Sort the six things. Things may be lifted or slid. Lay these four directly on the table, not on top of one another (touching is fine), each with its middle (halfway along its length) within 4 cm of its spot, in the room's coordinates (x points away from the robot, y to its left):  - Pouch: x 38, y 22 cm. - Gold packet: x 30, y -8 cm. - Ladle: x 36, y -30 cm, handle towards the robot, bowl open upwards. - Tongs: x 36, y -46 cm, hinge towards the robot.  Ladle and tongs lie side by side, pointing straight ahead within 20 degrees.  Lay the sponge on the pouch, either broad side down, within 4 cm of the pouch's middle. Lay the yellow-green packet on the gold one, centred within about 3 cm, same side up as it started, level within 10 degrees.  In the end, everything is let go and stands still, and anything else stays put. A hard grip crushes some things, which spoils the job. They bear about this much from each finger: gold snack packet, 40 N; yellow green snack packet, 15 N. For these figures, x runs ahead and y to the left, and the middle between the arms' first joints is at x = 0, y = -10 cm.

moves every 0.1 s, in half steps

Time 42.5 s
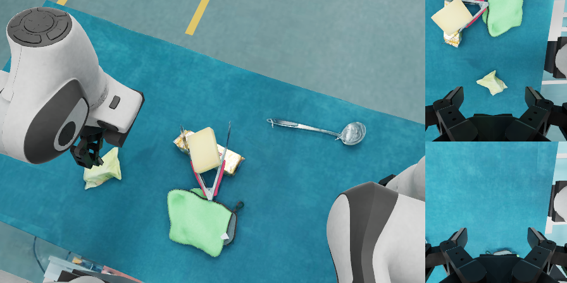C568 R571671277498600496467495406085e534582169 L450670318498600497467497406085e414583208

R502530546500498500460
R504558589502496499460
R505588629500494500460
R504610652496494501476
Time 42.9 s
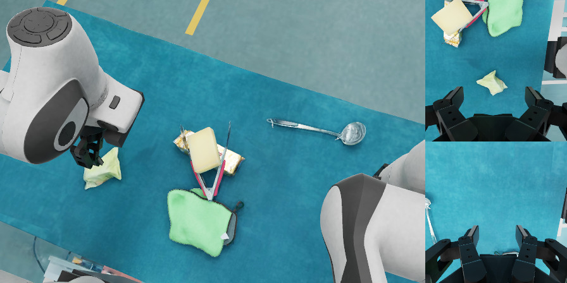C568 R572676287501600501469501405049e537580177 L450670318498600497467497406085e414583208

R504622665493494504492
R506624671491496505500
R504622671493498504500
R504618671496498506500
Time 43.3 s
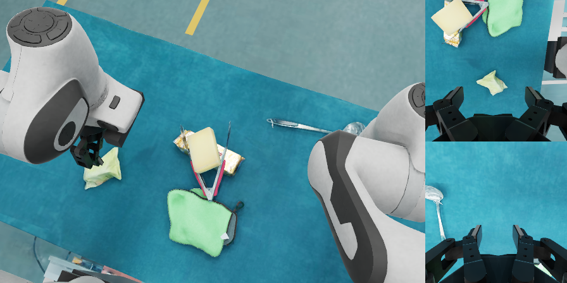C568 R573691309501600500473500404045e545576206 L450670318498600497467497406085e414583208

R503614670497498505500
R505612669497496503500
R505612669
R505612669499496503500
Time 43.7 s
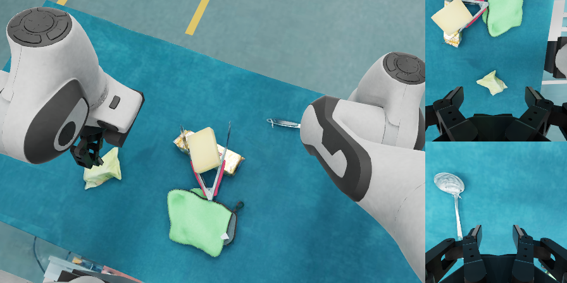C568 R573706332500600499476499403045e552582233 L450670318498600497467497406085e414583208

R508614670
R510616670500496500500
R509588623
R507560580
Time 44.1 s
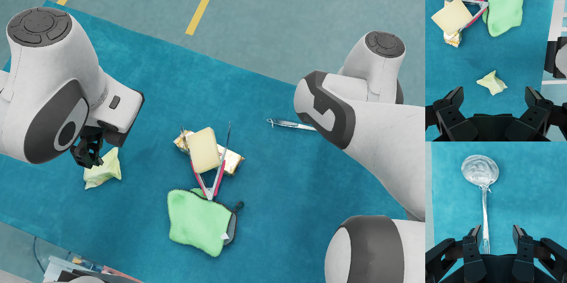C568 R574720352498600500478499403045e556593252 L450670318498600497467497406085e414583208

R505532540
R506510517
R505500509
R503500503
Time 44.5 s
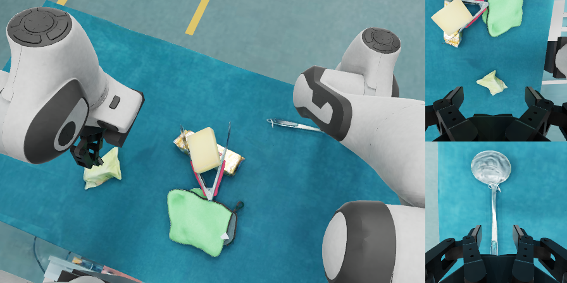C568 R574722356499600500478500402045e557597256 L450670318498600497467497406085e414583208

hold
R501506497
R501506496
R501506496
R501506496
R501506496
R501506496
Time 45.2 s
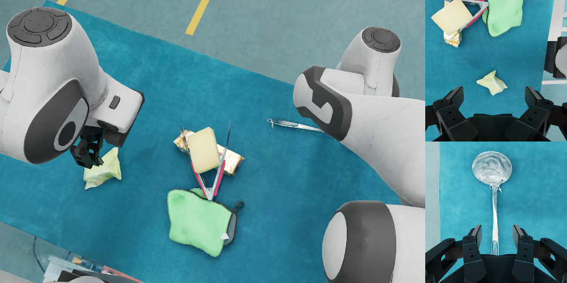C568 R574722356499600500478500402045e557597256 L450670318498600497467497406085e414583208

R501506496
R499506496
R499506498
R500506500
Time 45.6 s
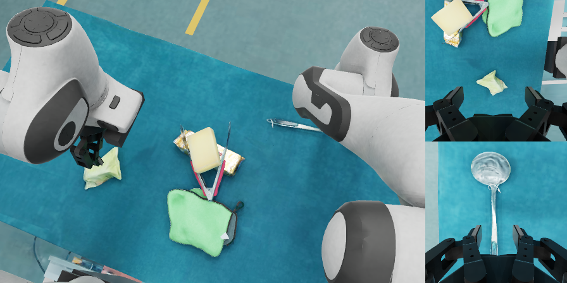C568 R574722355500600500478500402045e556597256 L450670318498600497467497406085e414583208

R500504500
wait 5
R501532510
R501554516
R503566522
R504570524
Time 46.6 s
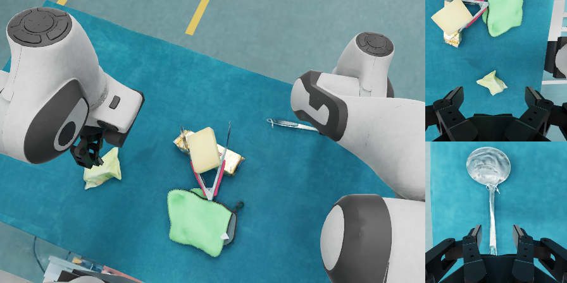C568 R574728355499600498478498403045e557600259 L450670318498600497467497406085e414583208

R504562524
R504550520
R504536518
R503526516
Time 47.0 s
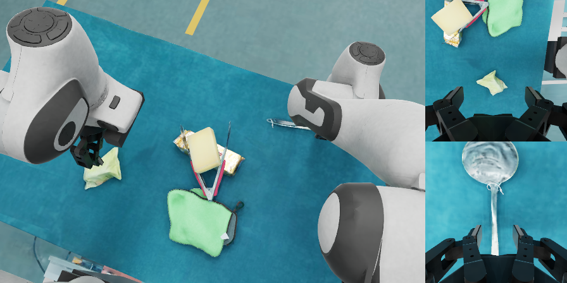C568 R574736356499600497478497403045e558605263 L450670318498600497467497406085e414583208

R504518513
R504516511
R503516509
R503514509
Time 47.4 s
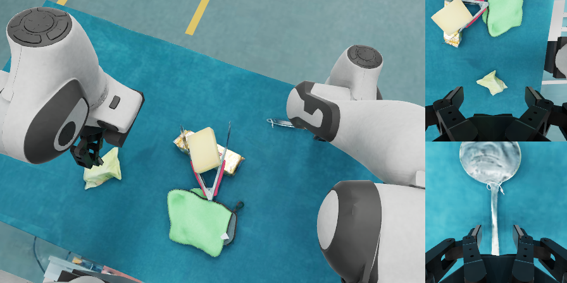C568 R574739356499600497478497402045e558606264 L450670318498600497467497406085e414583208

R503512508
R504510507
R504506507
R504504507
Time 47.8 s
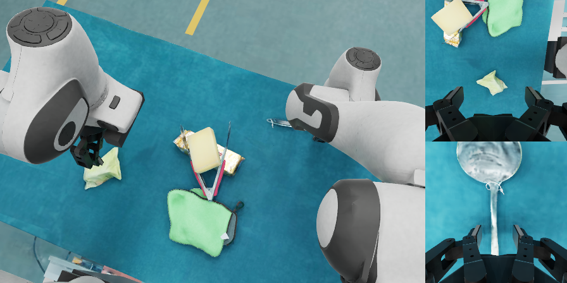C568 R574740356499600497478497402045e558607265 L450670318498600497467497406085e414583208

R504502507
R504502507
R504502505
R503502503
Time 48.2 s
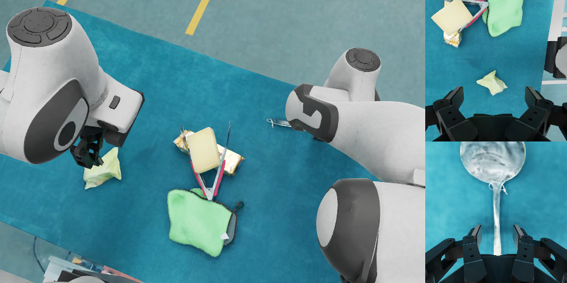C568 R574741357499600499478499402045e558607265 L450670318498600497467497406085e414583208

R504500499
hold
hold
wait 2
R501498497500498500460
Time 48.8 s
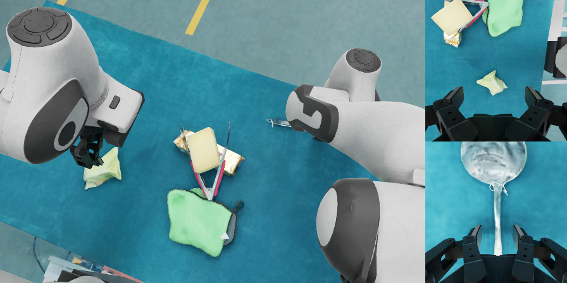C568 R574741357499600499478499402044e558607265 L450670318498600497467497406085e414583208

R499498498500498500460
R499498498500498500460
R499498498500498500472
R499498498500498500487
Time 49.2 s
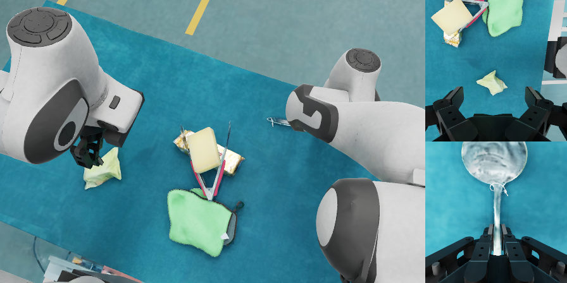C568 R574741357500600499478499402009e558607265 L450670318498600497467497406085e414583208

R499498498500498500491
R499498498500498500491
R499498498500498500491
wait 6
R501480497
R501462497
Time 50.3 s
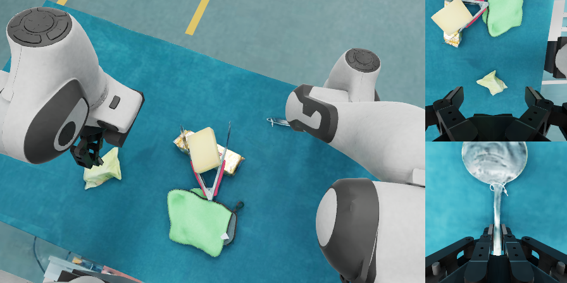C568 R574741357500600500479500402009e558607265 L450670318498600497467497406085e414583208

R501436497
R501412496
R499424492
R498444488
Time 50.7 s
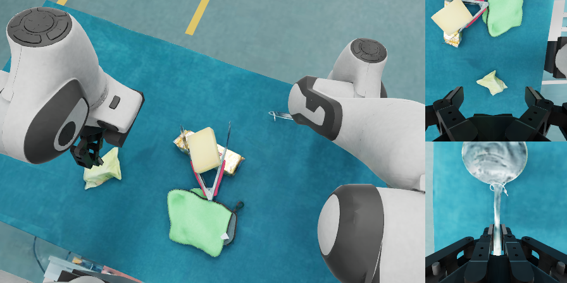C568 R575732359500600501479501402009e558604262 L450670318498600497467497406085e414583208

R495470485
R495488485
R496496487
R497494491
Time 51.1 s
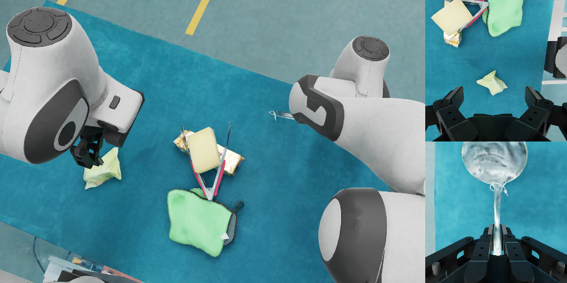C568 R575730358500600501479501402009e557602261 L450670318498600497467497406085e414583208

R497492492
R496490495
R496490495
R496490495
R496490495
R496490495
R497490497
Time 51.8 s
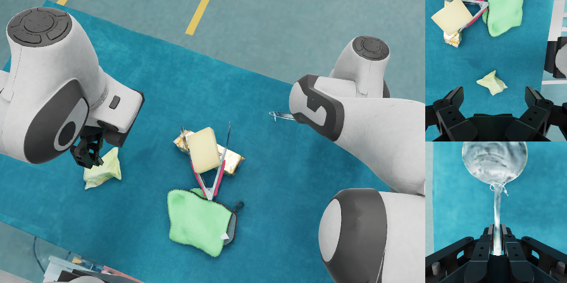C568 R575730357500600500479500402009e557602261 L450670318498600497467497406085e414583208

R497492499
R497496499
hold
hold
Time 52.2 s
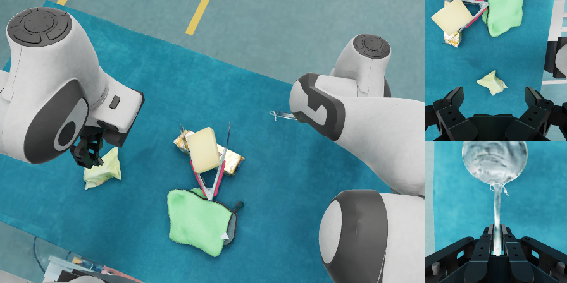C568 R575729357500600499479500402009e557601260 L450670318498600497467497406085e414583208

hold
R488494458501474502491
R477488417501446502491
R469482382501424502491
R467478361504416501491
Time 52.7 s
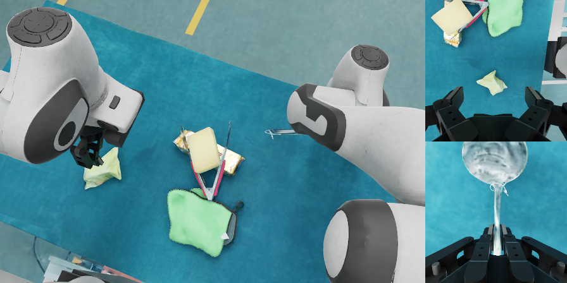C568 R572729350499600498500498400009e557598257 L450670318498600497467497406085e414583208

R470480352504412499491
R471484349506410498491
R469492350506410498491
R471500354506410498491
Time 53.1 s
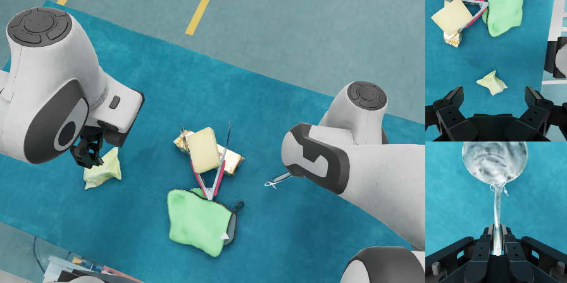C568 R566728326499600498551499414009e556587242 L450670318498600497467497406085e414583208

R472508358506410498491
R472514360506408498491
R475526367506410498491
R476534371506414498491
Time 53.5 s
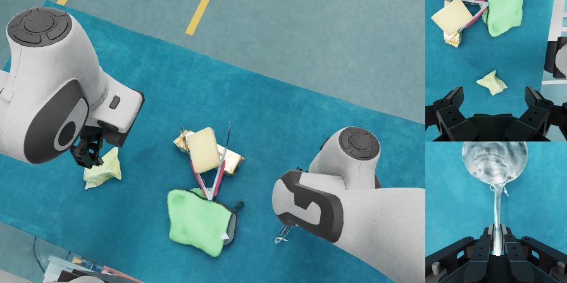C568 R561732304499600497585500447009e553582233 L450670318498600497467497406085e414583208

R486544412506438498491
R493552452506462498491
R499540484506482498491
R502532499506494500491
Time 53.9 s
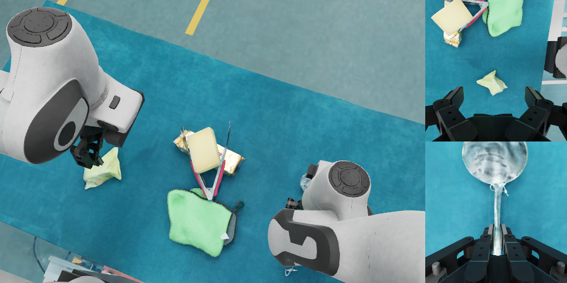C568 R559737293501600498594499467009e553581232 L450670318498600497467497406085e414583208

R503526509
R500520513
R496518514
R497514516
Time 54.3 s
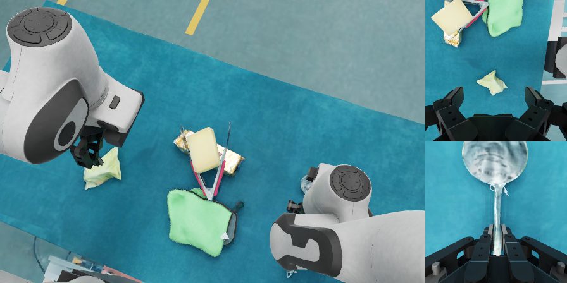C568 R560738293501600499595499468009e554582233 L450670318498600497467497406085e414583208

R497514516
R497514516
R497514516
R497514516
R497514516
R498514513
R499512511
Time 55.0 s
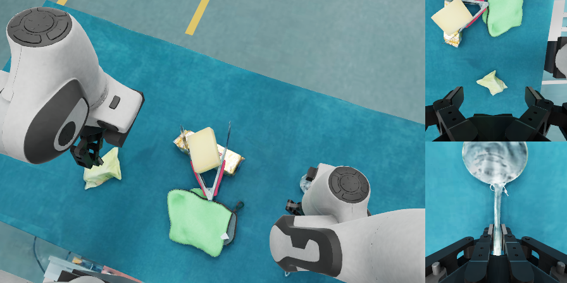C568 R559739293500600500594500467009e555582234 L450670318498600497467497406085e414583208

R501508510
R501502508
R500498506
R499496503500498500539
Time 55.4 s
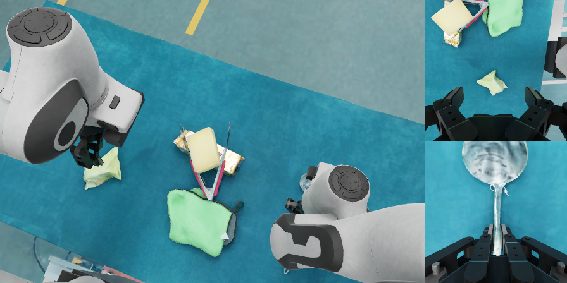C568 R559741295500600500594500466009e556583236 L450670318498600497467497406085e414583208

R500496500500498500539
R499496498499498498539
R499496498499498498527
R499496498500500500514
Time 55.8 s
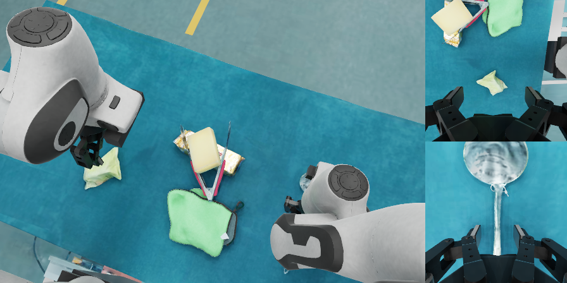C568 R559741295500600500594500467047e556583236 L450670318498600497467497406085e414583208

R499496498
R499496498
R499496498
R499496498
R499496498
R499496498
R499496496
R501496497
R501496497
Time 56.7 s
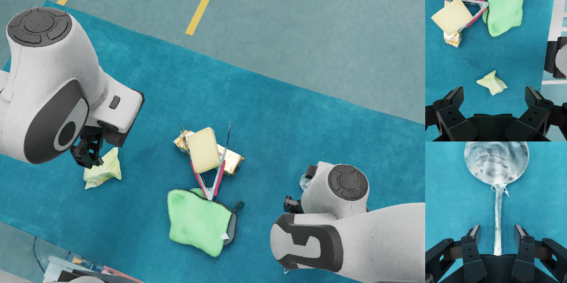C568 R559741295500600500594500467048e556583236 L450670318498600497467497406085e414583208

R501496496
R501496496
R501496496
R501496496
R501496496
R501496496
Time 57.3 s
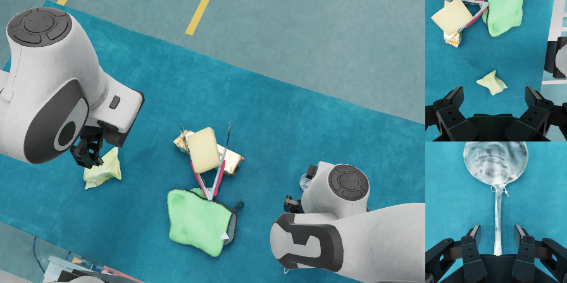C568 R559741295500600500594500466048e556583236 L450670318498600497467497406085e414583208

R501496496
R501496496
R501496496
R503496495
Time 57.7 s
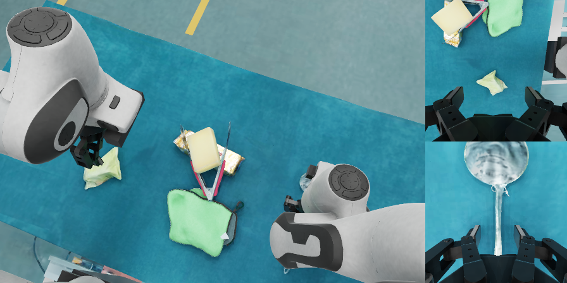C568 R559740295499600501594501466048e556583236 L450670318498600497467497406085e414583208

R503496495
R503496495
R501496496
R501496496
R501496496
R501496497
R501496497
R501496497
R501496497
R501496497
R501496497
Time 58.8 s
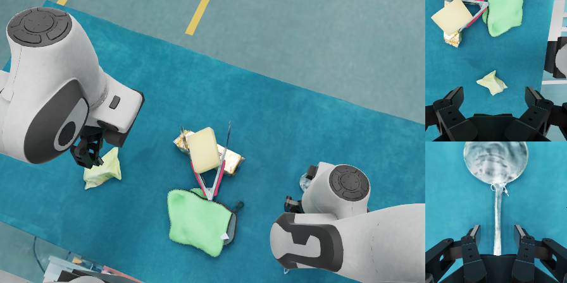C568 R559740295500600500594501466048e556583236 L450670318498600497467497406085e414583208

hold
hold
hold
hold
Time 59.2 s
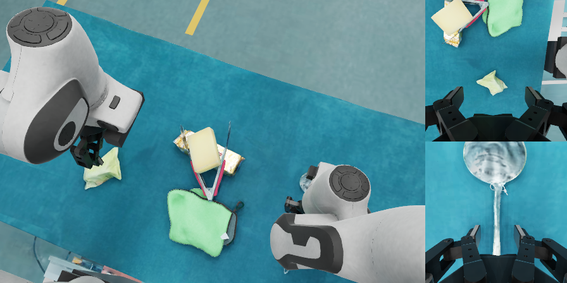C568 R559740294500600500594500466048e555583235 L450670318498600497467497406085e414582208

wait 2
R498480501 L484546508500482500493
R498458501 L465592516502466499493
R501440502 L449636523502450499494
R504430501 L436664523500444500500
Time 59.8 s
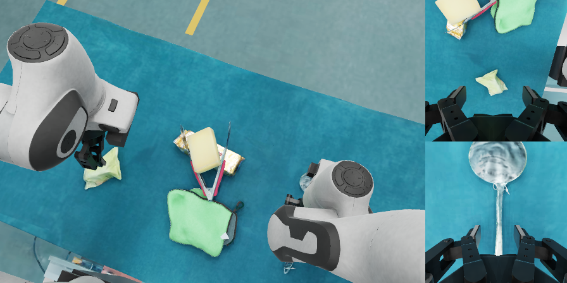C568 R559736295498600500594501466048e553581230 L446680320499600500483500402078e417581210

R523404486 L434674522498440501500
R541384470 L434672522498440501500
R554364459501498496537 L435668521498440501500
R562352452503500495537 L435666521498440501500
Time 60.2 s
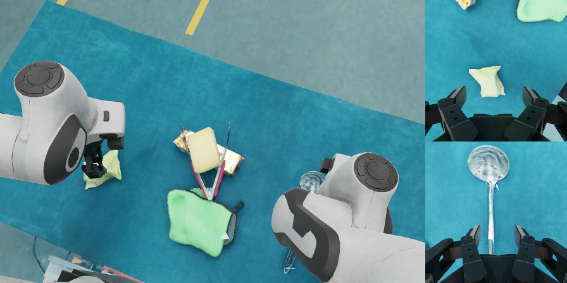C568 R562723293498600498594502467048e545576217 L438701323500600501509501400078e422577221

R563348450503500495537 L437668521496440499500
R563350450505500496524 L437670519496440499500
R563354450505502496511 L454628513496458499500
R564360451 L471584508496474499500
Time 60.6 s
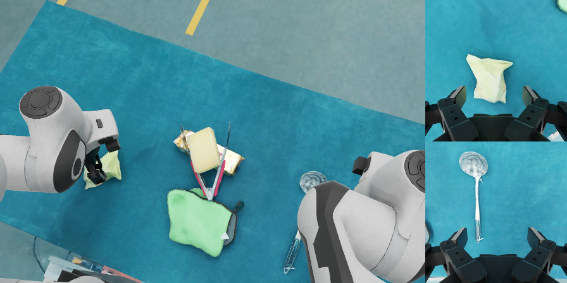C568 R572698284499600499594500467085e532576192 L429724324500600501538501407078e425575247

R548402465 L488542508496488499500
R532442483 L497512511500492500500
R520478496 L498500513
R513498502 L499500509
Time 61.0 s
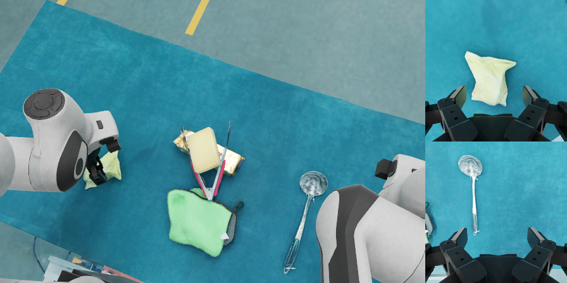C568 R575688281499600501594501466085e526580181 L428727325500600500541500409078e425576254

R514506504 L499502504
R514506504 L499502504
R514506504 L499502504
R514506504 L499502503
R514506504 L499502503
R514506504 L499502503
R514504504 L499502503
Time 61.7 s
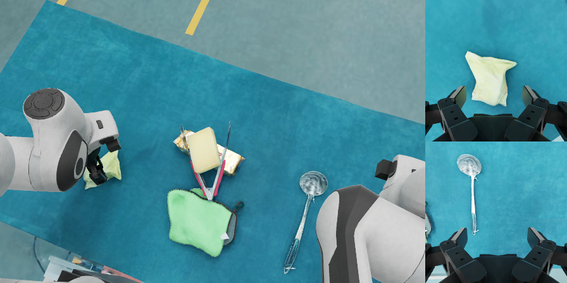C568 R576688280500600501594500467085e526579181 L428727325500600500541500409078e425576254

R510504505 L499502503
R507500508 L499502503
R506498511
R504496511
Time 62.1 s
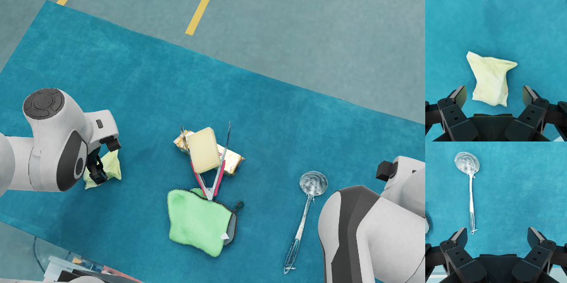C568 R577689280500600500594500467085e527579182 L428727325500600501542500409078e425576254

R504496511
R504496511
R504496511
R504496511
R503498509
R503500508
R501500504
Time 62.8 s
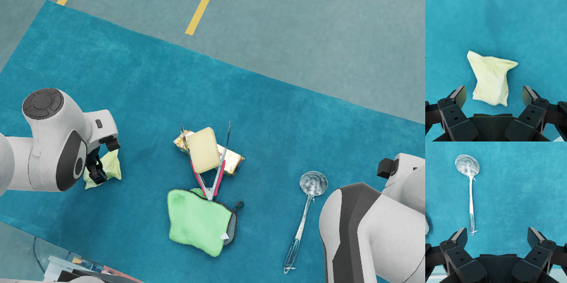C568 R577689281500600500594500467085e528579183 L428727326500600501542500409078e425576254

hold
hold
hold
hold
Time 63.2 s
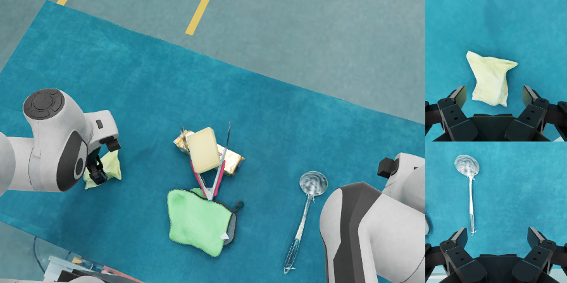C568 R577689281500600500594500467085e528579183 L428728325500600500542500409078e426576254

hold
hold
hold
L496526508
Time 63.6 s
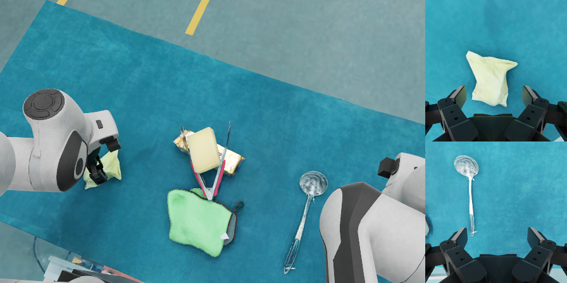C568 R577689281500600500594500466085e528579183 L428728325500600500542500409078e426576254

L491546511
L489558512
L490564508
L492560507
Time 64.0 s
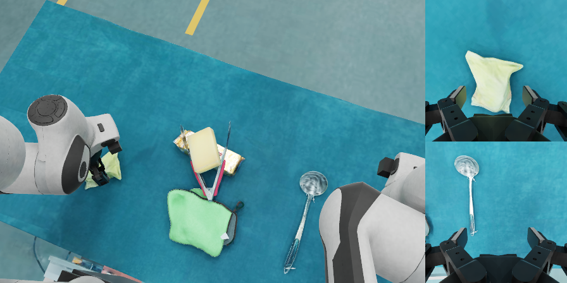C568 R577689281500600500594500466085e528579183 L427734326500600501544501410078e426578263

L494550508
L496538508
L497528505
L497522505
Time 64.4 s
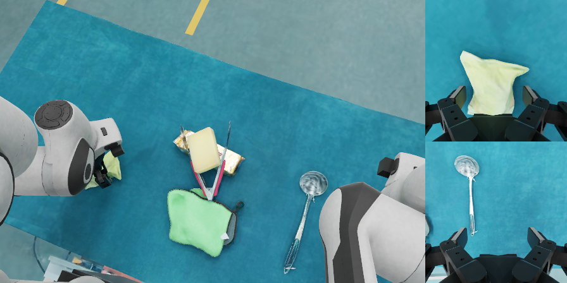C568 R577689281500600500594500466085e528579183 L427741326500600500544500410078e426581272

L497518503
L496516501
L496514501
L497512499
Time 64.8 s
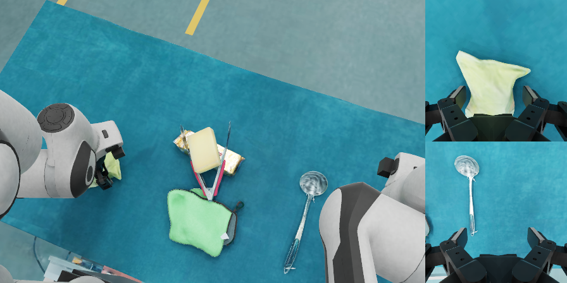C568 R577689281500600500594500466085e528579183 L427743326500600500544500410078e427583275

L498508501
L497504503
L497502503
L497500505
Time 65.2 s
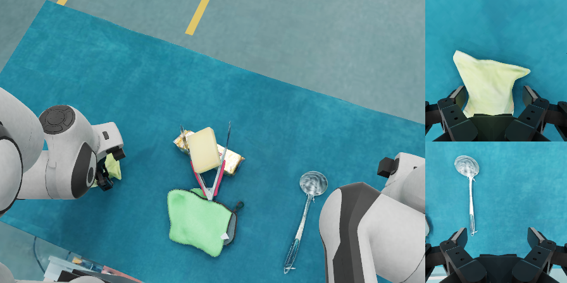C568 R577689281500600500594500466085e528579183 L427744325500600500544500410078e427583276

L497500505
L497498505
L497498503
L497500503
L497500503
L497500503
L497500503
L497498503
L497498503
L497498503
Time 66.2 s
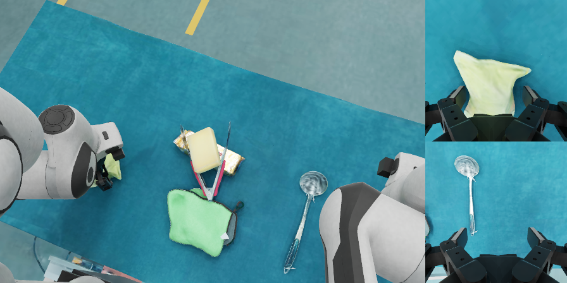C568 R577689281500600500594500466085e528579183 L427744326500600500543500410078e427583277

L499500503
hold
hold
L499500503500502500481
L499500503500502500481
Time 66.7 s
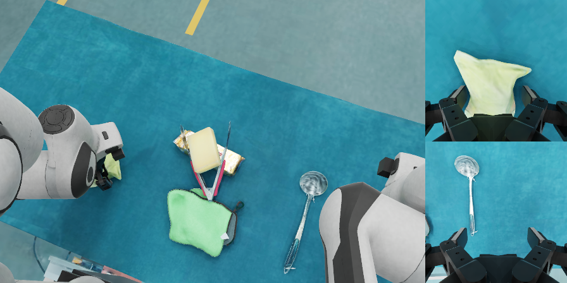C568 R577689281500600500594500466085e528579183 L426744326500600500542500409069e426583277

L499500503500502500484
hold
hold
hold
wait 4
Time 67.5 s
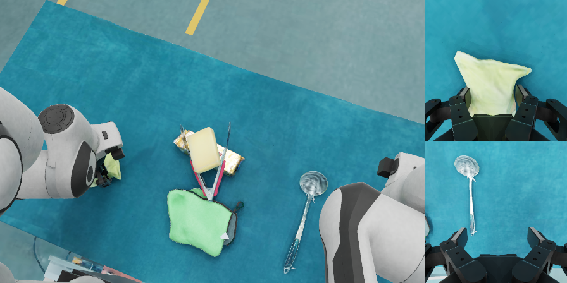C568 R577689281500600500594500466085e528579183 L426744326500600500542500409060e426583277

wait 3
L502482499
L500464500
L501436497
L501410496
L501414496
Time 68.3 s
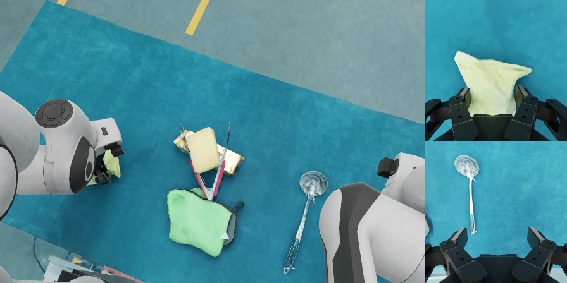C568 R577689281500600500594500466085e528579183 L427740327501600499542499409060e426582273

L499428492
L499450485
L499470479
L500482475
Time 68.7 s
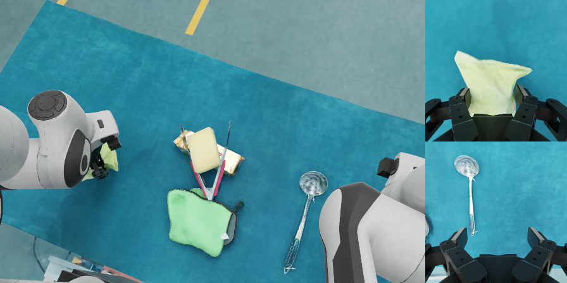C568 R577689281500600500594500466085e528579183 L427735329501600501542500409060e426579266

L499484477
L499482479
L499482479
L500482481
L500482481
L500482481
L500482481
L500482481
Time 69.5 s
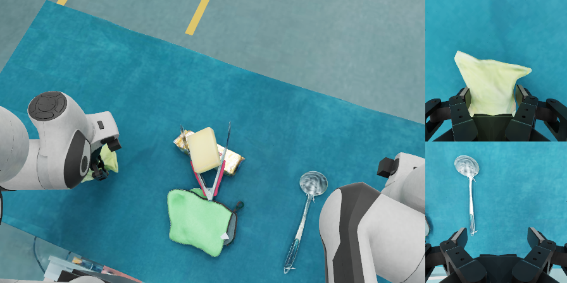C568 R577689281500600500594500466085e528579183 L426735328501600500542500409060e426579266

L501482483
L500482487
L500484494
L499488498
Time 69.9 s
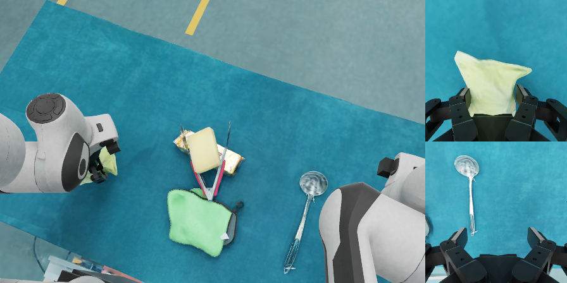C568 R577689281500600500594500466085e528579183 L426734326501600500541500409060e426578263

L500492500
L501494502
L501496502
L500496500
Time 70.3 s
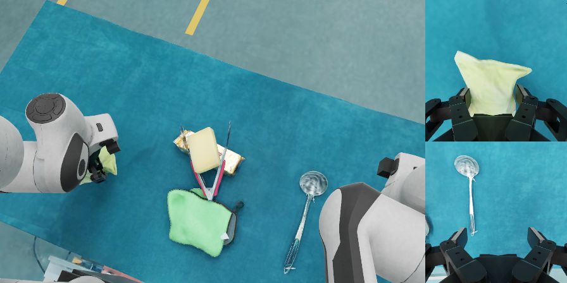C568 R577689281500600500594500466085e528579183 L426733326501600500541500409060e426578262

hold
hold
R451520510498504501463 L456484514
R402540522498510501463 L411470530
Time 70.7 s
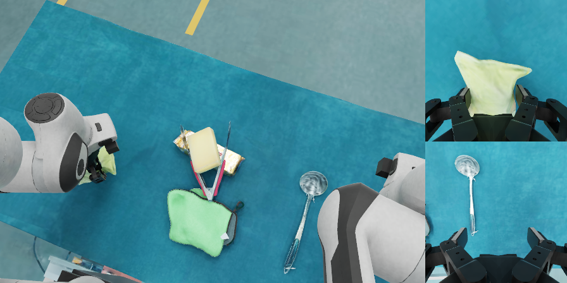C568 R575689281501600500594499466077e528579182 L425733326500600500542500409060e425578261

R356556529500516500463 L369456543
R329566531501518504479 L343448554
R322570523500520506495 L338446558
R325570518500520506500 L340450559
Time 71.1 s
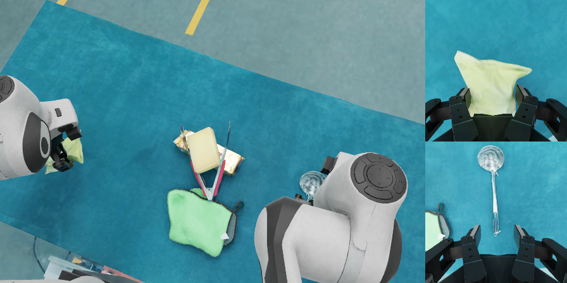C568 R552697284503600501591497459048e527579181 L403725332501600501543500410060e421577258

R327572513498522507500 L347454559
R326576509497522509500 L349458558
R324580508495522510500 L393474546
R320582509496522512500 L435494532
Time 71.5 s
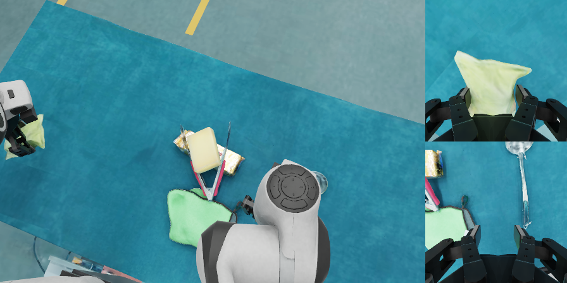C568 R529706285505600503587497451048e528578185 L383716338500600502543502410060e418577257

R317582514494522513500 L473514521
R310580519492524513500 L492524515496504499500
R303580523490524516500 L494526515496504499500
R303580527490522514500 L494524515496504499500
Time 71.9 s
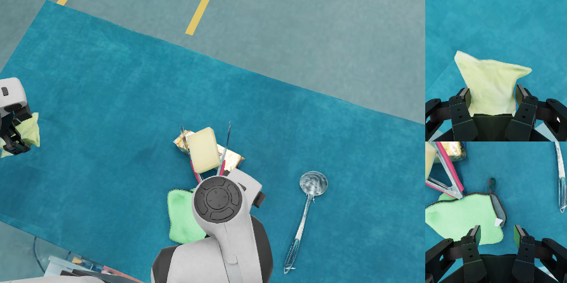C568 R505715285507600505582497443048e528577198 L382716338500600502543501410060e417577257

R354562525489516516500 L495524516
R402544522487512519500 L493522517
R447526519487510519500 L494522519
R475514519491508511500 L494522519
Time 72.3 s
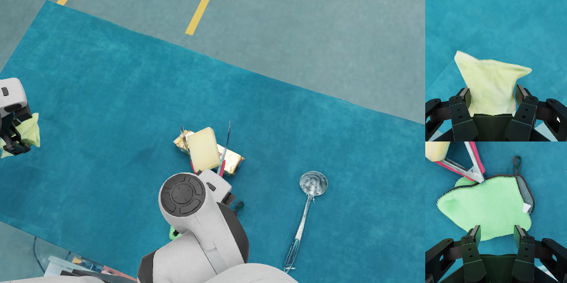C568 R492721286503600503579499439048e531577213 L382716338500600501543501410060e417577257

R482508515494506508500 L494522519
R478504511494504506500 L494522519
R478504509494504506500 L494522519
R478506509494504506500 L495522516
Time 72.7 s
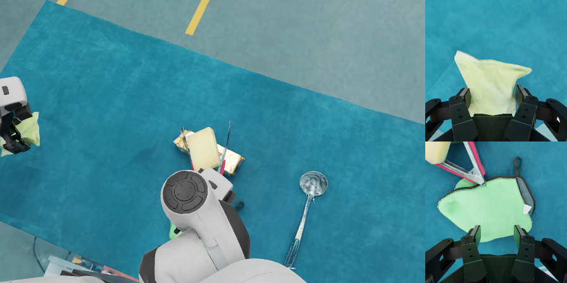C568 R493721287503600502579499439048e531577214 L381717339500600501542501409060e417577258

R479506507494504506500 L497520511
R479506507494504506500 L497516505
R479506507494502506500 L498508501
R479506507494502506500
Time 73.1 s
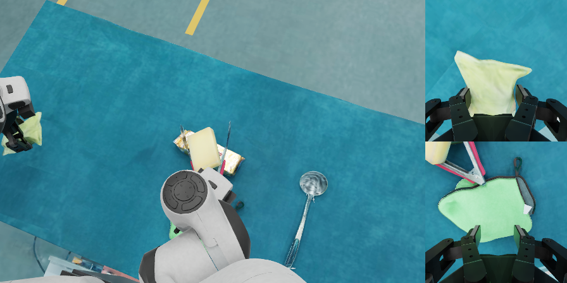C568 R493721287503600502579499439048e531577214 L381720341500600499541499409060e417578263

R479506507494502506500 L499494498
R479506507494502506500 L501492497
R479506507494502506500 L501492497
R481506506494502506500 L503492497
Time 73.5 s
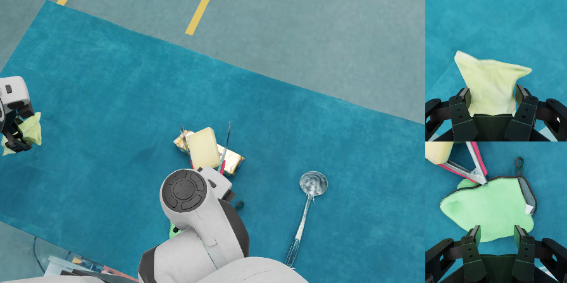C568 R492721288502600502579500439048e532577215 L381720341500600499542499409060e417579263

R484508503494504506500 L503492497
R490508501495502504500 L503492497
R496506499 L503492497
R497504497 L503492497
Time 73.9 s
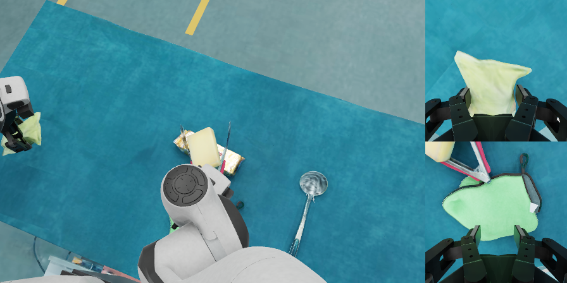C568 R490722288500600500579500438048e533577218 L381720341500600499542499409060e417579263

L503492497
L503492497
L505494496
L504496494
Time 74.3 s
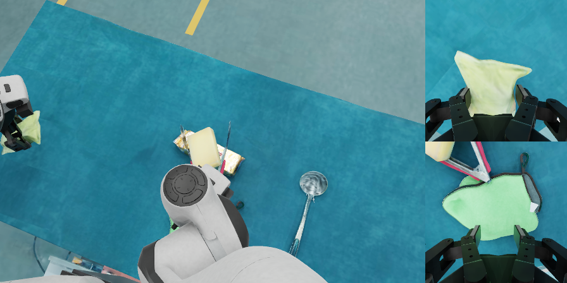C568 R490722288500600500579500438048e533577218 L381719341500600500542500409060e417578262

L504500492
L503502495
L503502495
L503502495
L503502495
L503502495
L503502495
L501502496
R492522507 L501502497
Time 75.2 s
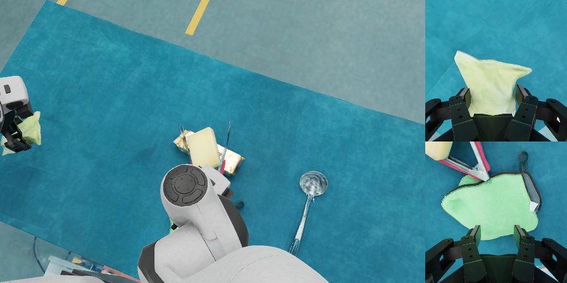C568 R490722288500600500578500438048e533578220 L381719340501600500542500409060e417578262

R485544513
R482564510
R481576506494502508500
R483572499493502511500
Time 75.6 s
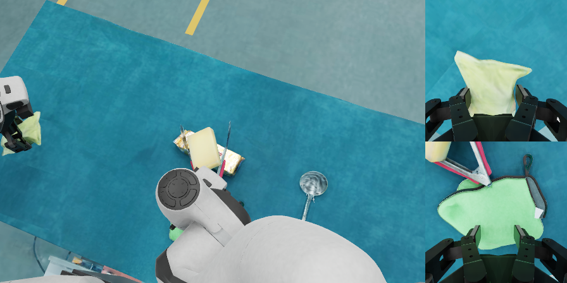C568 R490729289503600501578498438048e538580230 L381719340501600500542500409060e417578262

R486562496494502508500
R486540496498500507500
R485522501
R488506502
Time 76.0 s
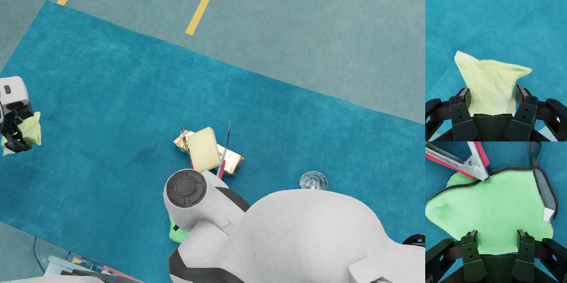C568 R490736288500600498578498437048e541585240 L381719340501600500542500409060e417578262

R489498506
R491496505
R493496504
R495496504
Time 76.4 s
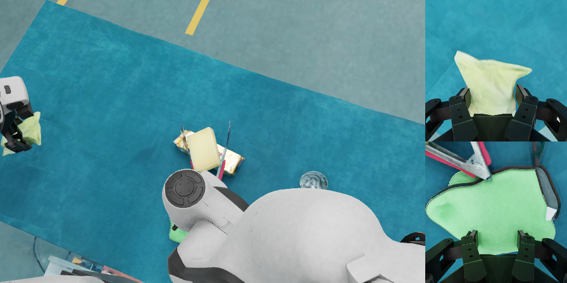C568 R489736288500600498578499437048e541585240 L381719340501600500542500409060e417578262

R497498503
R497498503
R497498503
R497498503504500501460
R494496502504500501460
R496496501504500501460
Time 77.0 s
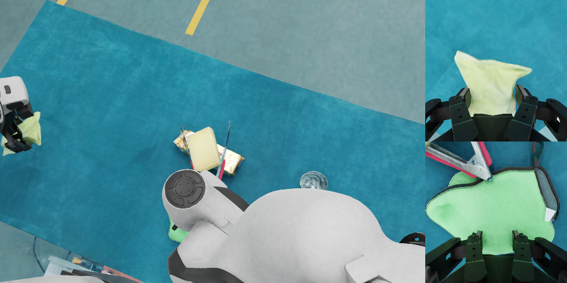C568 R489736289500600499578499437034e540585240 L381719340501600500542500409060e417578262

R497496499502500499466
R497496499502498499467
R497496499502498499467
R497496499502498499467
R497496499
R497496499
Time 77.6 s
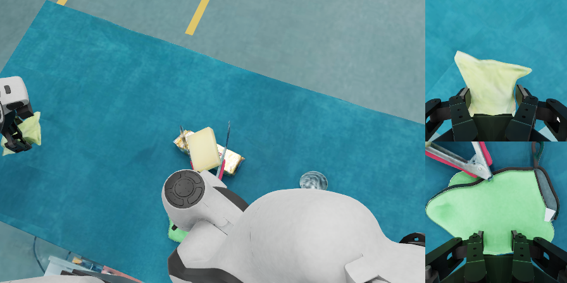C568 R489736289500600499578499437032e540585240 L381719340501600500542500409060e417578262

hold
hold
hold
R504496501
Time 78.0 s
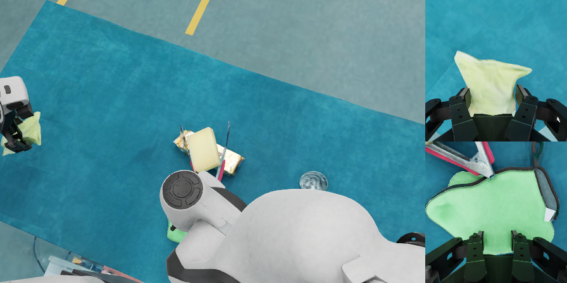C568 R488736289500600499578499438032e540585240 L381719340501600500542500409060e417578262

R496490489
R490484476
R490468476
R495454478
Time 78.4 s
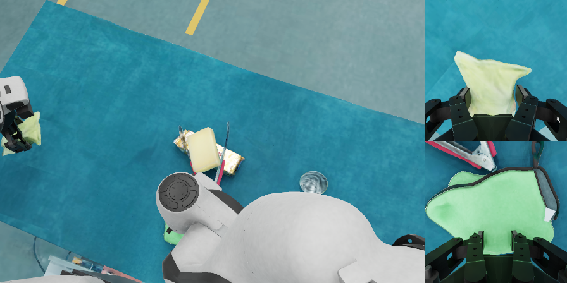C568 R485735287499600498578500438032e539584238 L381719340501600500542500409060e417578262

R506434485
R519422494
R529438499504500494490
R533460498504500492490
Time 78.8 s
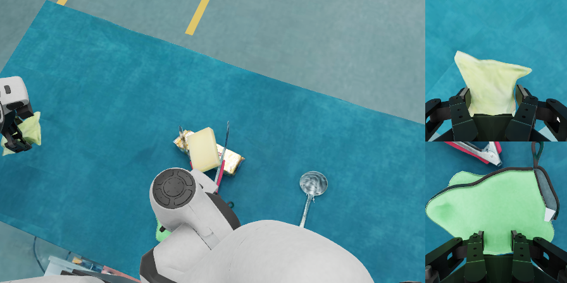C568 R483726286497600498578502437031e537580229 L381719340501600500542500409060e417578262

R532484494502500493490
R526498489
R520502489
R516502492
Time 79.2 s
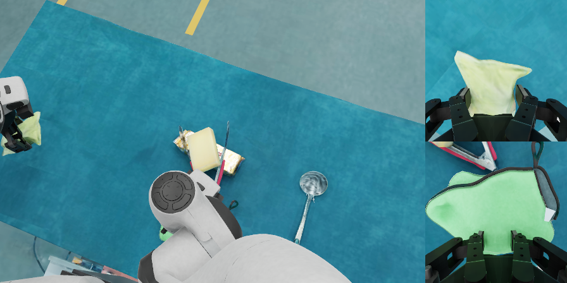C568 R485724286499600501578501437031e535578224 L381719340501600500542500409060e417578262

R515500493
R513500494
R513500494
R513500494
R513500494
R513500494
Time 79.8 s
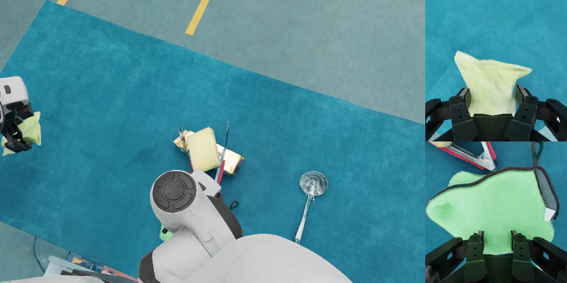C568 R485724286499600500578501437031e535578224 L381719340501600500542500409060e417578262

R513500494
R509498497
R506496498
R504496499
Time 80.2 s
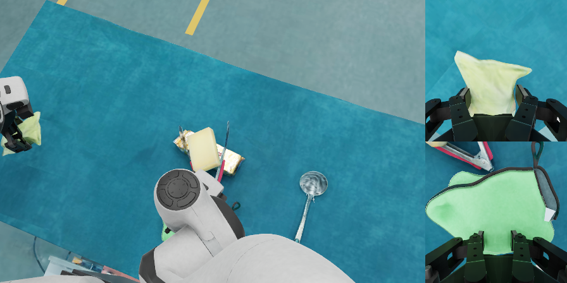C568 R486725286499600499578500437031e535578223 L381719340501600500542500409060e417578262

R502496499
R504496499
R504496499
R504496501
R504496501
R504496501
R504496501
R504496501
R504496501
R480458521
R454420540
R416414576
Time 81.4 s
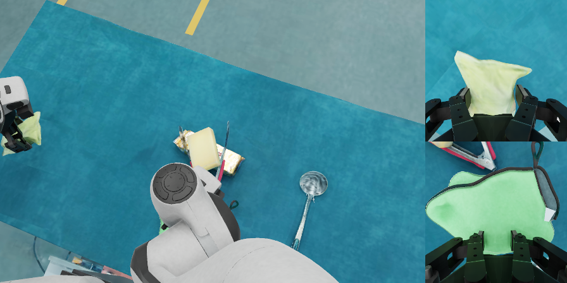C568 R484720288499600498578499437031e534578222 L381719340501600500542500409060e417578262

R387422603
R366456616
R352494620496504506490
R345538619489504510490
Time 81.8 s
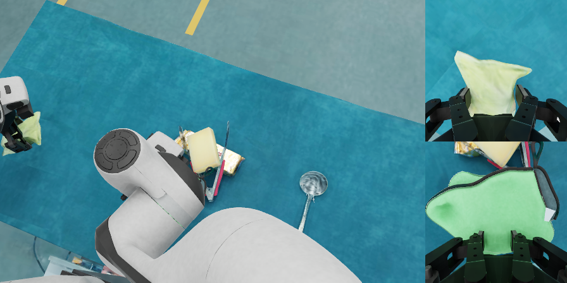C568 R467707303503600506580501439031e534581229 L381719340501600500542500409060e417578262

R349570622484506509490
R355600622485506507490
R359618622489506504490
R368630617492506501490
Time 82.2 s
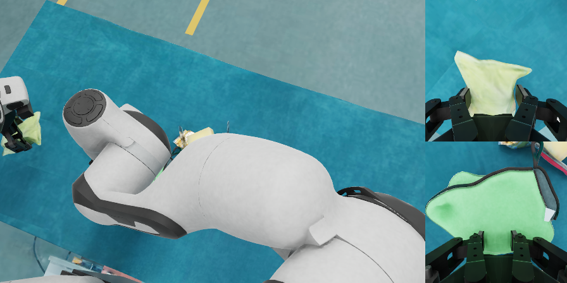C568 R448714318498600500580502440031e531595253 L381719340501600500542500409060e417578262

R377634612494506500490
R409628589497506497490
R440622566499506496490
R475598540502506493490
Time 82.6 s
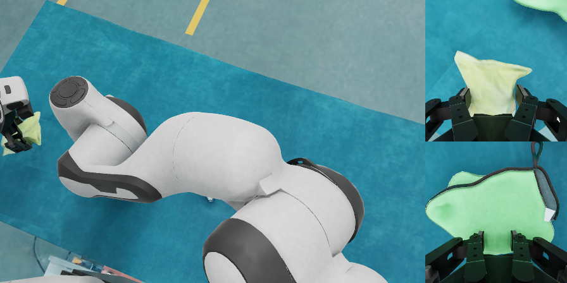C568 R435726328496600497580501440031e523611266 L381719340501600500542500409060e417578262

R496574520502506493490
R504550513504506492490
R506536511506506494490
R504532511506504494490
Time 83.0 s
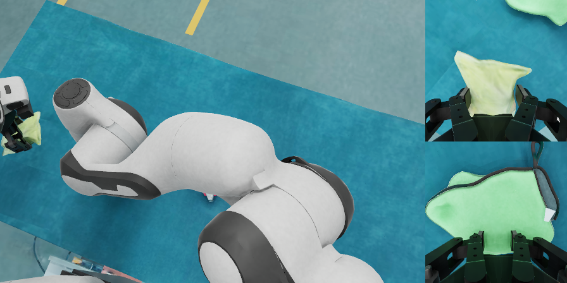C568 R434731329496600496579500439031e522615268 L381719340501600500542500409060e417578262

R504532511506504494490
R504532511506504494490
R504532511506504494490
R504532511506504494490
R504532511506504494490
R501532508504504494490
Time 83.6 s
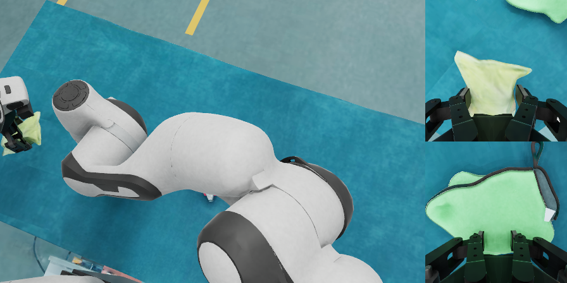C568 R435732330499600498579500438031e521615268 L381719340501600500542500409060e417578262

R497528505
R493520504
R494512506
R494506508
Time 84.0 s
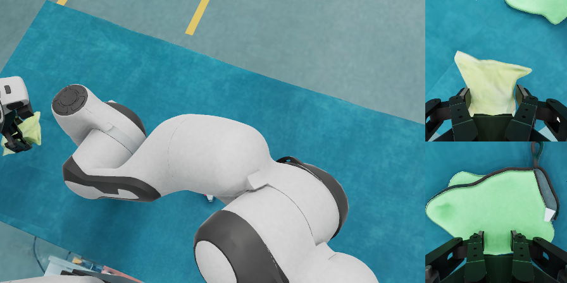C568 R435735329500600498578499438031e520616269 L381719340501600500542500409060e417578262

R496504508
R496506508501500502515
R496506506501500502515
R496506506501500502515
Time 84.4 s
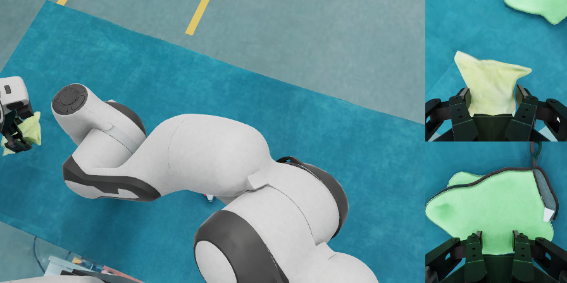C568 R435735330500600498578499438041e520617269 L381719340501600500542500409060e417578262

R496506506501500502510
R496506506
R497508505
R497508503
R497508503
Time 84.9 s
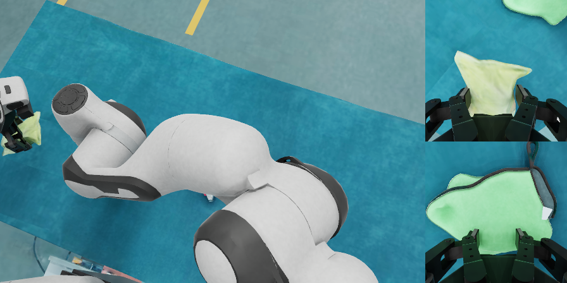C568 R435735330499600499578500438046e520617269 L381719340501600500542500409060e417578262

R497506503
R497504503
R497504503
R497504503
R499504503
hold
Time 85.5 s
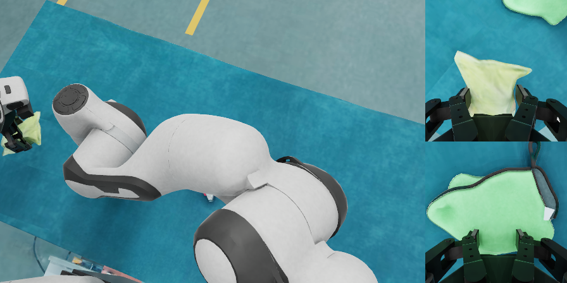C568 R434735330499600499578500438046e520617269 L381719340501600500542500409060e417578262

hold
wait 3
R500478500
R500456500
R501438497
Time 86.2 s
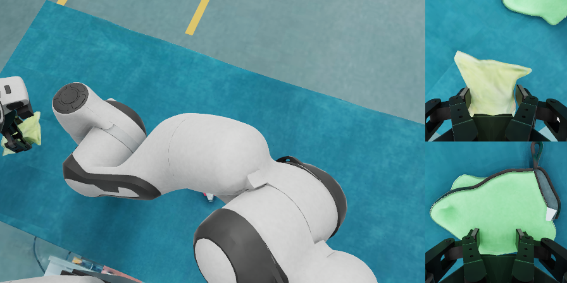C568 R434735331498600499578501437046e520617269 L381719340501600500542500409060e417578262

R504426494
R556420484499480490500
R606422477498458482500
R648426470499440477539
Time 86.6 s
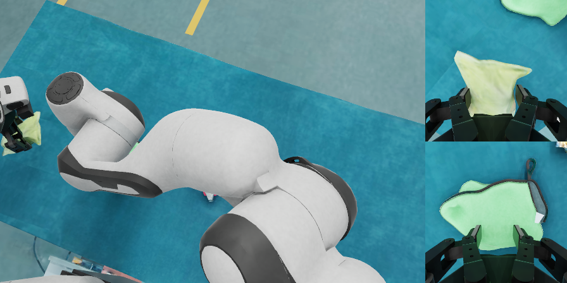C568 R438725333501600501584500446046e523612267 L381719340501600500542500409060e417578262

R673430464498432473539
R686438457497428472539
R689444452496426468525
R688454450495426466513
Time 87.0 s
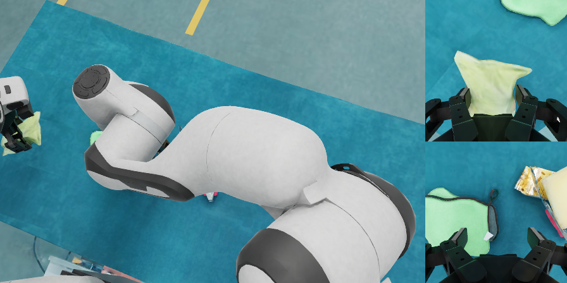C568 R458718333510599502596491474085e532602261 L381719340501600500542500409060e417578262

R685462449493424466500
R685474449491424465500
R686482451488424464500
R637486457491448473500
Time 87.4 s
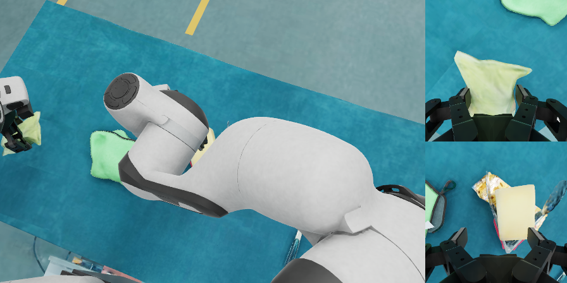C568 R485715330524597505596475515085e539593252 L381719340501600500542500409060e417578262

R586488461494468483500
R542488467497484491500
R518490473498490494500
R515490476498492494500
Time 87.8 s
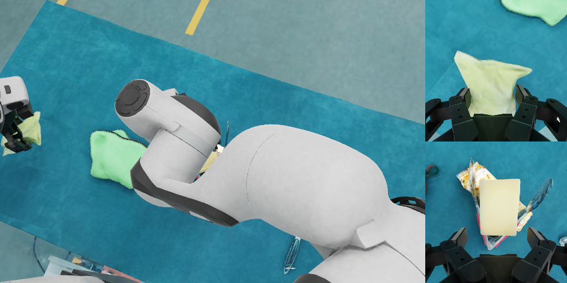C568 R491715328528596506593472522085e541590249 L381719340501600500542500409060e417578262

R518492479498494494500
R521492480498494494500
R521492480498496494500
R521492480498496494500
R521492480498496494500
R521492480498496494500
R521492480498496494500
R521492480498496494500
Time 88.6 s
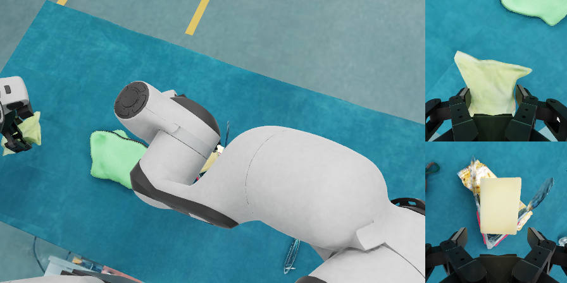C568 R491715327528596506593471524085e541590249 L381719340501600500542500409060e417578262

R518492484
R513494489
R506496494
R505498496
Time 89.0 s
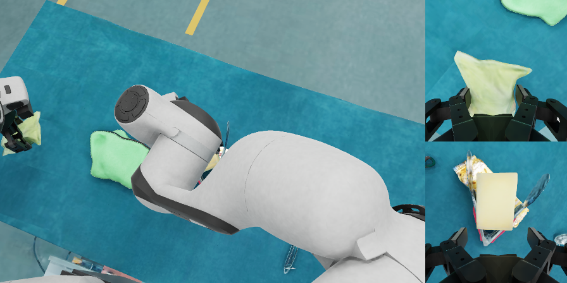C568 R493714326530595507592469525085e540589247 L381719340501600500542500409060e417578262

R503498497
R503498497
R503498497
R503498497
R503498497
R501498497
hold
R499500496
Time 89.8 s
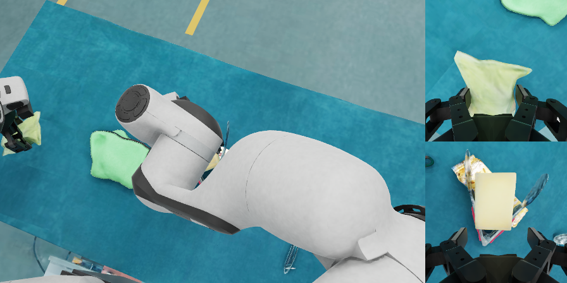C568 R493714326530595507592469525085e540589247 L381719340501600500542500409060e417578262

R499500496
R499500496
R497520505501506502500
R496536512501512502500
R494538515501512502500
R496550514501510502500
R492556515501508502500
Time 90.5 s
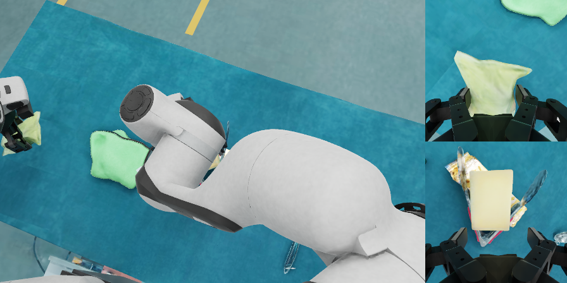C568 R496716326531595505592469523085e541589248 L381719340501600500542500409060e417578262

R490558516501506504500
R488556515501506504500
R486550515501504504500
R488546515
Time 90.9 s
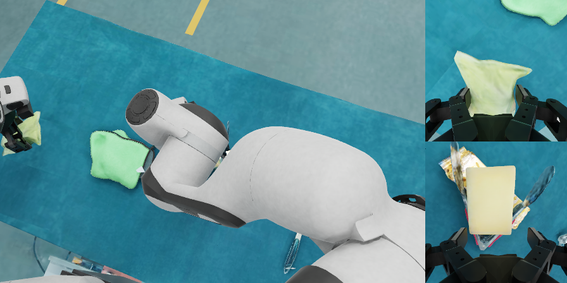C568 R497721326531595504592469522085e541591250 L381719340501600500542500409060e417578262

R486542515
R486540515503504503500
R487536513503504503500
R487536511503504503500
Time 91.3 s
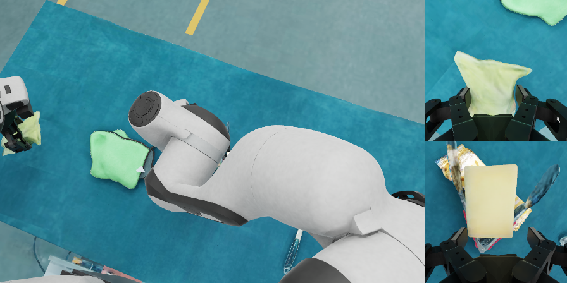C568 R497723326531595504592469522085e542592252 L381719340501600500542500409060e417578262

R486532509503504503500
R484530509503504503500
R484528509503504503500
R484526509503504503500
R484526509503504503500
R484526509503504503500
R484526509503504503500
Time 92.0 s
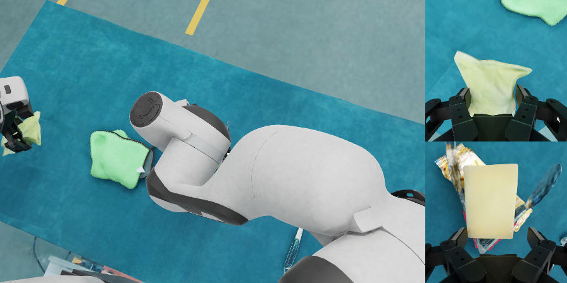C568 R498723326531595504593469522085e542592252 L381719340501600500542500409060e417578262

R484526509503504503500
R486524509
R488518508
R492508509
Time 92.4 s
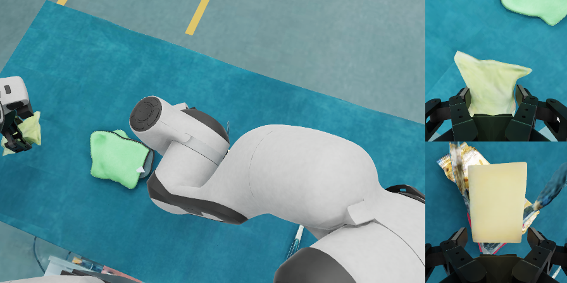C568 R496727326530595504593470521085e541594254 L381719340501600500542500409060e417578262

R496500512
R497496511
R497494511
R497496511
R497496509
R497496509
R497496509
R497496509
R497496509
R499496509
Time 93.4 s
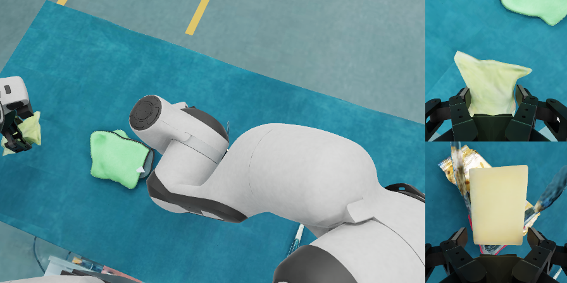C568 R496727327529595505593470520085e541594254 L381719340501600500542500409060e417578262

R500498506
hold
hold
hold
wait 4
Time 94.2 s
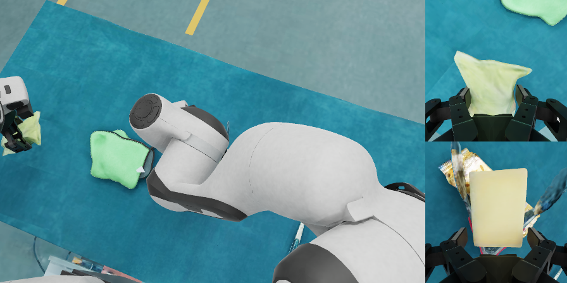C568 R495727327529596505593471520085e541594255 L381719340501600500542500409060e417578262

R502498499500500500460
R502498499500500500460
R501500497500500500460
R501500497500500500460
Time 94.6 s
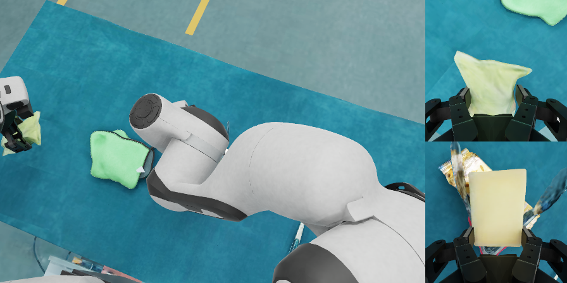C568 R495727327529596505593471520061e541594255 L381719340501600500542500409060e417578262

R501500497500500500460
R501500497500500500460
R501500497500500500460
R501500497
R501500497
R501500497
R501500497
R501500497
R501500497
R501482497
R501464497
R501436497
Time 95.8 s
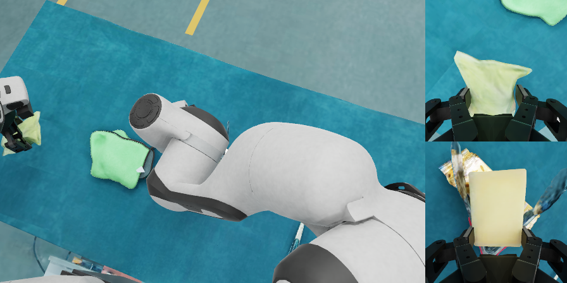C568 R495727327529596505593471520061e541594255 L381719340501600500542500409060e417578262

R502410499
R503416497
R506434494
R507458489
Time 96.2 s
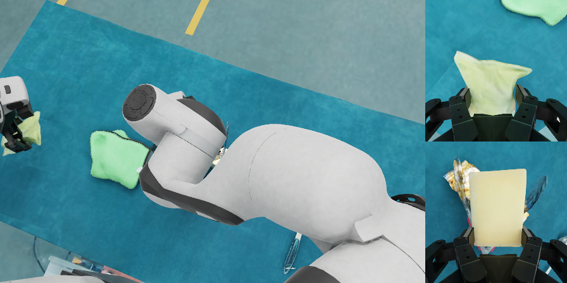C568 R495717329530595507593469519061e541591250 L381719340501600500542500409060e417578262

R506478485
R505488484494498502490
R504488482494498502490
R505488484494498502490
R503488484494498502490
R504486486494498502490
R504486486494498502490
R504486486494498502490
R504486486494498502490
R504486486494498502490
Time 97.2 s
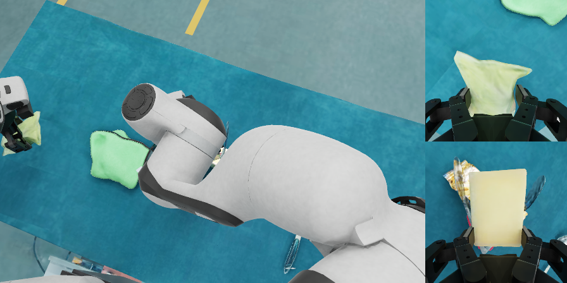C568 R495717329530595507593469520061e541590249 L381719340501600500542500409060e417578262

R504486486
R505486490
R504490492
R504494492
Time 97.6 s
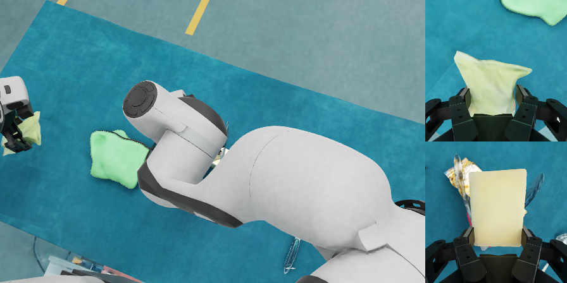C568 R495716328529595506593470520061e541590248 L381719340501600500542500409060e417578262

R502496493
R502498493
R503498495
R503496495
R501496496
R501496496
R501496496
R501496496
R466478499493482504490
R430458500486462509490
R388464505482440515490
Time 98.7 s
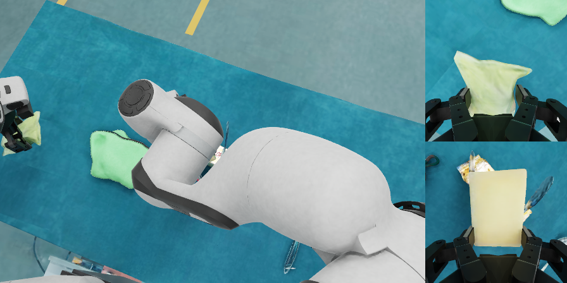C568 R492714326527596504592473528061e541589248 L381719340501600500542500409060e417578262

R361476514478426518490
R348502517479418520490
R337530518476416523490
R332556520477416525490
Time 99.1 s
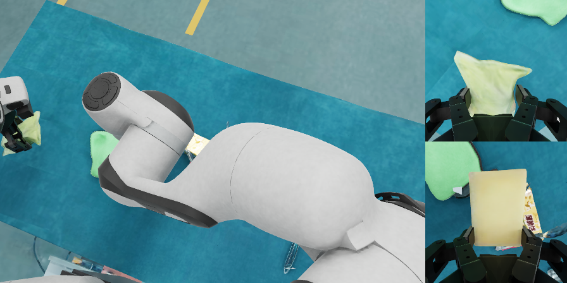C568 R473708326518598506574482565061e539591250 L381719340501600500542500409060e417578262

R329572523477416525490
R337586529480420523490
R347596534487424523490
R387602535493448517490
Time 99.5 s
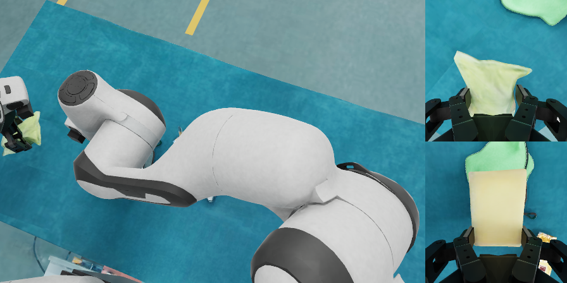C568 R449716326505600500537498593061e535603263 L381719340501600500542500409060e417578262

R425602533497470511490
R463584527500486506490
R484564522503494503490
R492540520
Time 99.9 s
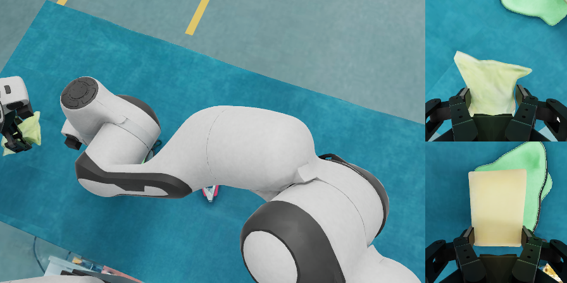C568 R444726327501600497529503596061e533612269 L381719340501600500542500409060e417578262

R492526520506498500490
R489520518506498500490
R489520518506498500490
R489520518506498500490
R489520518506498500490
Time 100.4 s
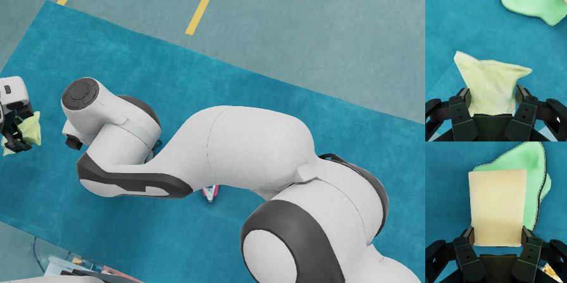C568 R444726327501600498528502596061e533612269 L381719340501600500542500409060e417578262

R490520516
R491520511
R492516507
R493510504
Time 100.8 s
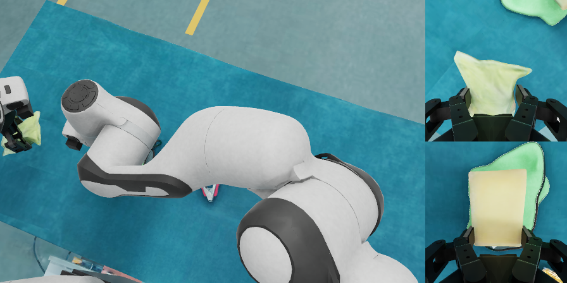C568 R443728329501600500526500596061e532613270 L381719340501600500542500409060e417578262

R495506504
R497504503
R499504503
hold
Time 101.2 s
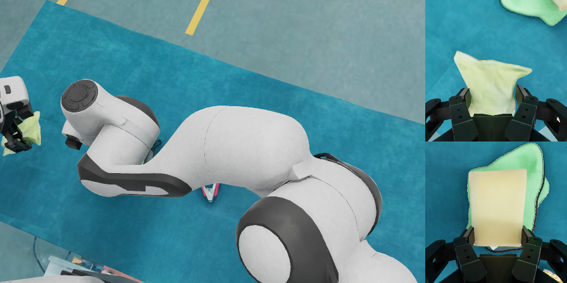C568 R442728329501600500527500596061e532614270 L381719340501600500542500409060e417578262

R500502500500502500524
R500502500500500500524
R500502500500500500524
R500502500500500500519
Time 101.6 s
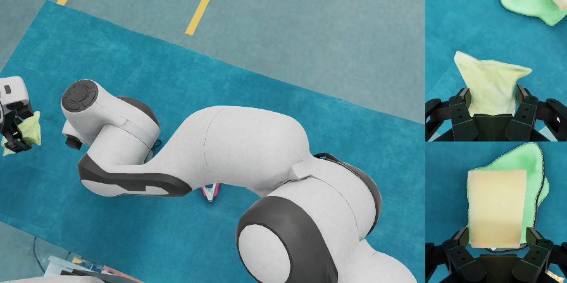C568 R442729329501600500528500596083e532614270 L381719340501600500542500409060e417578262

hold
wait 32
R501478497
R501456497
R501440497
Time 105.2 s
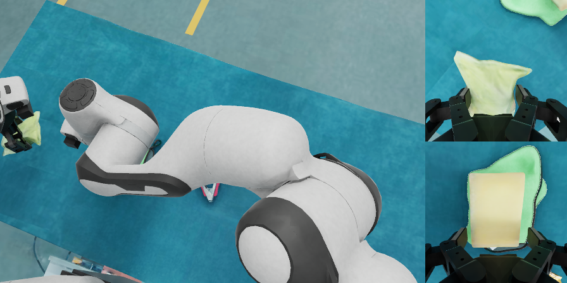C568 R442726330501600501527499596085e532613270 L381719340501600500542500409060e417578262

R505430496
R541442489497528499500
R577458483499554498500
R608472477501574496460
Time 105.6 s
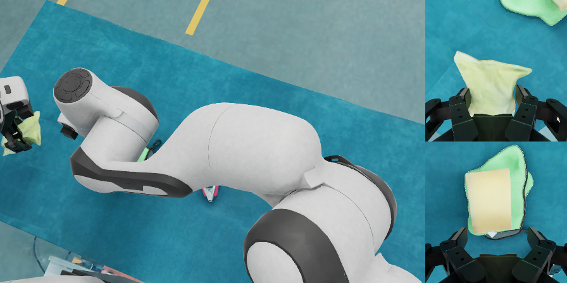C568 R446718330503600502542497591085e534607266 L381719340501600500542500409060e417578262

R625478471503584495460
R630480472506588498461
R627480471508588497476
R625482471510590499492
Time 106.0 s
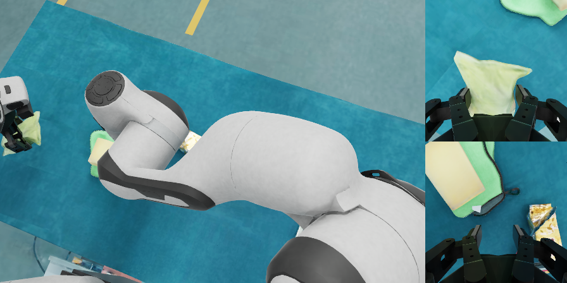C568 R464715328507600503577493564045e539597257 L381719340501600500542500409060e417578262

R623484472510590499500
R621488472513590500500
R620492473513590500500
R618498474513590502500
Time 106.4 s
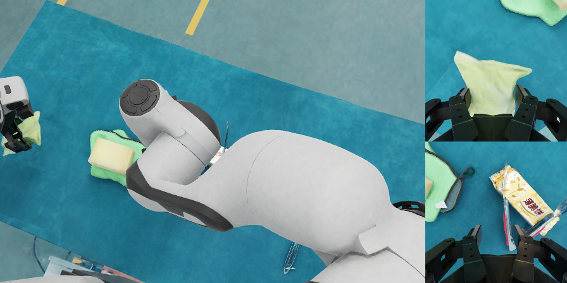C568 R482714325511599505597488522045e541589247 L381719340501600500542500409060e417578262

R616502474515588501500
R616508474516588503500
R614512475516588503500
R578508481512562504500
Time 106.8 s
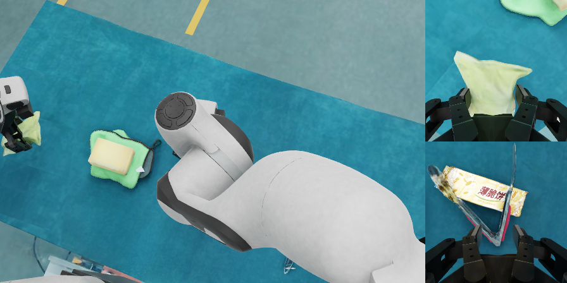C568 R500716322515599507597487478045e541584239 L381719340501600500542500409060e417578262

R542502486508536506500
R510498492504516505500
R494496496502508506500
R491496499502504506500
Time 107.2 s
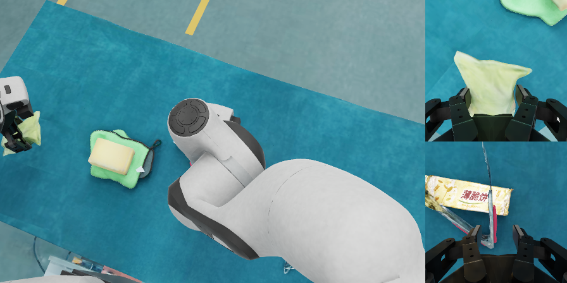C568 R504717321516598508594487468045e541583237 L381719340501600500542500409060e417578262

R491496499500504506500
R491498499500502506500
R491498499500502506500
R491498499
R491498499
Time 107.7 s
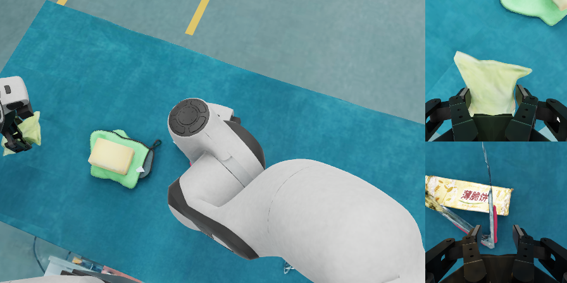C568 R504717321515598508594488467045e541583236 L381719340501600500542500409060e417578262

R491498499
R493498498
R497498497
hold
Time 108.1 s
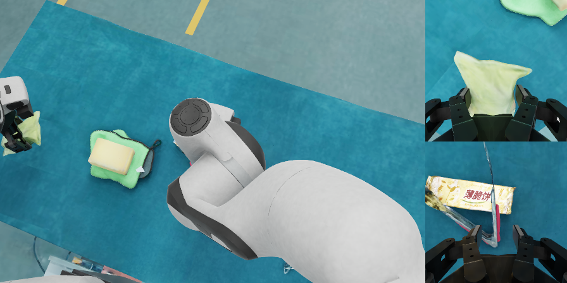C568 R503717321513599508593490466045e541583236 L381719340501600500542500409060e417578262

hold
hold
hold
hold
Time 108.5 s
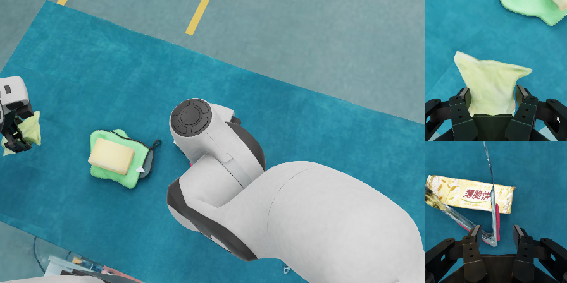C568 R503716321513599508594490466045e541582236 L381719340501600500542500409060e417578262

hold
hold
R503528508501494502500
R503556516502488506500
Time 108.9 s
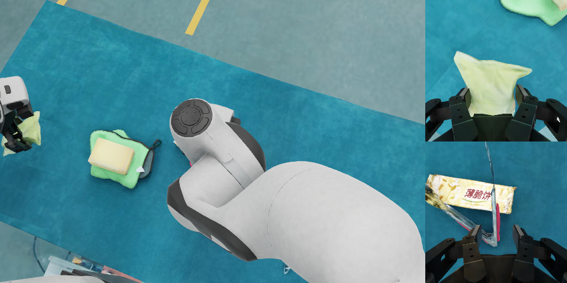C568 R503717321513599509594491468045e541583237 L381719340501600500542500409060e417578262

R508580518501488504500
R508600518499492503500
R503602516
R496594514
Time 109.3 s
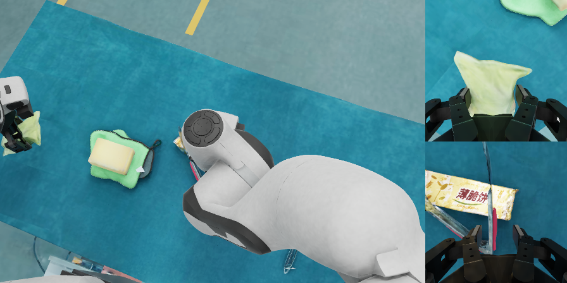C568 R506726321511599509596492472045e543586242 L381719340501600500542500409060e417578262

R490570516
R490548520
R490532522
R491522524
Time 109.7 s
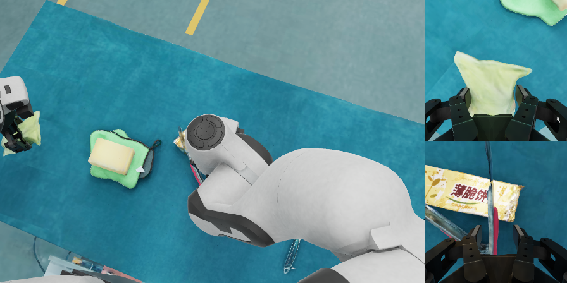C568 R506731321510599508596493473045e544588246 L381719340501600500542500409060e417578262

R492520521
R494520519
R496522518
R496522518
R496522518
R495522516
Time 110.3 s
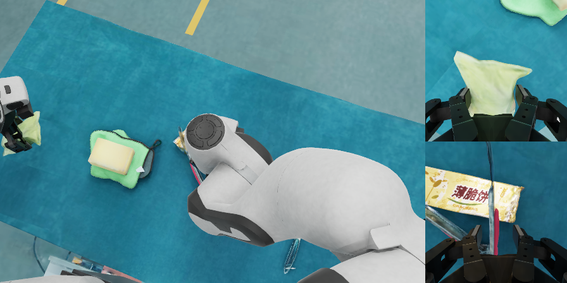C568 R506731321510599508596493473045e544588247 L381719340501600500542500409060e417578262

R495522516502502499460
R494522515502502499460
R494520515502500499460
R494518513502500499471
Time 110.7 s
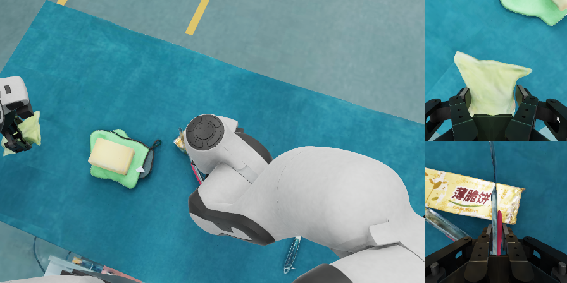C568 R506732322510599509596493472013e544589247 L381719340501600500542500409060e417578262

R496516512502500499487
R496516512502502499488
R496516512502502499488
R496516512
R496516512
R496516512
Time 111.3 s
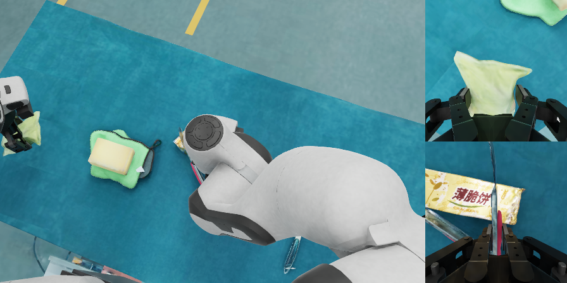C568 R505732322511599510596492472012e544589247 L381719340501600500542500409060e417578262

R495516510
R496516508
R496518506
R497500503
R496482501
R498454501
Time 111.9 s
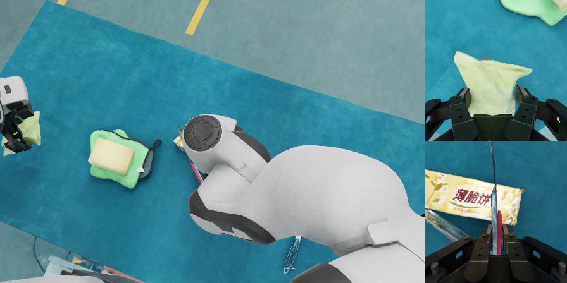C568 R505731323511599511596493472012e544589247 L381719340501600500542500409060e417578262

R498428501
R502432499
R511442494
R513462489496498495490
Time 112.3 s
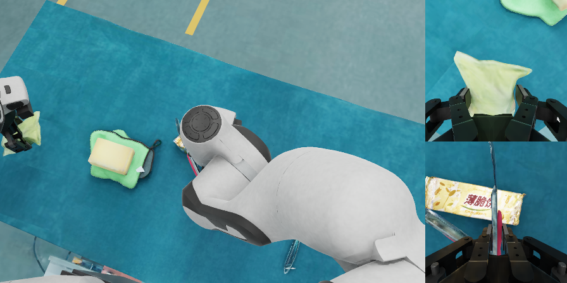C568 R503725325509599511596494471012e544587244 L381719340501600500542500409060e417578262

R513478483494498496490
R511486482495498497490
R511486484
R510486484
R510486484
R510486484
R510486484
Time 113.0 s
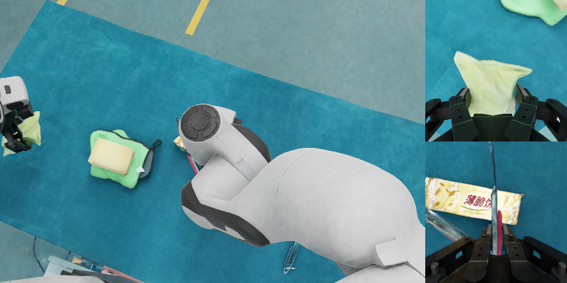C568 R504724325510599511596494471012e543586243 L381719340501600500542500409060e417578262

R510486484
R510486486
R511486488
R508490491
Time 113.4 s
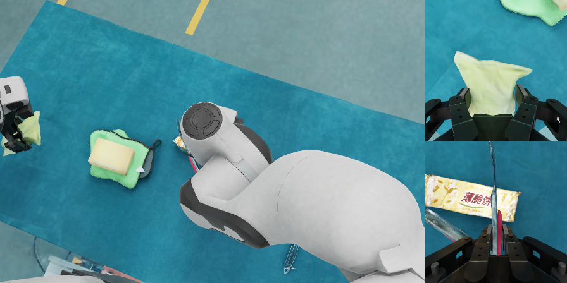C568 R505723324510599509596493472012e544586242 L381719340501600500542500409060e417578262

R504494492
R501498496
hold
hold
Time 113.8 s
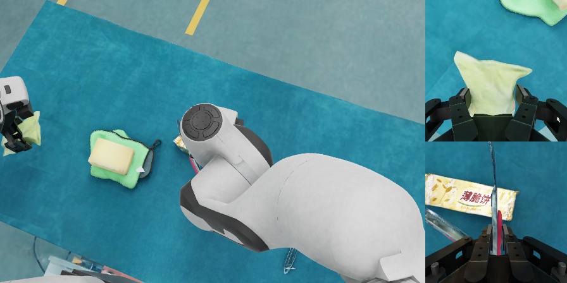C568 R505722323511599510596492472012e544585240 L381719340501600500542500409060e417578262

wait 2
R545494477495504504490
R590488453492508507490
R632482435490510509490
R656478425492512509490
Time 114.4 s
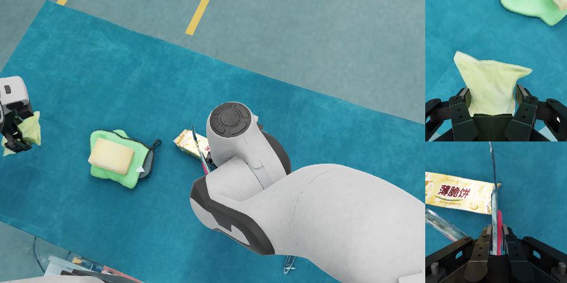C568 R516722317506600502595495469012e545582235 L381719340501600500542500409060e417578262

R660478422494512508490
R654482419496512508490
R647490422496512508490
R646496424494512506490
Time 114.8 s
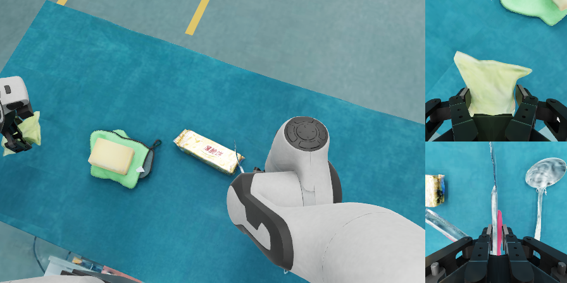C568 R540720304500600496593499463012e544578223 L381719340501600500542500409060e417578262

R646504426492512507490
R646508426490512508490
R646512426488512508490
R645514429487512511490
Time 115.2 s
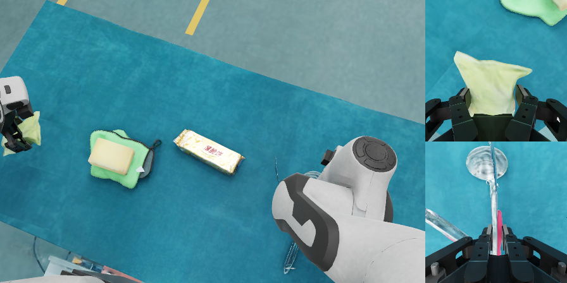C568 R563721292495599491590500457012e545576218 L381719340501600500542500409060e417578262

R643516429487512511490
R644520431487512511490
R642536434486512509490
R643552436484510509490
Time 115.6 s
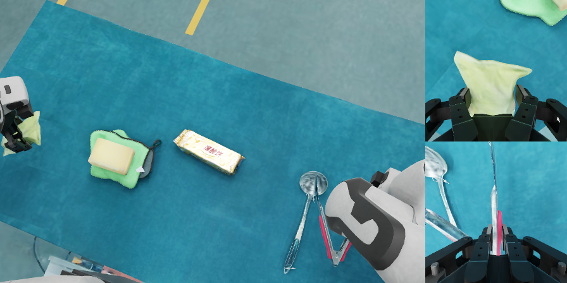C568 R582722281490599487587502451012e550576217 L381719340501600500542500409060e417578262

R632574448484508508490
R623594459484506509490
R590602481485504507490
R565604498489500506490
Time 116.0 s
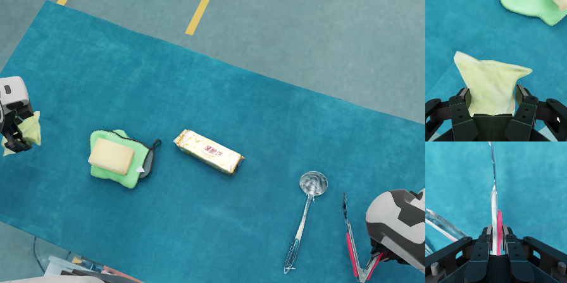C568 R600731271484597481584503445012e563580222 L381719340501600500542500409060e417578262

R536586507492498503490
R518564509
R513542508
R517524507498496494490
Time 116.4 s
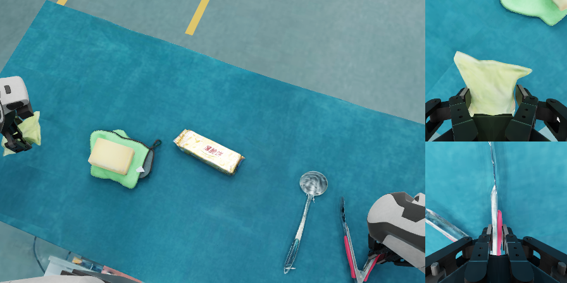C568 R600739271481596479584505445012e571584228 L381719340501600500542500409060e417578262

R520516508498498494490
R520516508498498494490
R519516506498498494490
R519516506498498494490
R519516506498498494490
R519516506498498494490
R519516506498498494490
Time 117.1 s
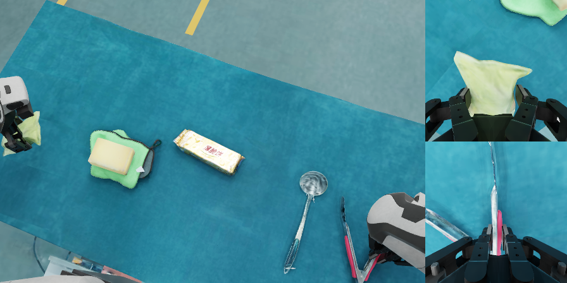C568 R601739271482596480584504446012e571584228 L381719340501600500542500409060e417578262

R515516506
R510516505
R504514505
R501510504
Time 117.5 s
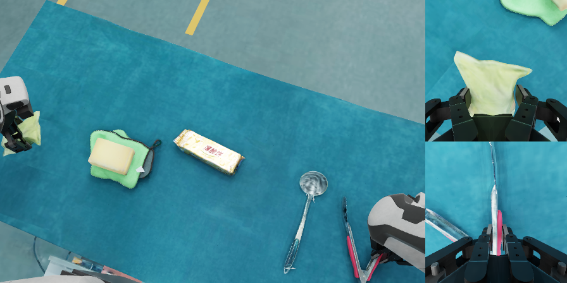C568 R603740271484596479584503446012e572585229 L381719340501600500542500409060e417578262

R501508504
R501508504497500499533
R501508504497500499533
R501508504498500501533
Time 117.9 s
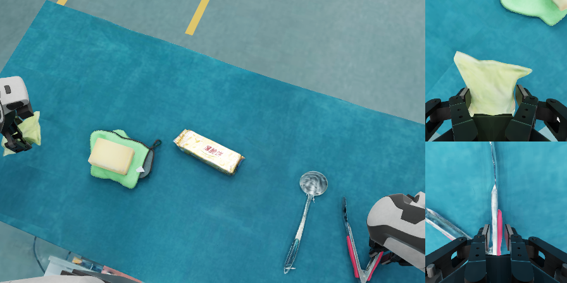C568 R603740271484596479584502446023e572585229 L381719340501600500542500409060e417578262

R501508504500500500522
R501506502500500500509
R498504501
hold
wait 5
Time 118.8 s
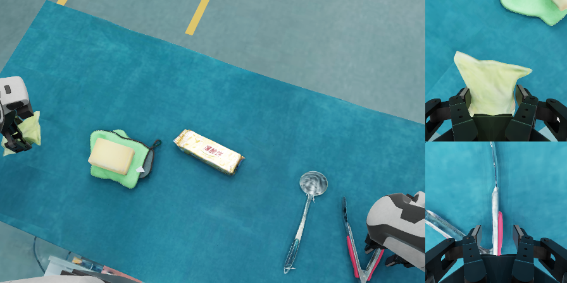C568 R603740272484596479584502447045e572585229 L381719340501600500542500409060e417578262

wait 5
R500478500
R500456500
R500438500
R499422498
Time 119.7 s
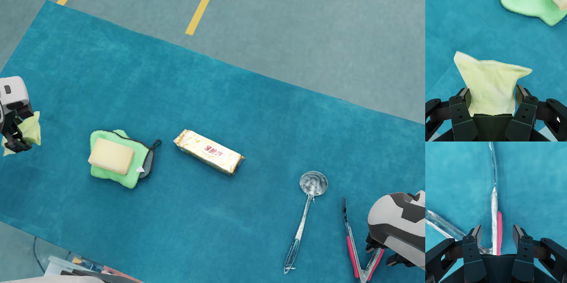C568 R604739272485596478584501446045e571584229 L381719340501600500542500409060e417578262

R455418523499516496500
R409422549499532492500
R366430572501546489540
R340436578502552487540
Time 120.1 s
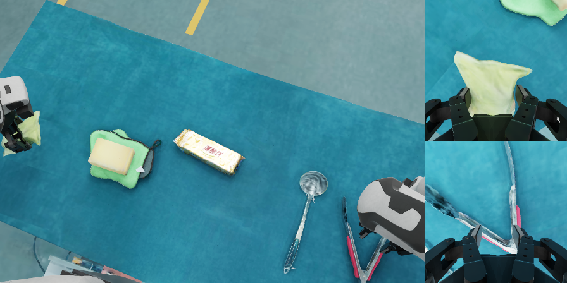C568 R594731281487597480575497434052e563581226 L381719340501600500542500409060e417578262

R334442572502554487540
R343444567502556487527
R353450564503558489513
R357456564504558488500
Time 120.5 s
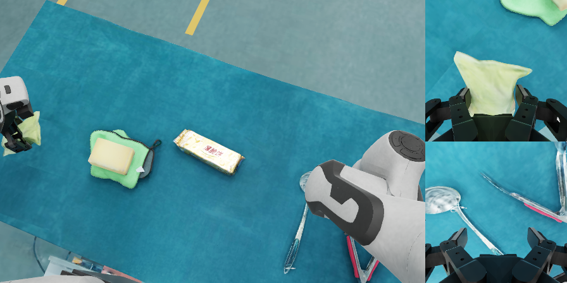C568 R570725294491598484553491416085e553579225 L381719340501600500542500409060e417578262

R360464567505558490500
R360470574505558490500
R360474580506560492500
R359480584506560494500
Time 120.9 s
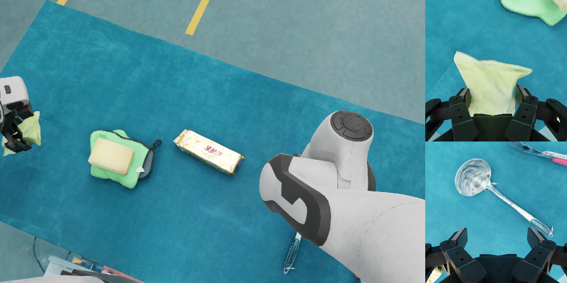C568 R552722304494599488529490405084e548579226 L381719340501600500542500409060e417578262

R358490587506558494500
R361502588504556494500
R361514590503556495500
R363522594503556495500
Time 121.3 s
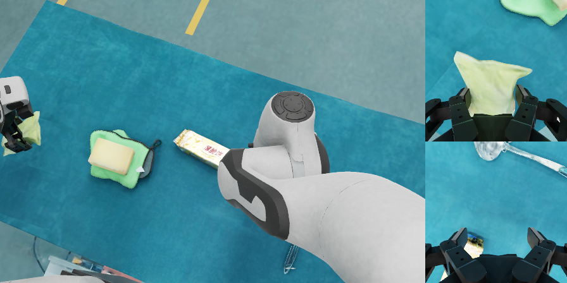C568 R528719317497600495495495400084e545581233 L381719340501600500542500409060e417578262

R361530596503556497500
R364534598503556497500
R366538597505556496500
R366538599505556496500
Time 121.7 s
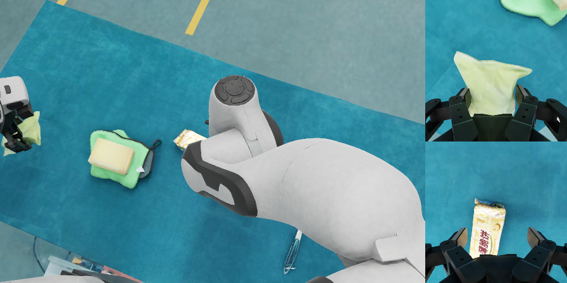C568 R509723328499600498469498405084e543587244 L381719340501600500542500409060e417578262

R409528574503538497500
R449516549502522499500
R490504527499508498500
R511492515
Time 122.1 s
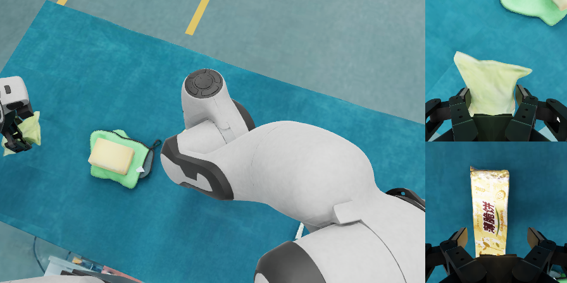C568 R496728337499600500454500411084e538594254 L381719340501600500542500409060e417578262

R514486510
R508484506
R503484501
R503486501
R503486501
R503486501
R503486501
R503486501
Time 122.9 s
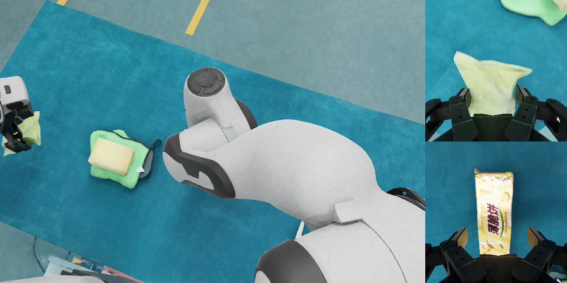C568 R497728338500600501453500412084e538594254 L381719340501600500542500409060e417578262

R502486499
R502488499
R501490497
R501492496
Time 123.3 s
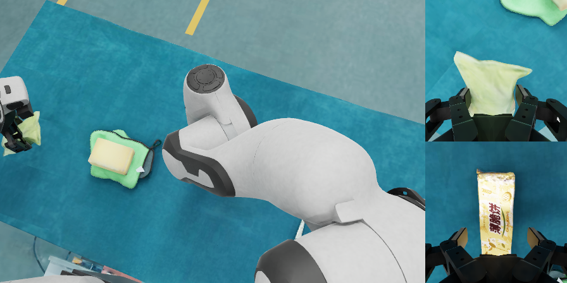C568 R497727338500600500453500412084e538594254 L381719340501600500542500409060e417578262

R500492494
R500492494
R501492496
R501492496
R503494495
R503494495
R503494495
R503494495
R503494495
R497514505
R492534513500496500500
R492554513
R490572514
R489576512
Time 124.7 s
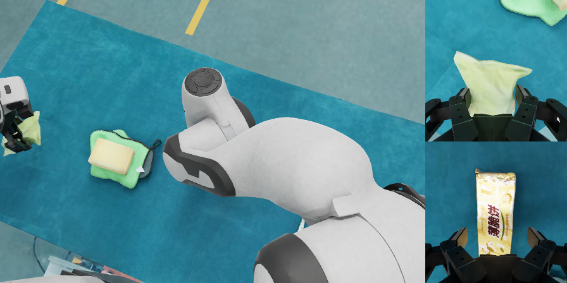C568 R497731338501600499455500411084e538596256 L381719340501600500542500409060e417578262

R491572511
R492556513
R492540513
R490524516
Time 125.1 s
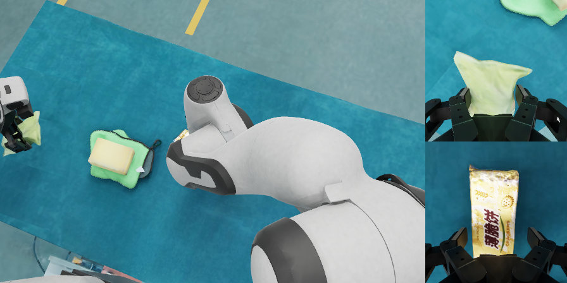C568 R497738337501600498455499411084e538599259 L381719340501600500542500409060e417578262

R490516516
R490514516
R492516515
R494516513
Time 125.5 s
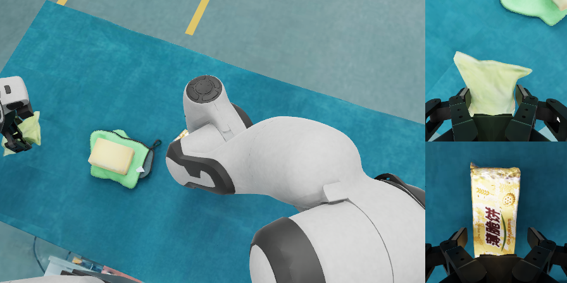C568 R497738338501600499455499411084e537599260 L381719340501600500542500409060e417578262

R495516510
R494516508
R494514508
R497514509501502502460
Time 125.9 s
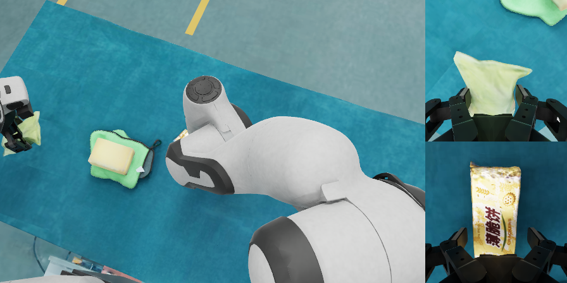C568 R497738338501600499455500411084e537600260 L381719340501600500542500409060e417578262

R497512509501502502460
R497512509501502502460
R496512508501502502460
R496514506501500502460
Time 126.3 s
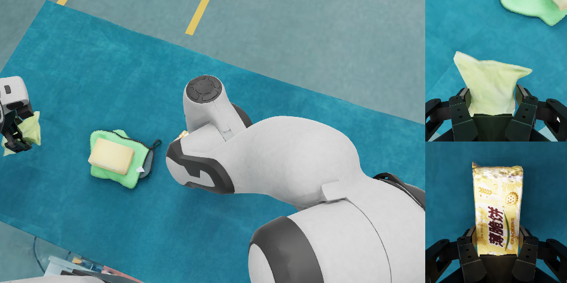C568 R497738338501600499455500411055e537600260 L381719340501600500542500409060e417578262

R496514506501500502460
R496514506501500502460
R496514506
R496514506
R496514506
R496514506
R496514506
R496514506
R495496504
R497478503
R497450503
R496424501
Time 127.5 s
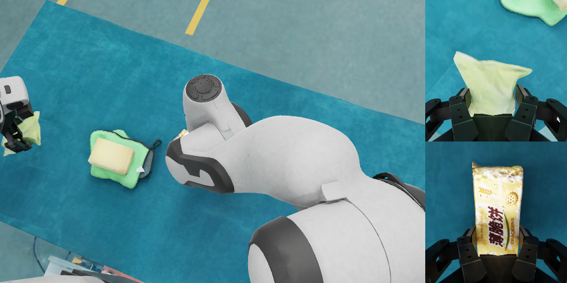C568 R496737339501600500455500411055e537599260 L381719340501600500542500409060e417578262

R497428497
R501436489
R503452484
R504466480
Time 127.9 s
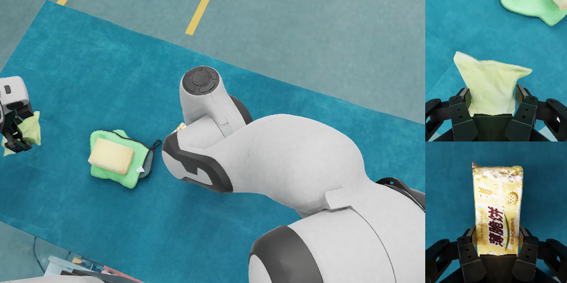C568 R496732341501600502455502411055e537597257 L381719340501600500542500409060e417578262

R504474480
R503476478495500504490
R503476478495500504490
R503476478
R504476480
R504476480
R506478481
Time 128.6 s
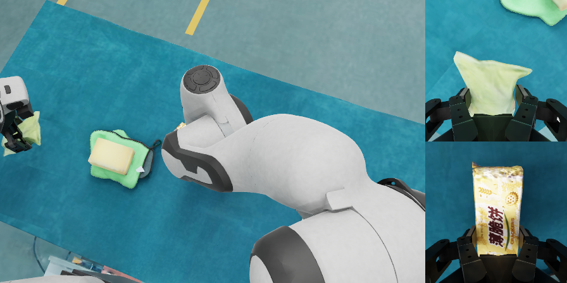C568 R496731341500600501454501411055e537597257 L381719340501600500542500409060e417578262

R506478481
R504480482
R504480480
R504480480
R504480482
R504480482
R504480482
R504480482
R504480482
R506480485
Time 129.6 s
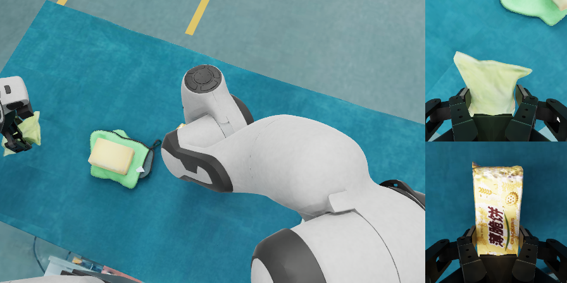C568 R496731340500600500455500411055e537597257 L381719340501600500542500409060e417578262

R505484490
R504492494
R501498496
hold
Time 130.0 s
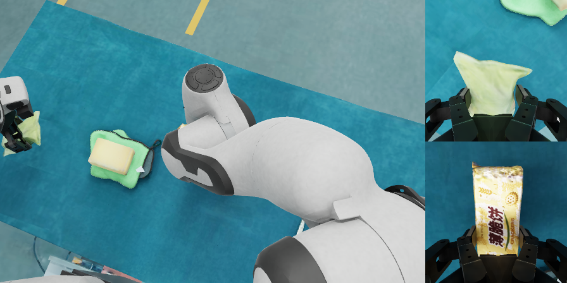C568 R496728339500600500455500411055e538595255 L381719340501600500542500409060e417578262

R499504498
hold
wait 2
R505496458
R511490412
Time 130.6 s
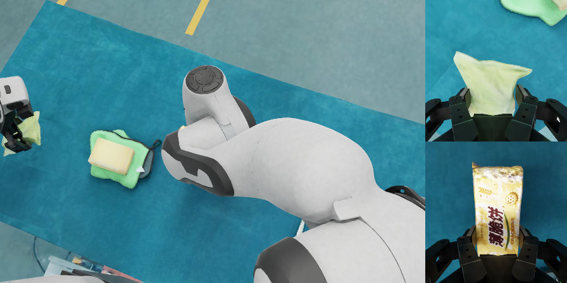C568 R497729336500600499455499411055e538594253 L381719340501600500542500409060e417578262

R517490372
R521488348
R525496340
R528502341
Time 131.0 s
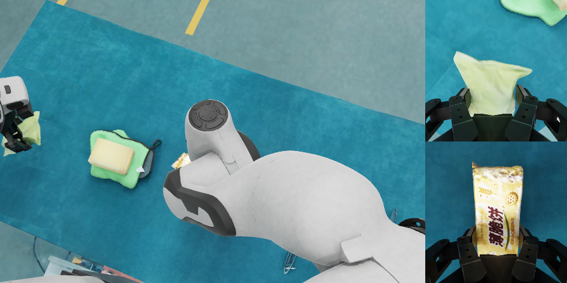C568 R498729315500600497455497411055e538587243 L381719340501600500542500409060e417578262

R527518352
R525532365
R515544413504504501490
R504552454504506501490
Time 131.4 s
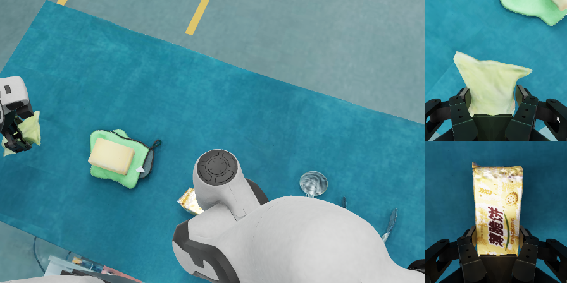C568 R503733296500600498456498410055e537582235 L381719340501600500542500409060e417578262

R496542487504504501490
R492534503
R490528508
R488524508
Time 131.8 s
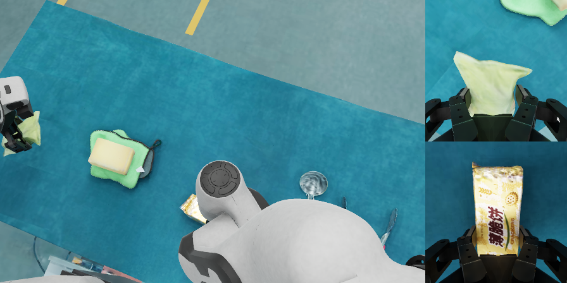C568 R504737293500600498455498411055e537583236 L381719340501600500542500409060e417578262

R487520511
R487518511
R485516511
R485516511
R487516511
R487516511
R487516511
R487516511
R487516511
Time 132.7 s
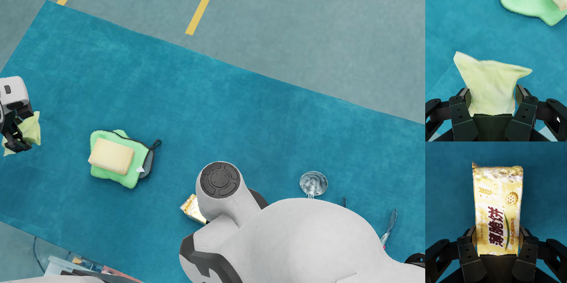C568 R504737293500600499455499411055e537583236 L381719340501600500542500409060e417578262

R486516509
R490514508
R492508509
R495506510500500500530
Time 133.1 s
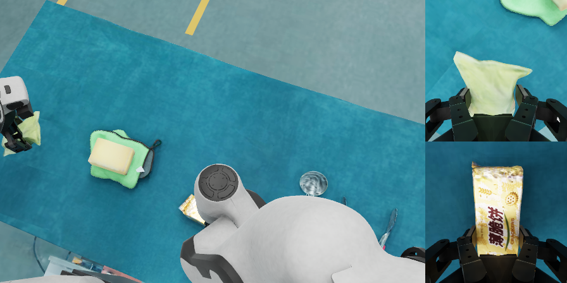C568 R503738293500600500455500411055e537584238 L381719340501600500542500409060e417578262

R495506510500500500530
R495506510500500500530
R495506510500500500524
R494504508500500500510
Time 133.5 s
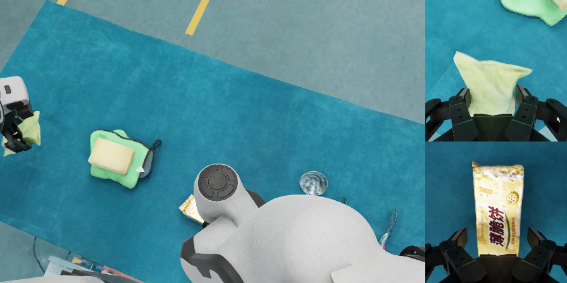C568 R503739293500600500455500411085e536584238 L381719340501600500542500409060e417578262

R496504508
R496504508
R496504508
R496504508
R496504508
R496502508
R497502505
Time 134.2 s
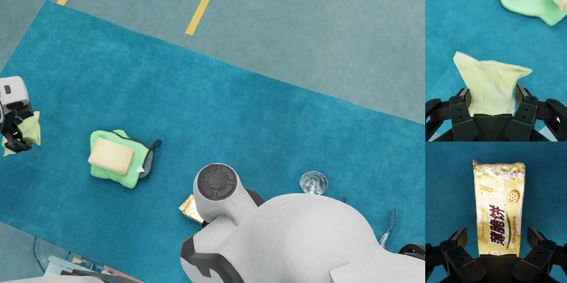C568 R503739294500600500455500411085e536584238 L381719340501600500542500409060e417578262

R497502505
hold
hold
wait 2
R500478500 L544490481500508500500
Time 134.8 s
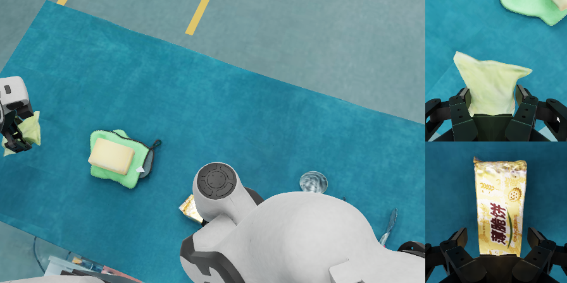C568 R502739294500600500455500411085e536584239 L381719340501600500542500409060e417578261

R500456500 L591482464500518500500
R501440497 L634474447500524500500
R505424496 L661462432503530501500
R553404487 L667456426503530501500
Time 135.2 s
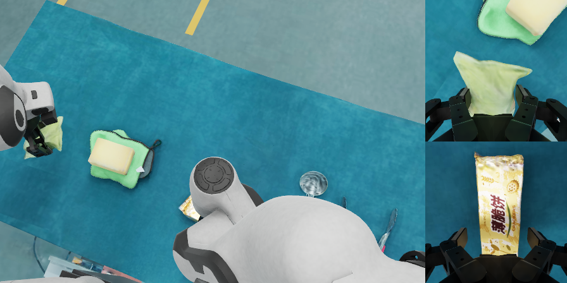C568 R500734296499600499454499411085e537582234 L399719337502600498532497405060e420577256

R596390479 L663454421505532503500
R634384466 L658460423505532503500
R656380457 L654468426506532504500
R659384447 L653478433506530504500
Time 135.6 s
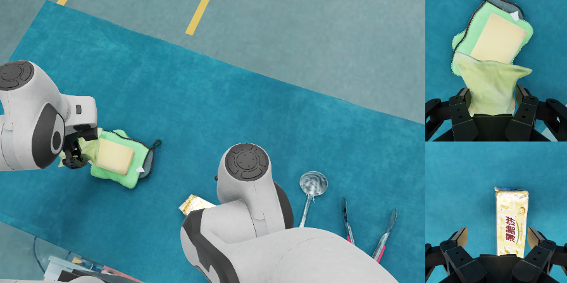C568 R516720296500600498454498411085e538577217 L424715329501600498517497401060e424575243

R654388445 L654488436505530503500
R650394444 L653494441504528501500
R644402446 L654498445504526499500
R642410447 L654502443504526499500
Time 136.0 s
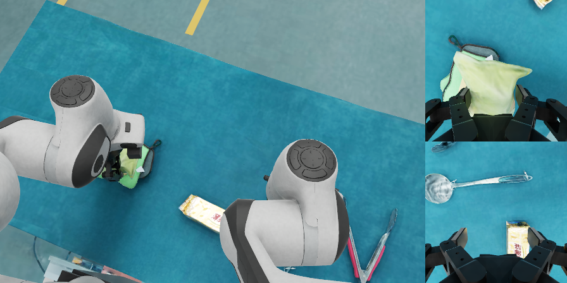C568 R539706292501600499454500411085e539575197 L448715322500600497502497400060e426575238

R643416448 L651504442506526498500
R645424448 L646510431506526498500
R647430447 L639518423506526498500
R646436445 L632528414505526496500
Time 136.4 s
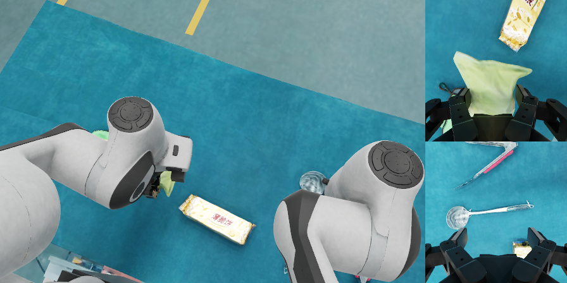C568 R562695287500600500453500412085e538577185 L471715312499600499488499401060e429575237

R645438448 L626538410503526497500
R598454459 L626548410501526497500
R551470470 L628554416501526497500
R510484478499494503500 L624562429501524497500
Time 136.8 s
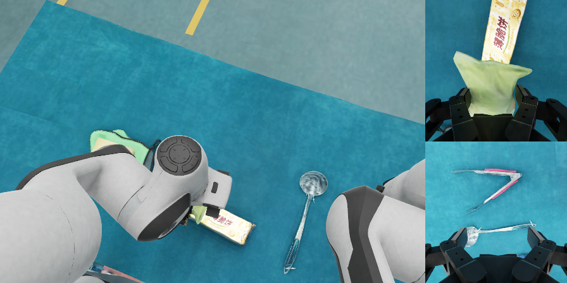C568 R578690284500600500452500412085e538577182 L487719300499600500475500403060e432575239

R490490482498492501500 L622566441499522498500
R489492485 L590572466499516498500
R489492487 L563576486499510498500
R492492488 L526562496499506498500
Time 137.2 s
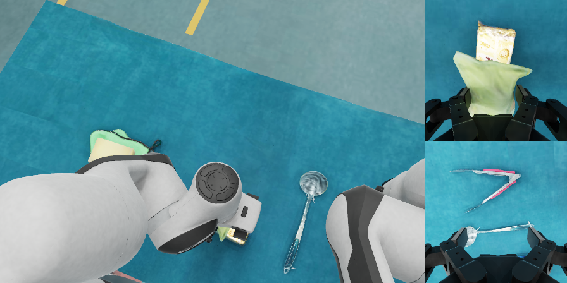C568 R578690283500600499453499412085e538577182 L503729291500600500467500406060e442577251

R492492488 L503548497
R492492488 L494528502
R492492488 L492510509
R492492488 L495502510
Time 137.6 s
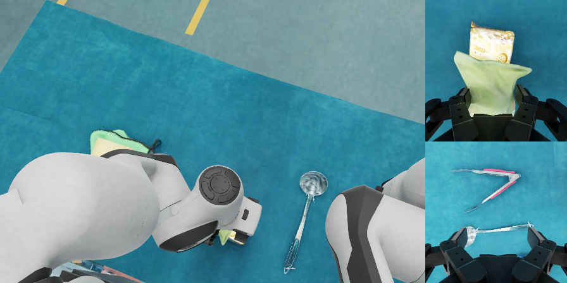C568 R578689283500600499454499411085e537577182 L503733290499600498466498406060e446579257

R494492487 L497500509
R494494489 L497500509
R497498491 L497500509
R497504492 L497500509
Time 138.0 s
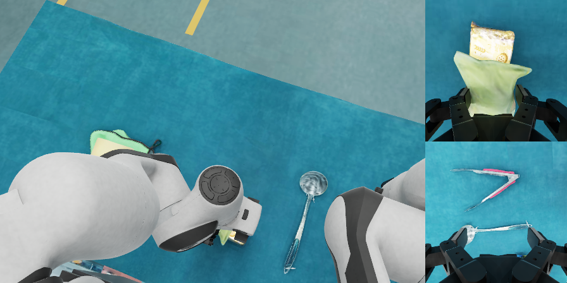C568 R577688282501600499455500411085e537578180 L503733290500600498466498406060e446579257

R498506494 L497500509
R500506494 L496500508
R501506496 L495502504
R501506496 L494502500
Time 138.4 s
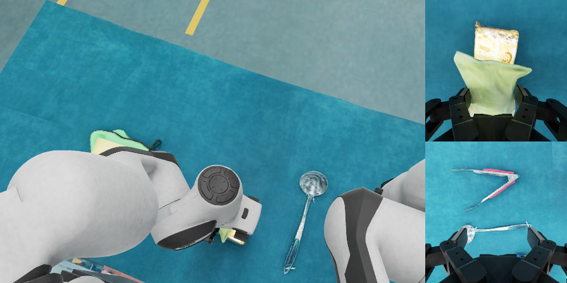C568 R577688282501600499455500411085e536578180 L503733291500600500466500406060e445579257

R501506496 L495502497
R501506496 L494502496
R501506496 L494502496
R499506496 L494502496
R499504498 L494502496
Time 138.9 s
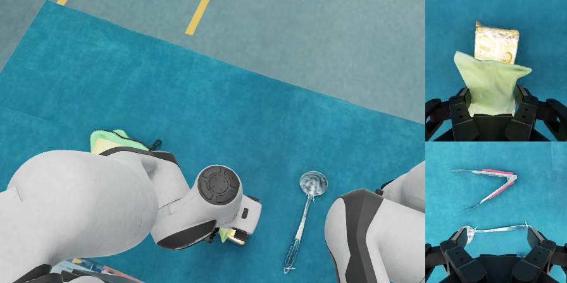C568 R577688281500600499455499411085e536578180 L503733292500600500466500406060e445579257

L494502496
L494502496
L495502497
R497500503
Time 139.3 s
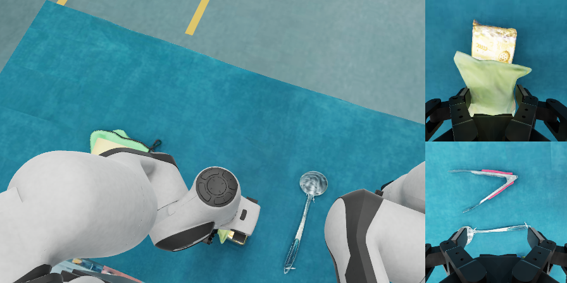C568 R577689281500600499455499411085e536578180 L502734291500600500465500406060e445579257

R497500503
hold
hold
hold
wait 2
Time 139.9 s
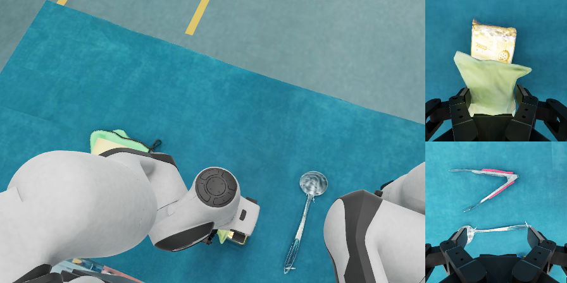C568 R577689281500600499455500411085e536578180 L502734291500600500465500406060e445579258

hold
hold
hold
L501498502500500500518
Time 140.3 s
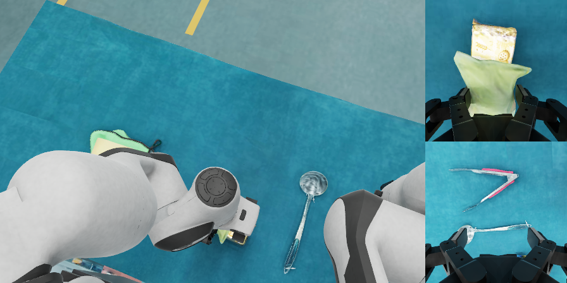C568 R577689281500600500455500411085e536578180 L502734291500600500465500406061e445579258

L503498501500500500518
L503498501500500500517
L503498501500500500505
hold
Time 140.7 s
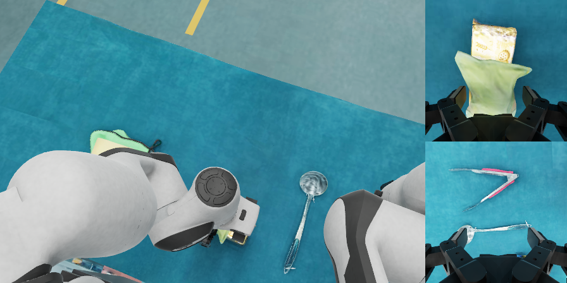C568 R577689281500600500455500411085e536578180 L502734291501600500465500406078e445579257

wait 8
L497478499
L497456499
L497432499
L495410497
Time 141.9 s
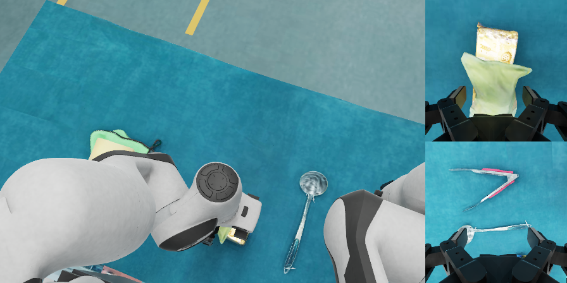C568 R577689281500600500455500411085e536578180 L503730292501600499466499406078e443578253

L459394516
L423386534
L392386550502502499507
L371390557501502497507
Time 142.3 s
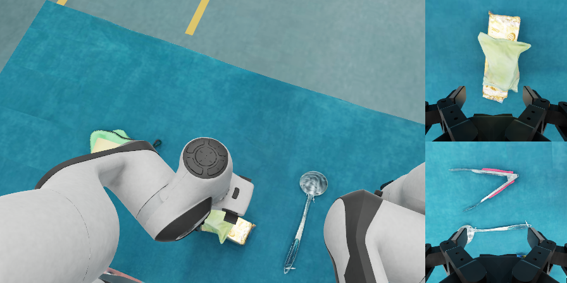C568 R577689281500600500455500411085e536578180 L497717298499600500466500406079e434575240

L364398560499500498506
L364408560
L368416560
L369424562
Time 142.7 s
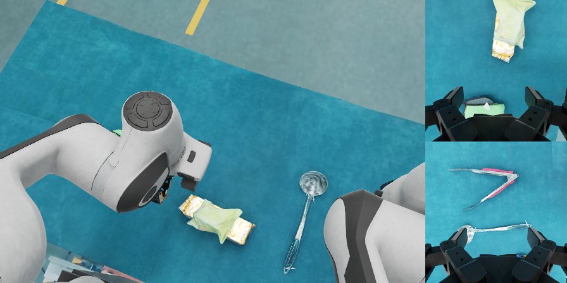C568 R577689281500600500455500411085e536578180 L475701311500600500467500406085e423576225

L364432560
L361434559
L358440555
L356444554
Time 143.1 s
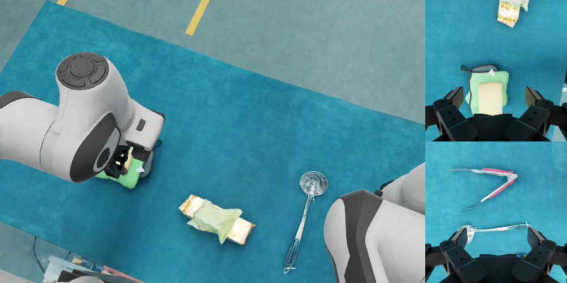C568 R577689281500600500455500411085e536578180 L453692322500600500468500405085e419578220

L401462533
L445478512497506499500
L486490496498506501500
L503496489498508501500
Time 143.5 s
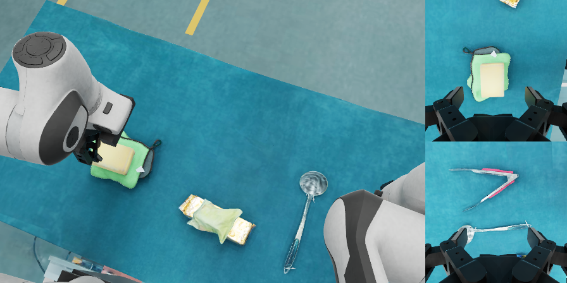C568 R577689281500600500455500411085e536578180 L443689326501600500468501405085e419578219

L504496488498508501500
L504496488498508501500
L504496488498508501500
L504496488498506501500
L504496488498506501500
L504496488498506501500
L504496488498506501500
L504496488498506501500
L505496490498506501500
L504496492
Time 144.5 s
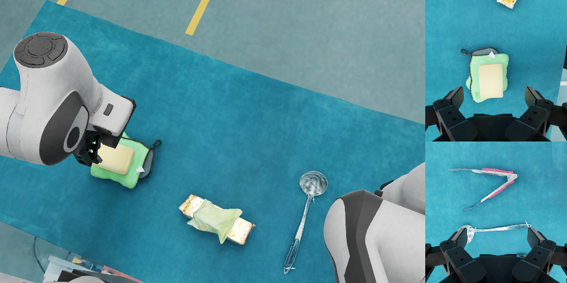C568 R577689281500600500455500411085e536578180 L444689325501600499466500406085e419578219

L503496495
L501496497
L501496497
hold
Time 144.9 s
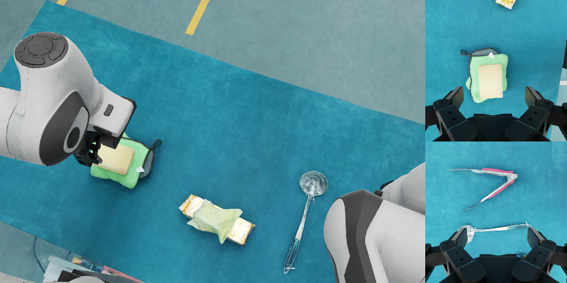C568 R577689281500600500455500411085e536578180 L444689325501600499466499406085e419578218

hold
hold
hold
hold
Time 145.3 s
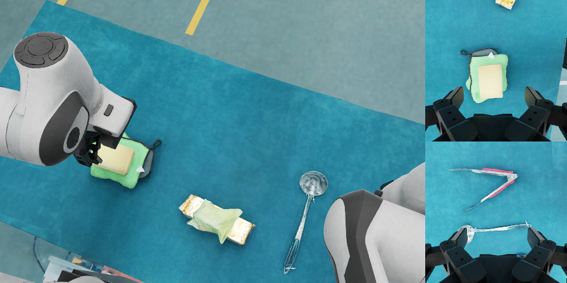C568 R577689281500600500455500411085e536578180 L444688325501600499465499406085e419578218

hold
hold
hold
hold
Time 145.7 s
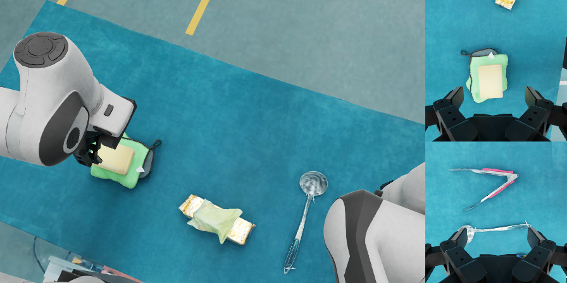C568 R577689281500600500455500411085e536578180 L444688325501600499465500406085e418578218

done
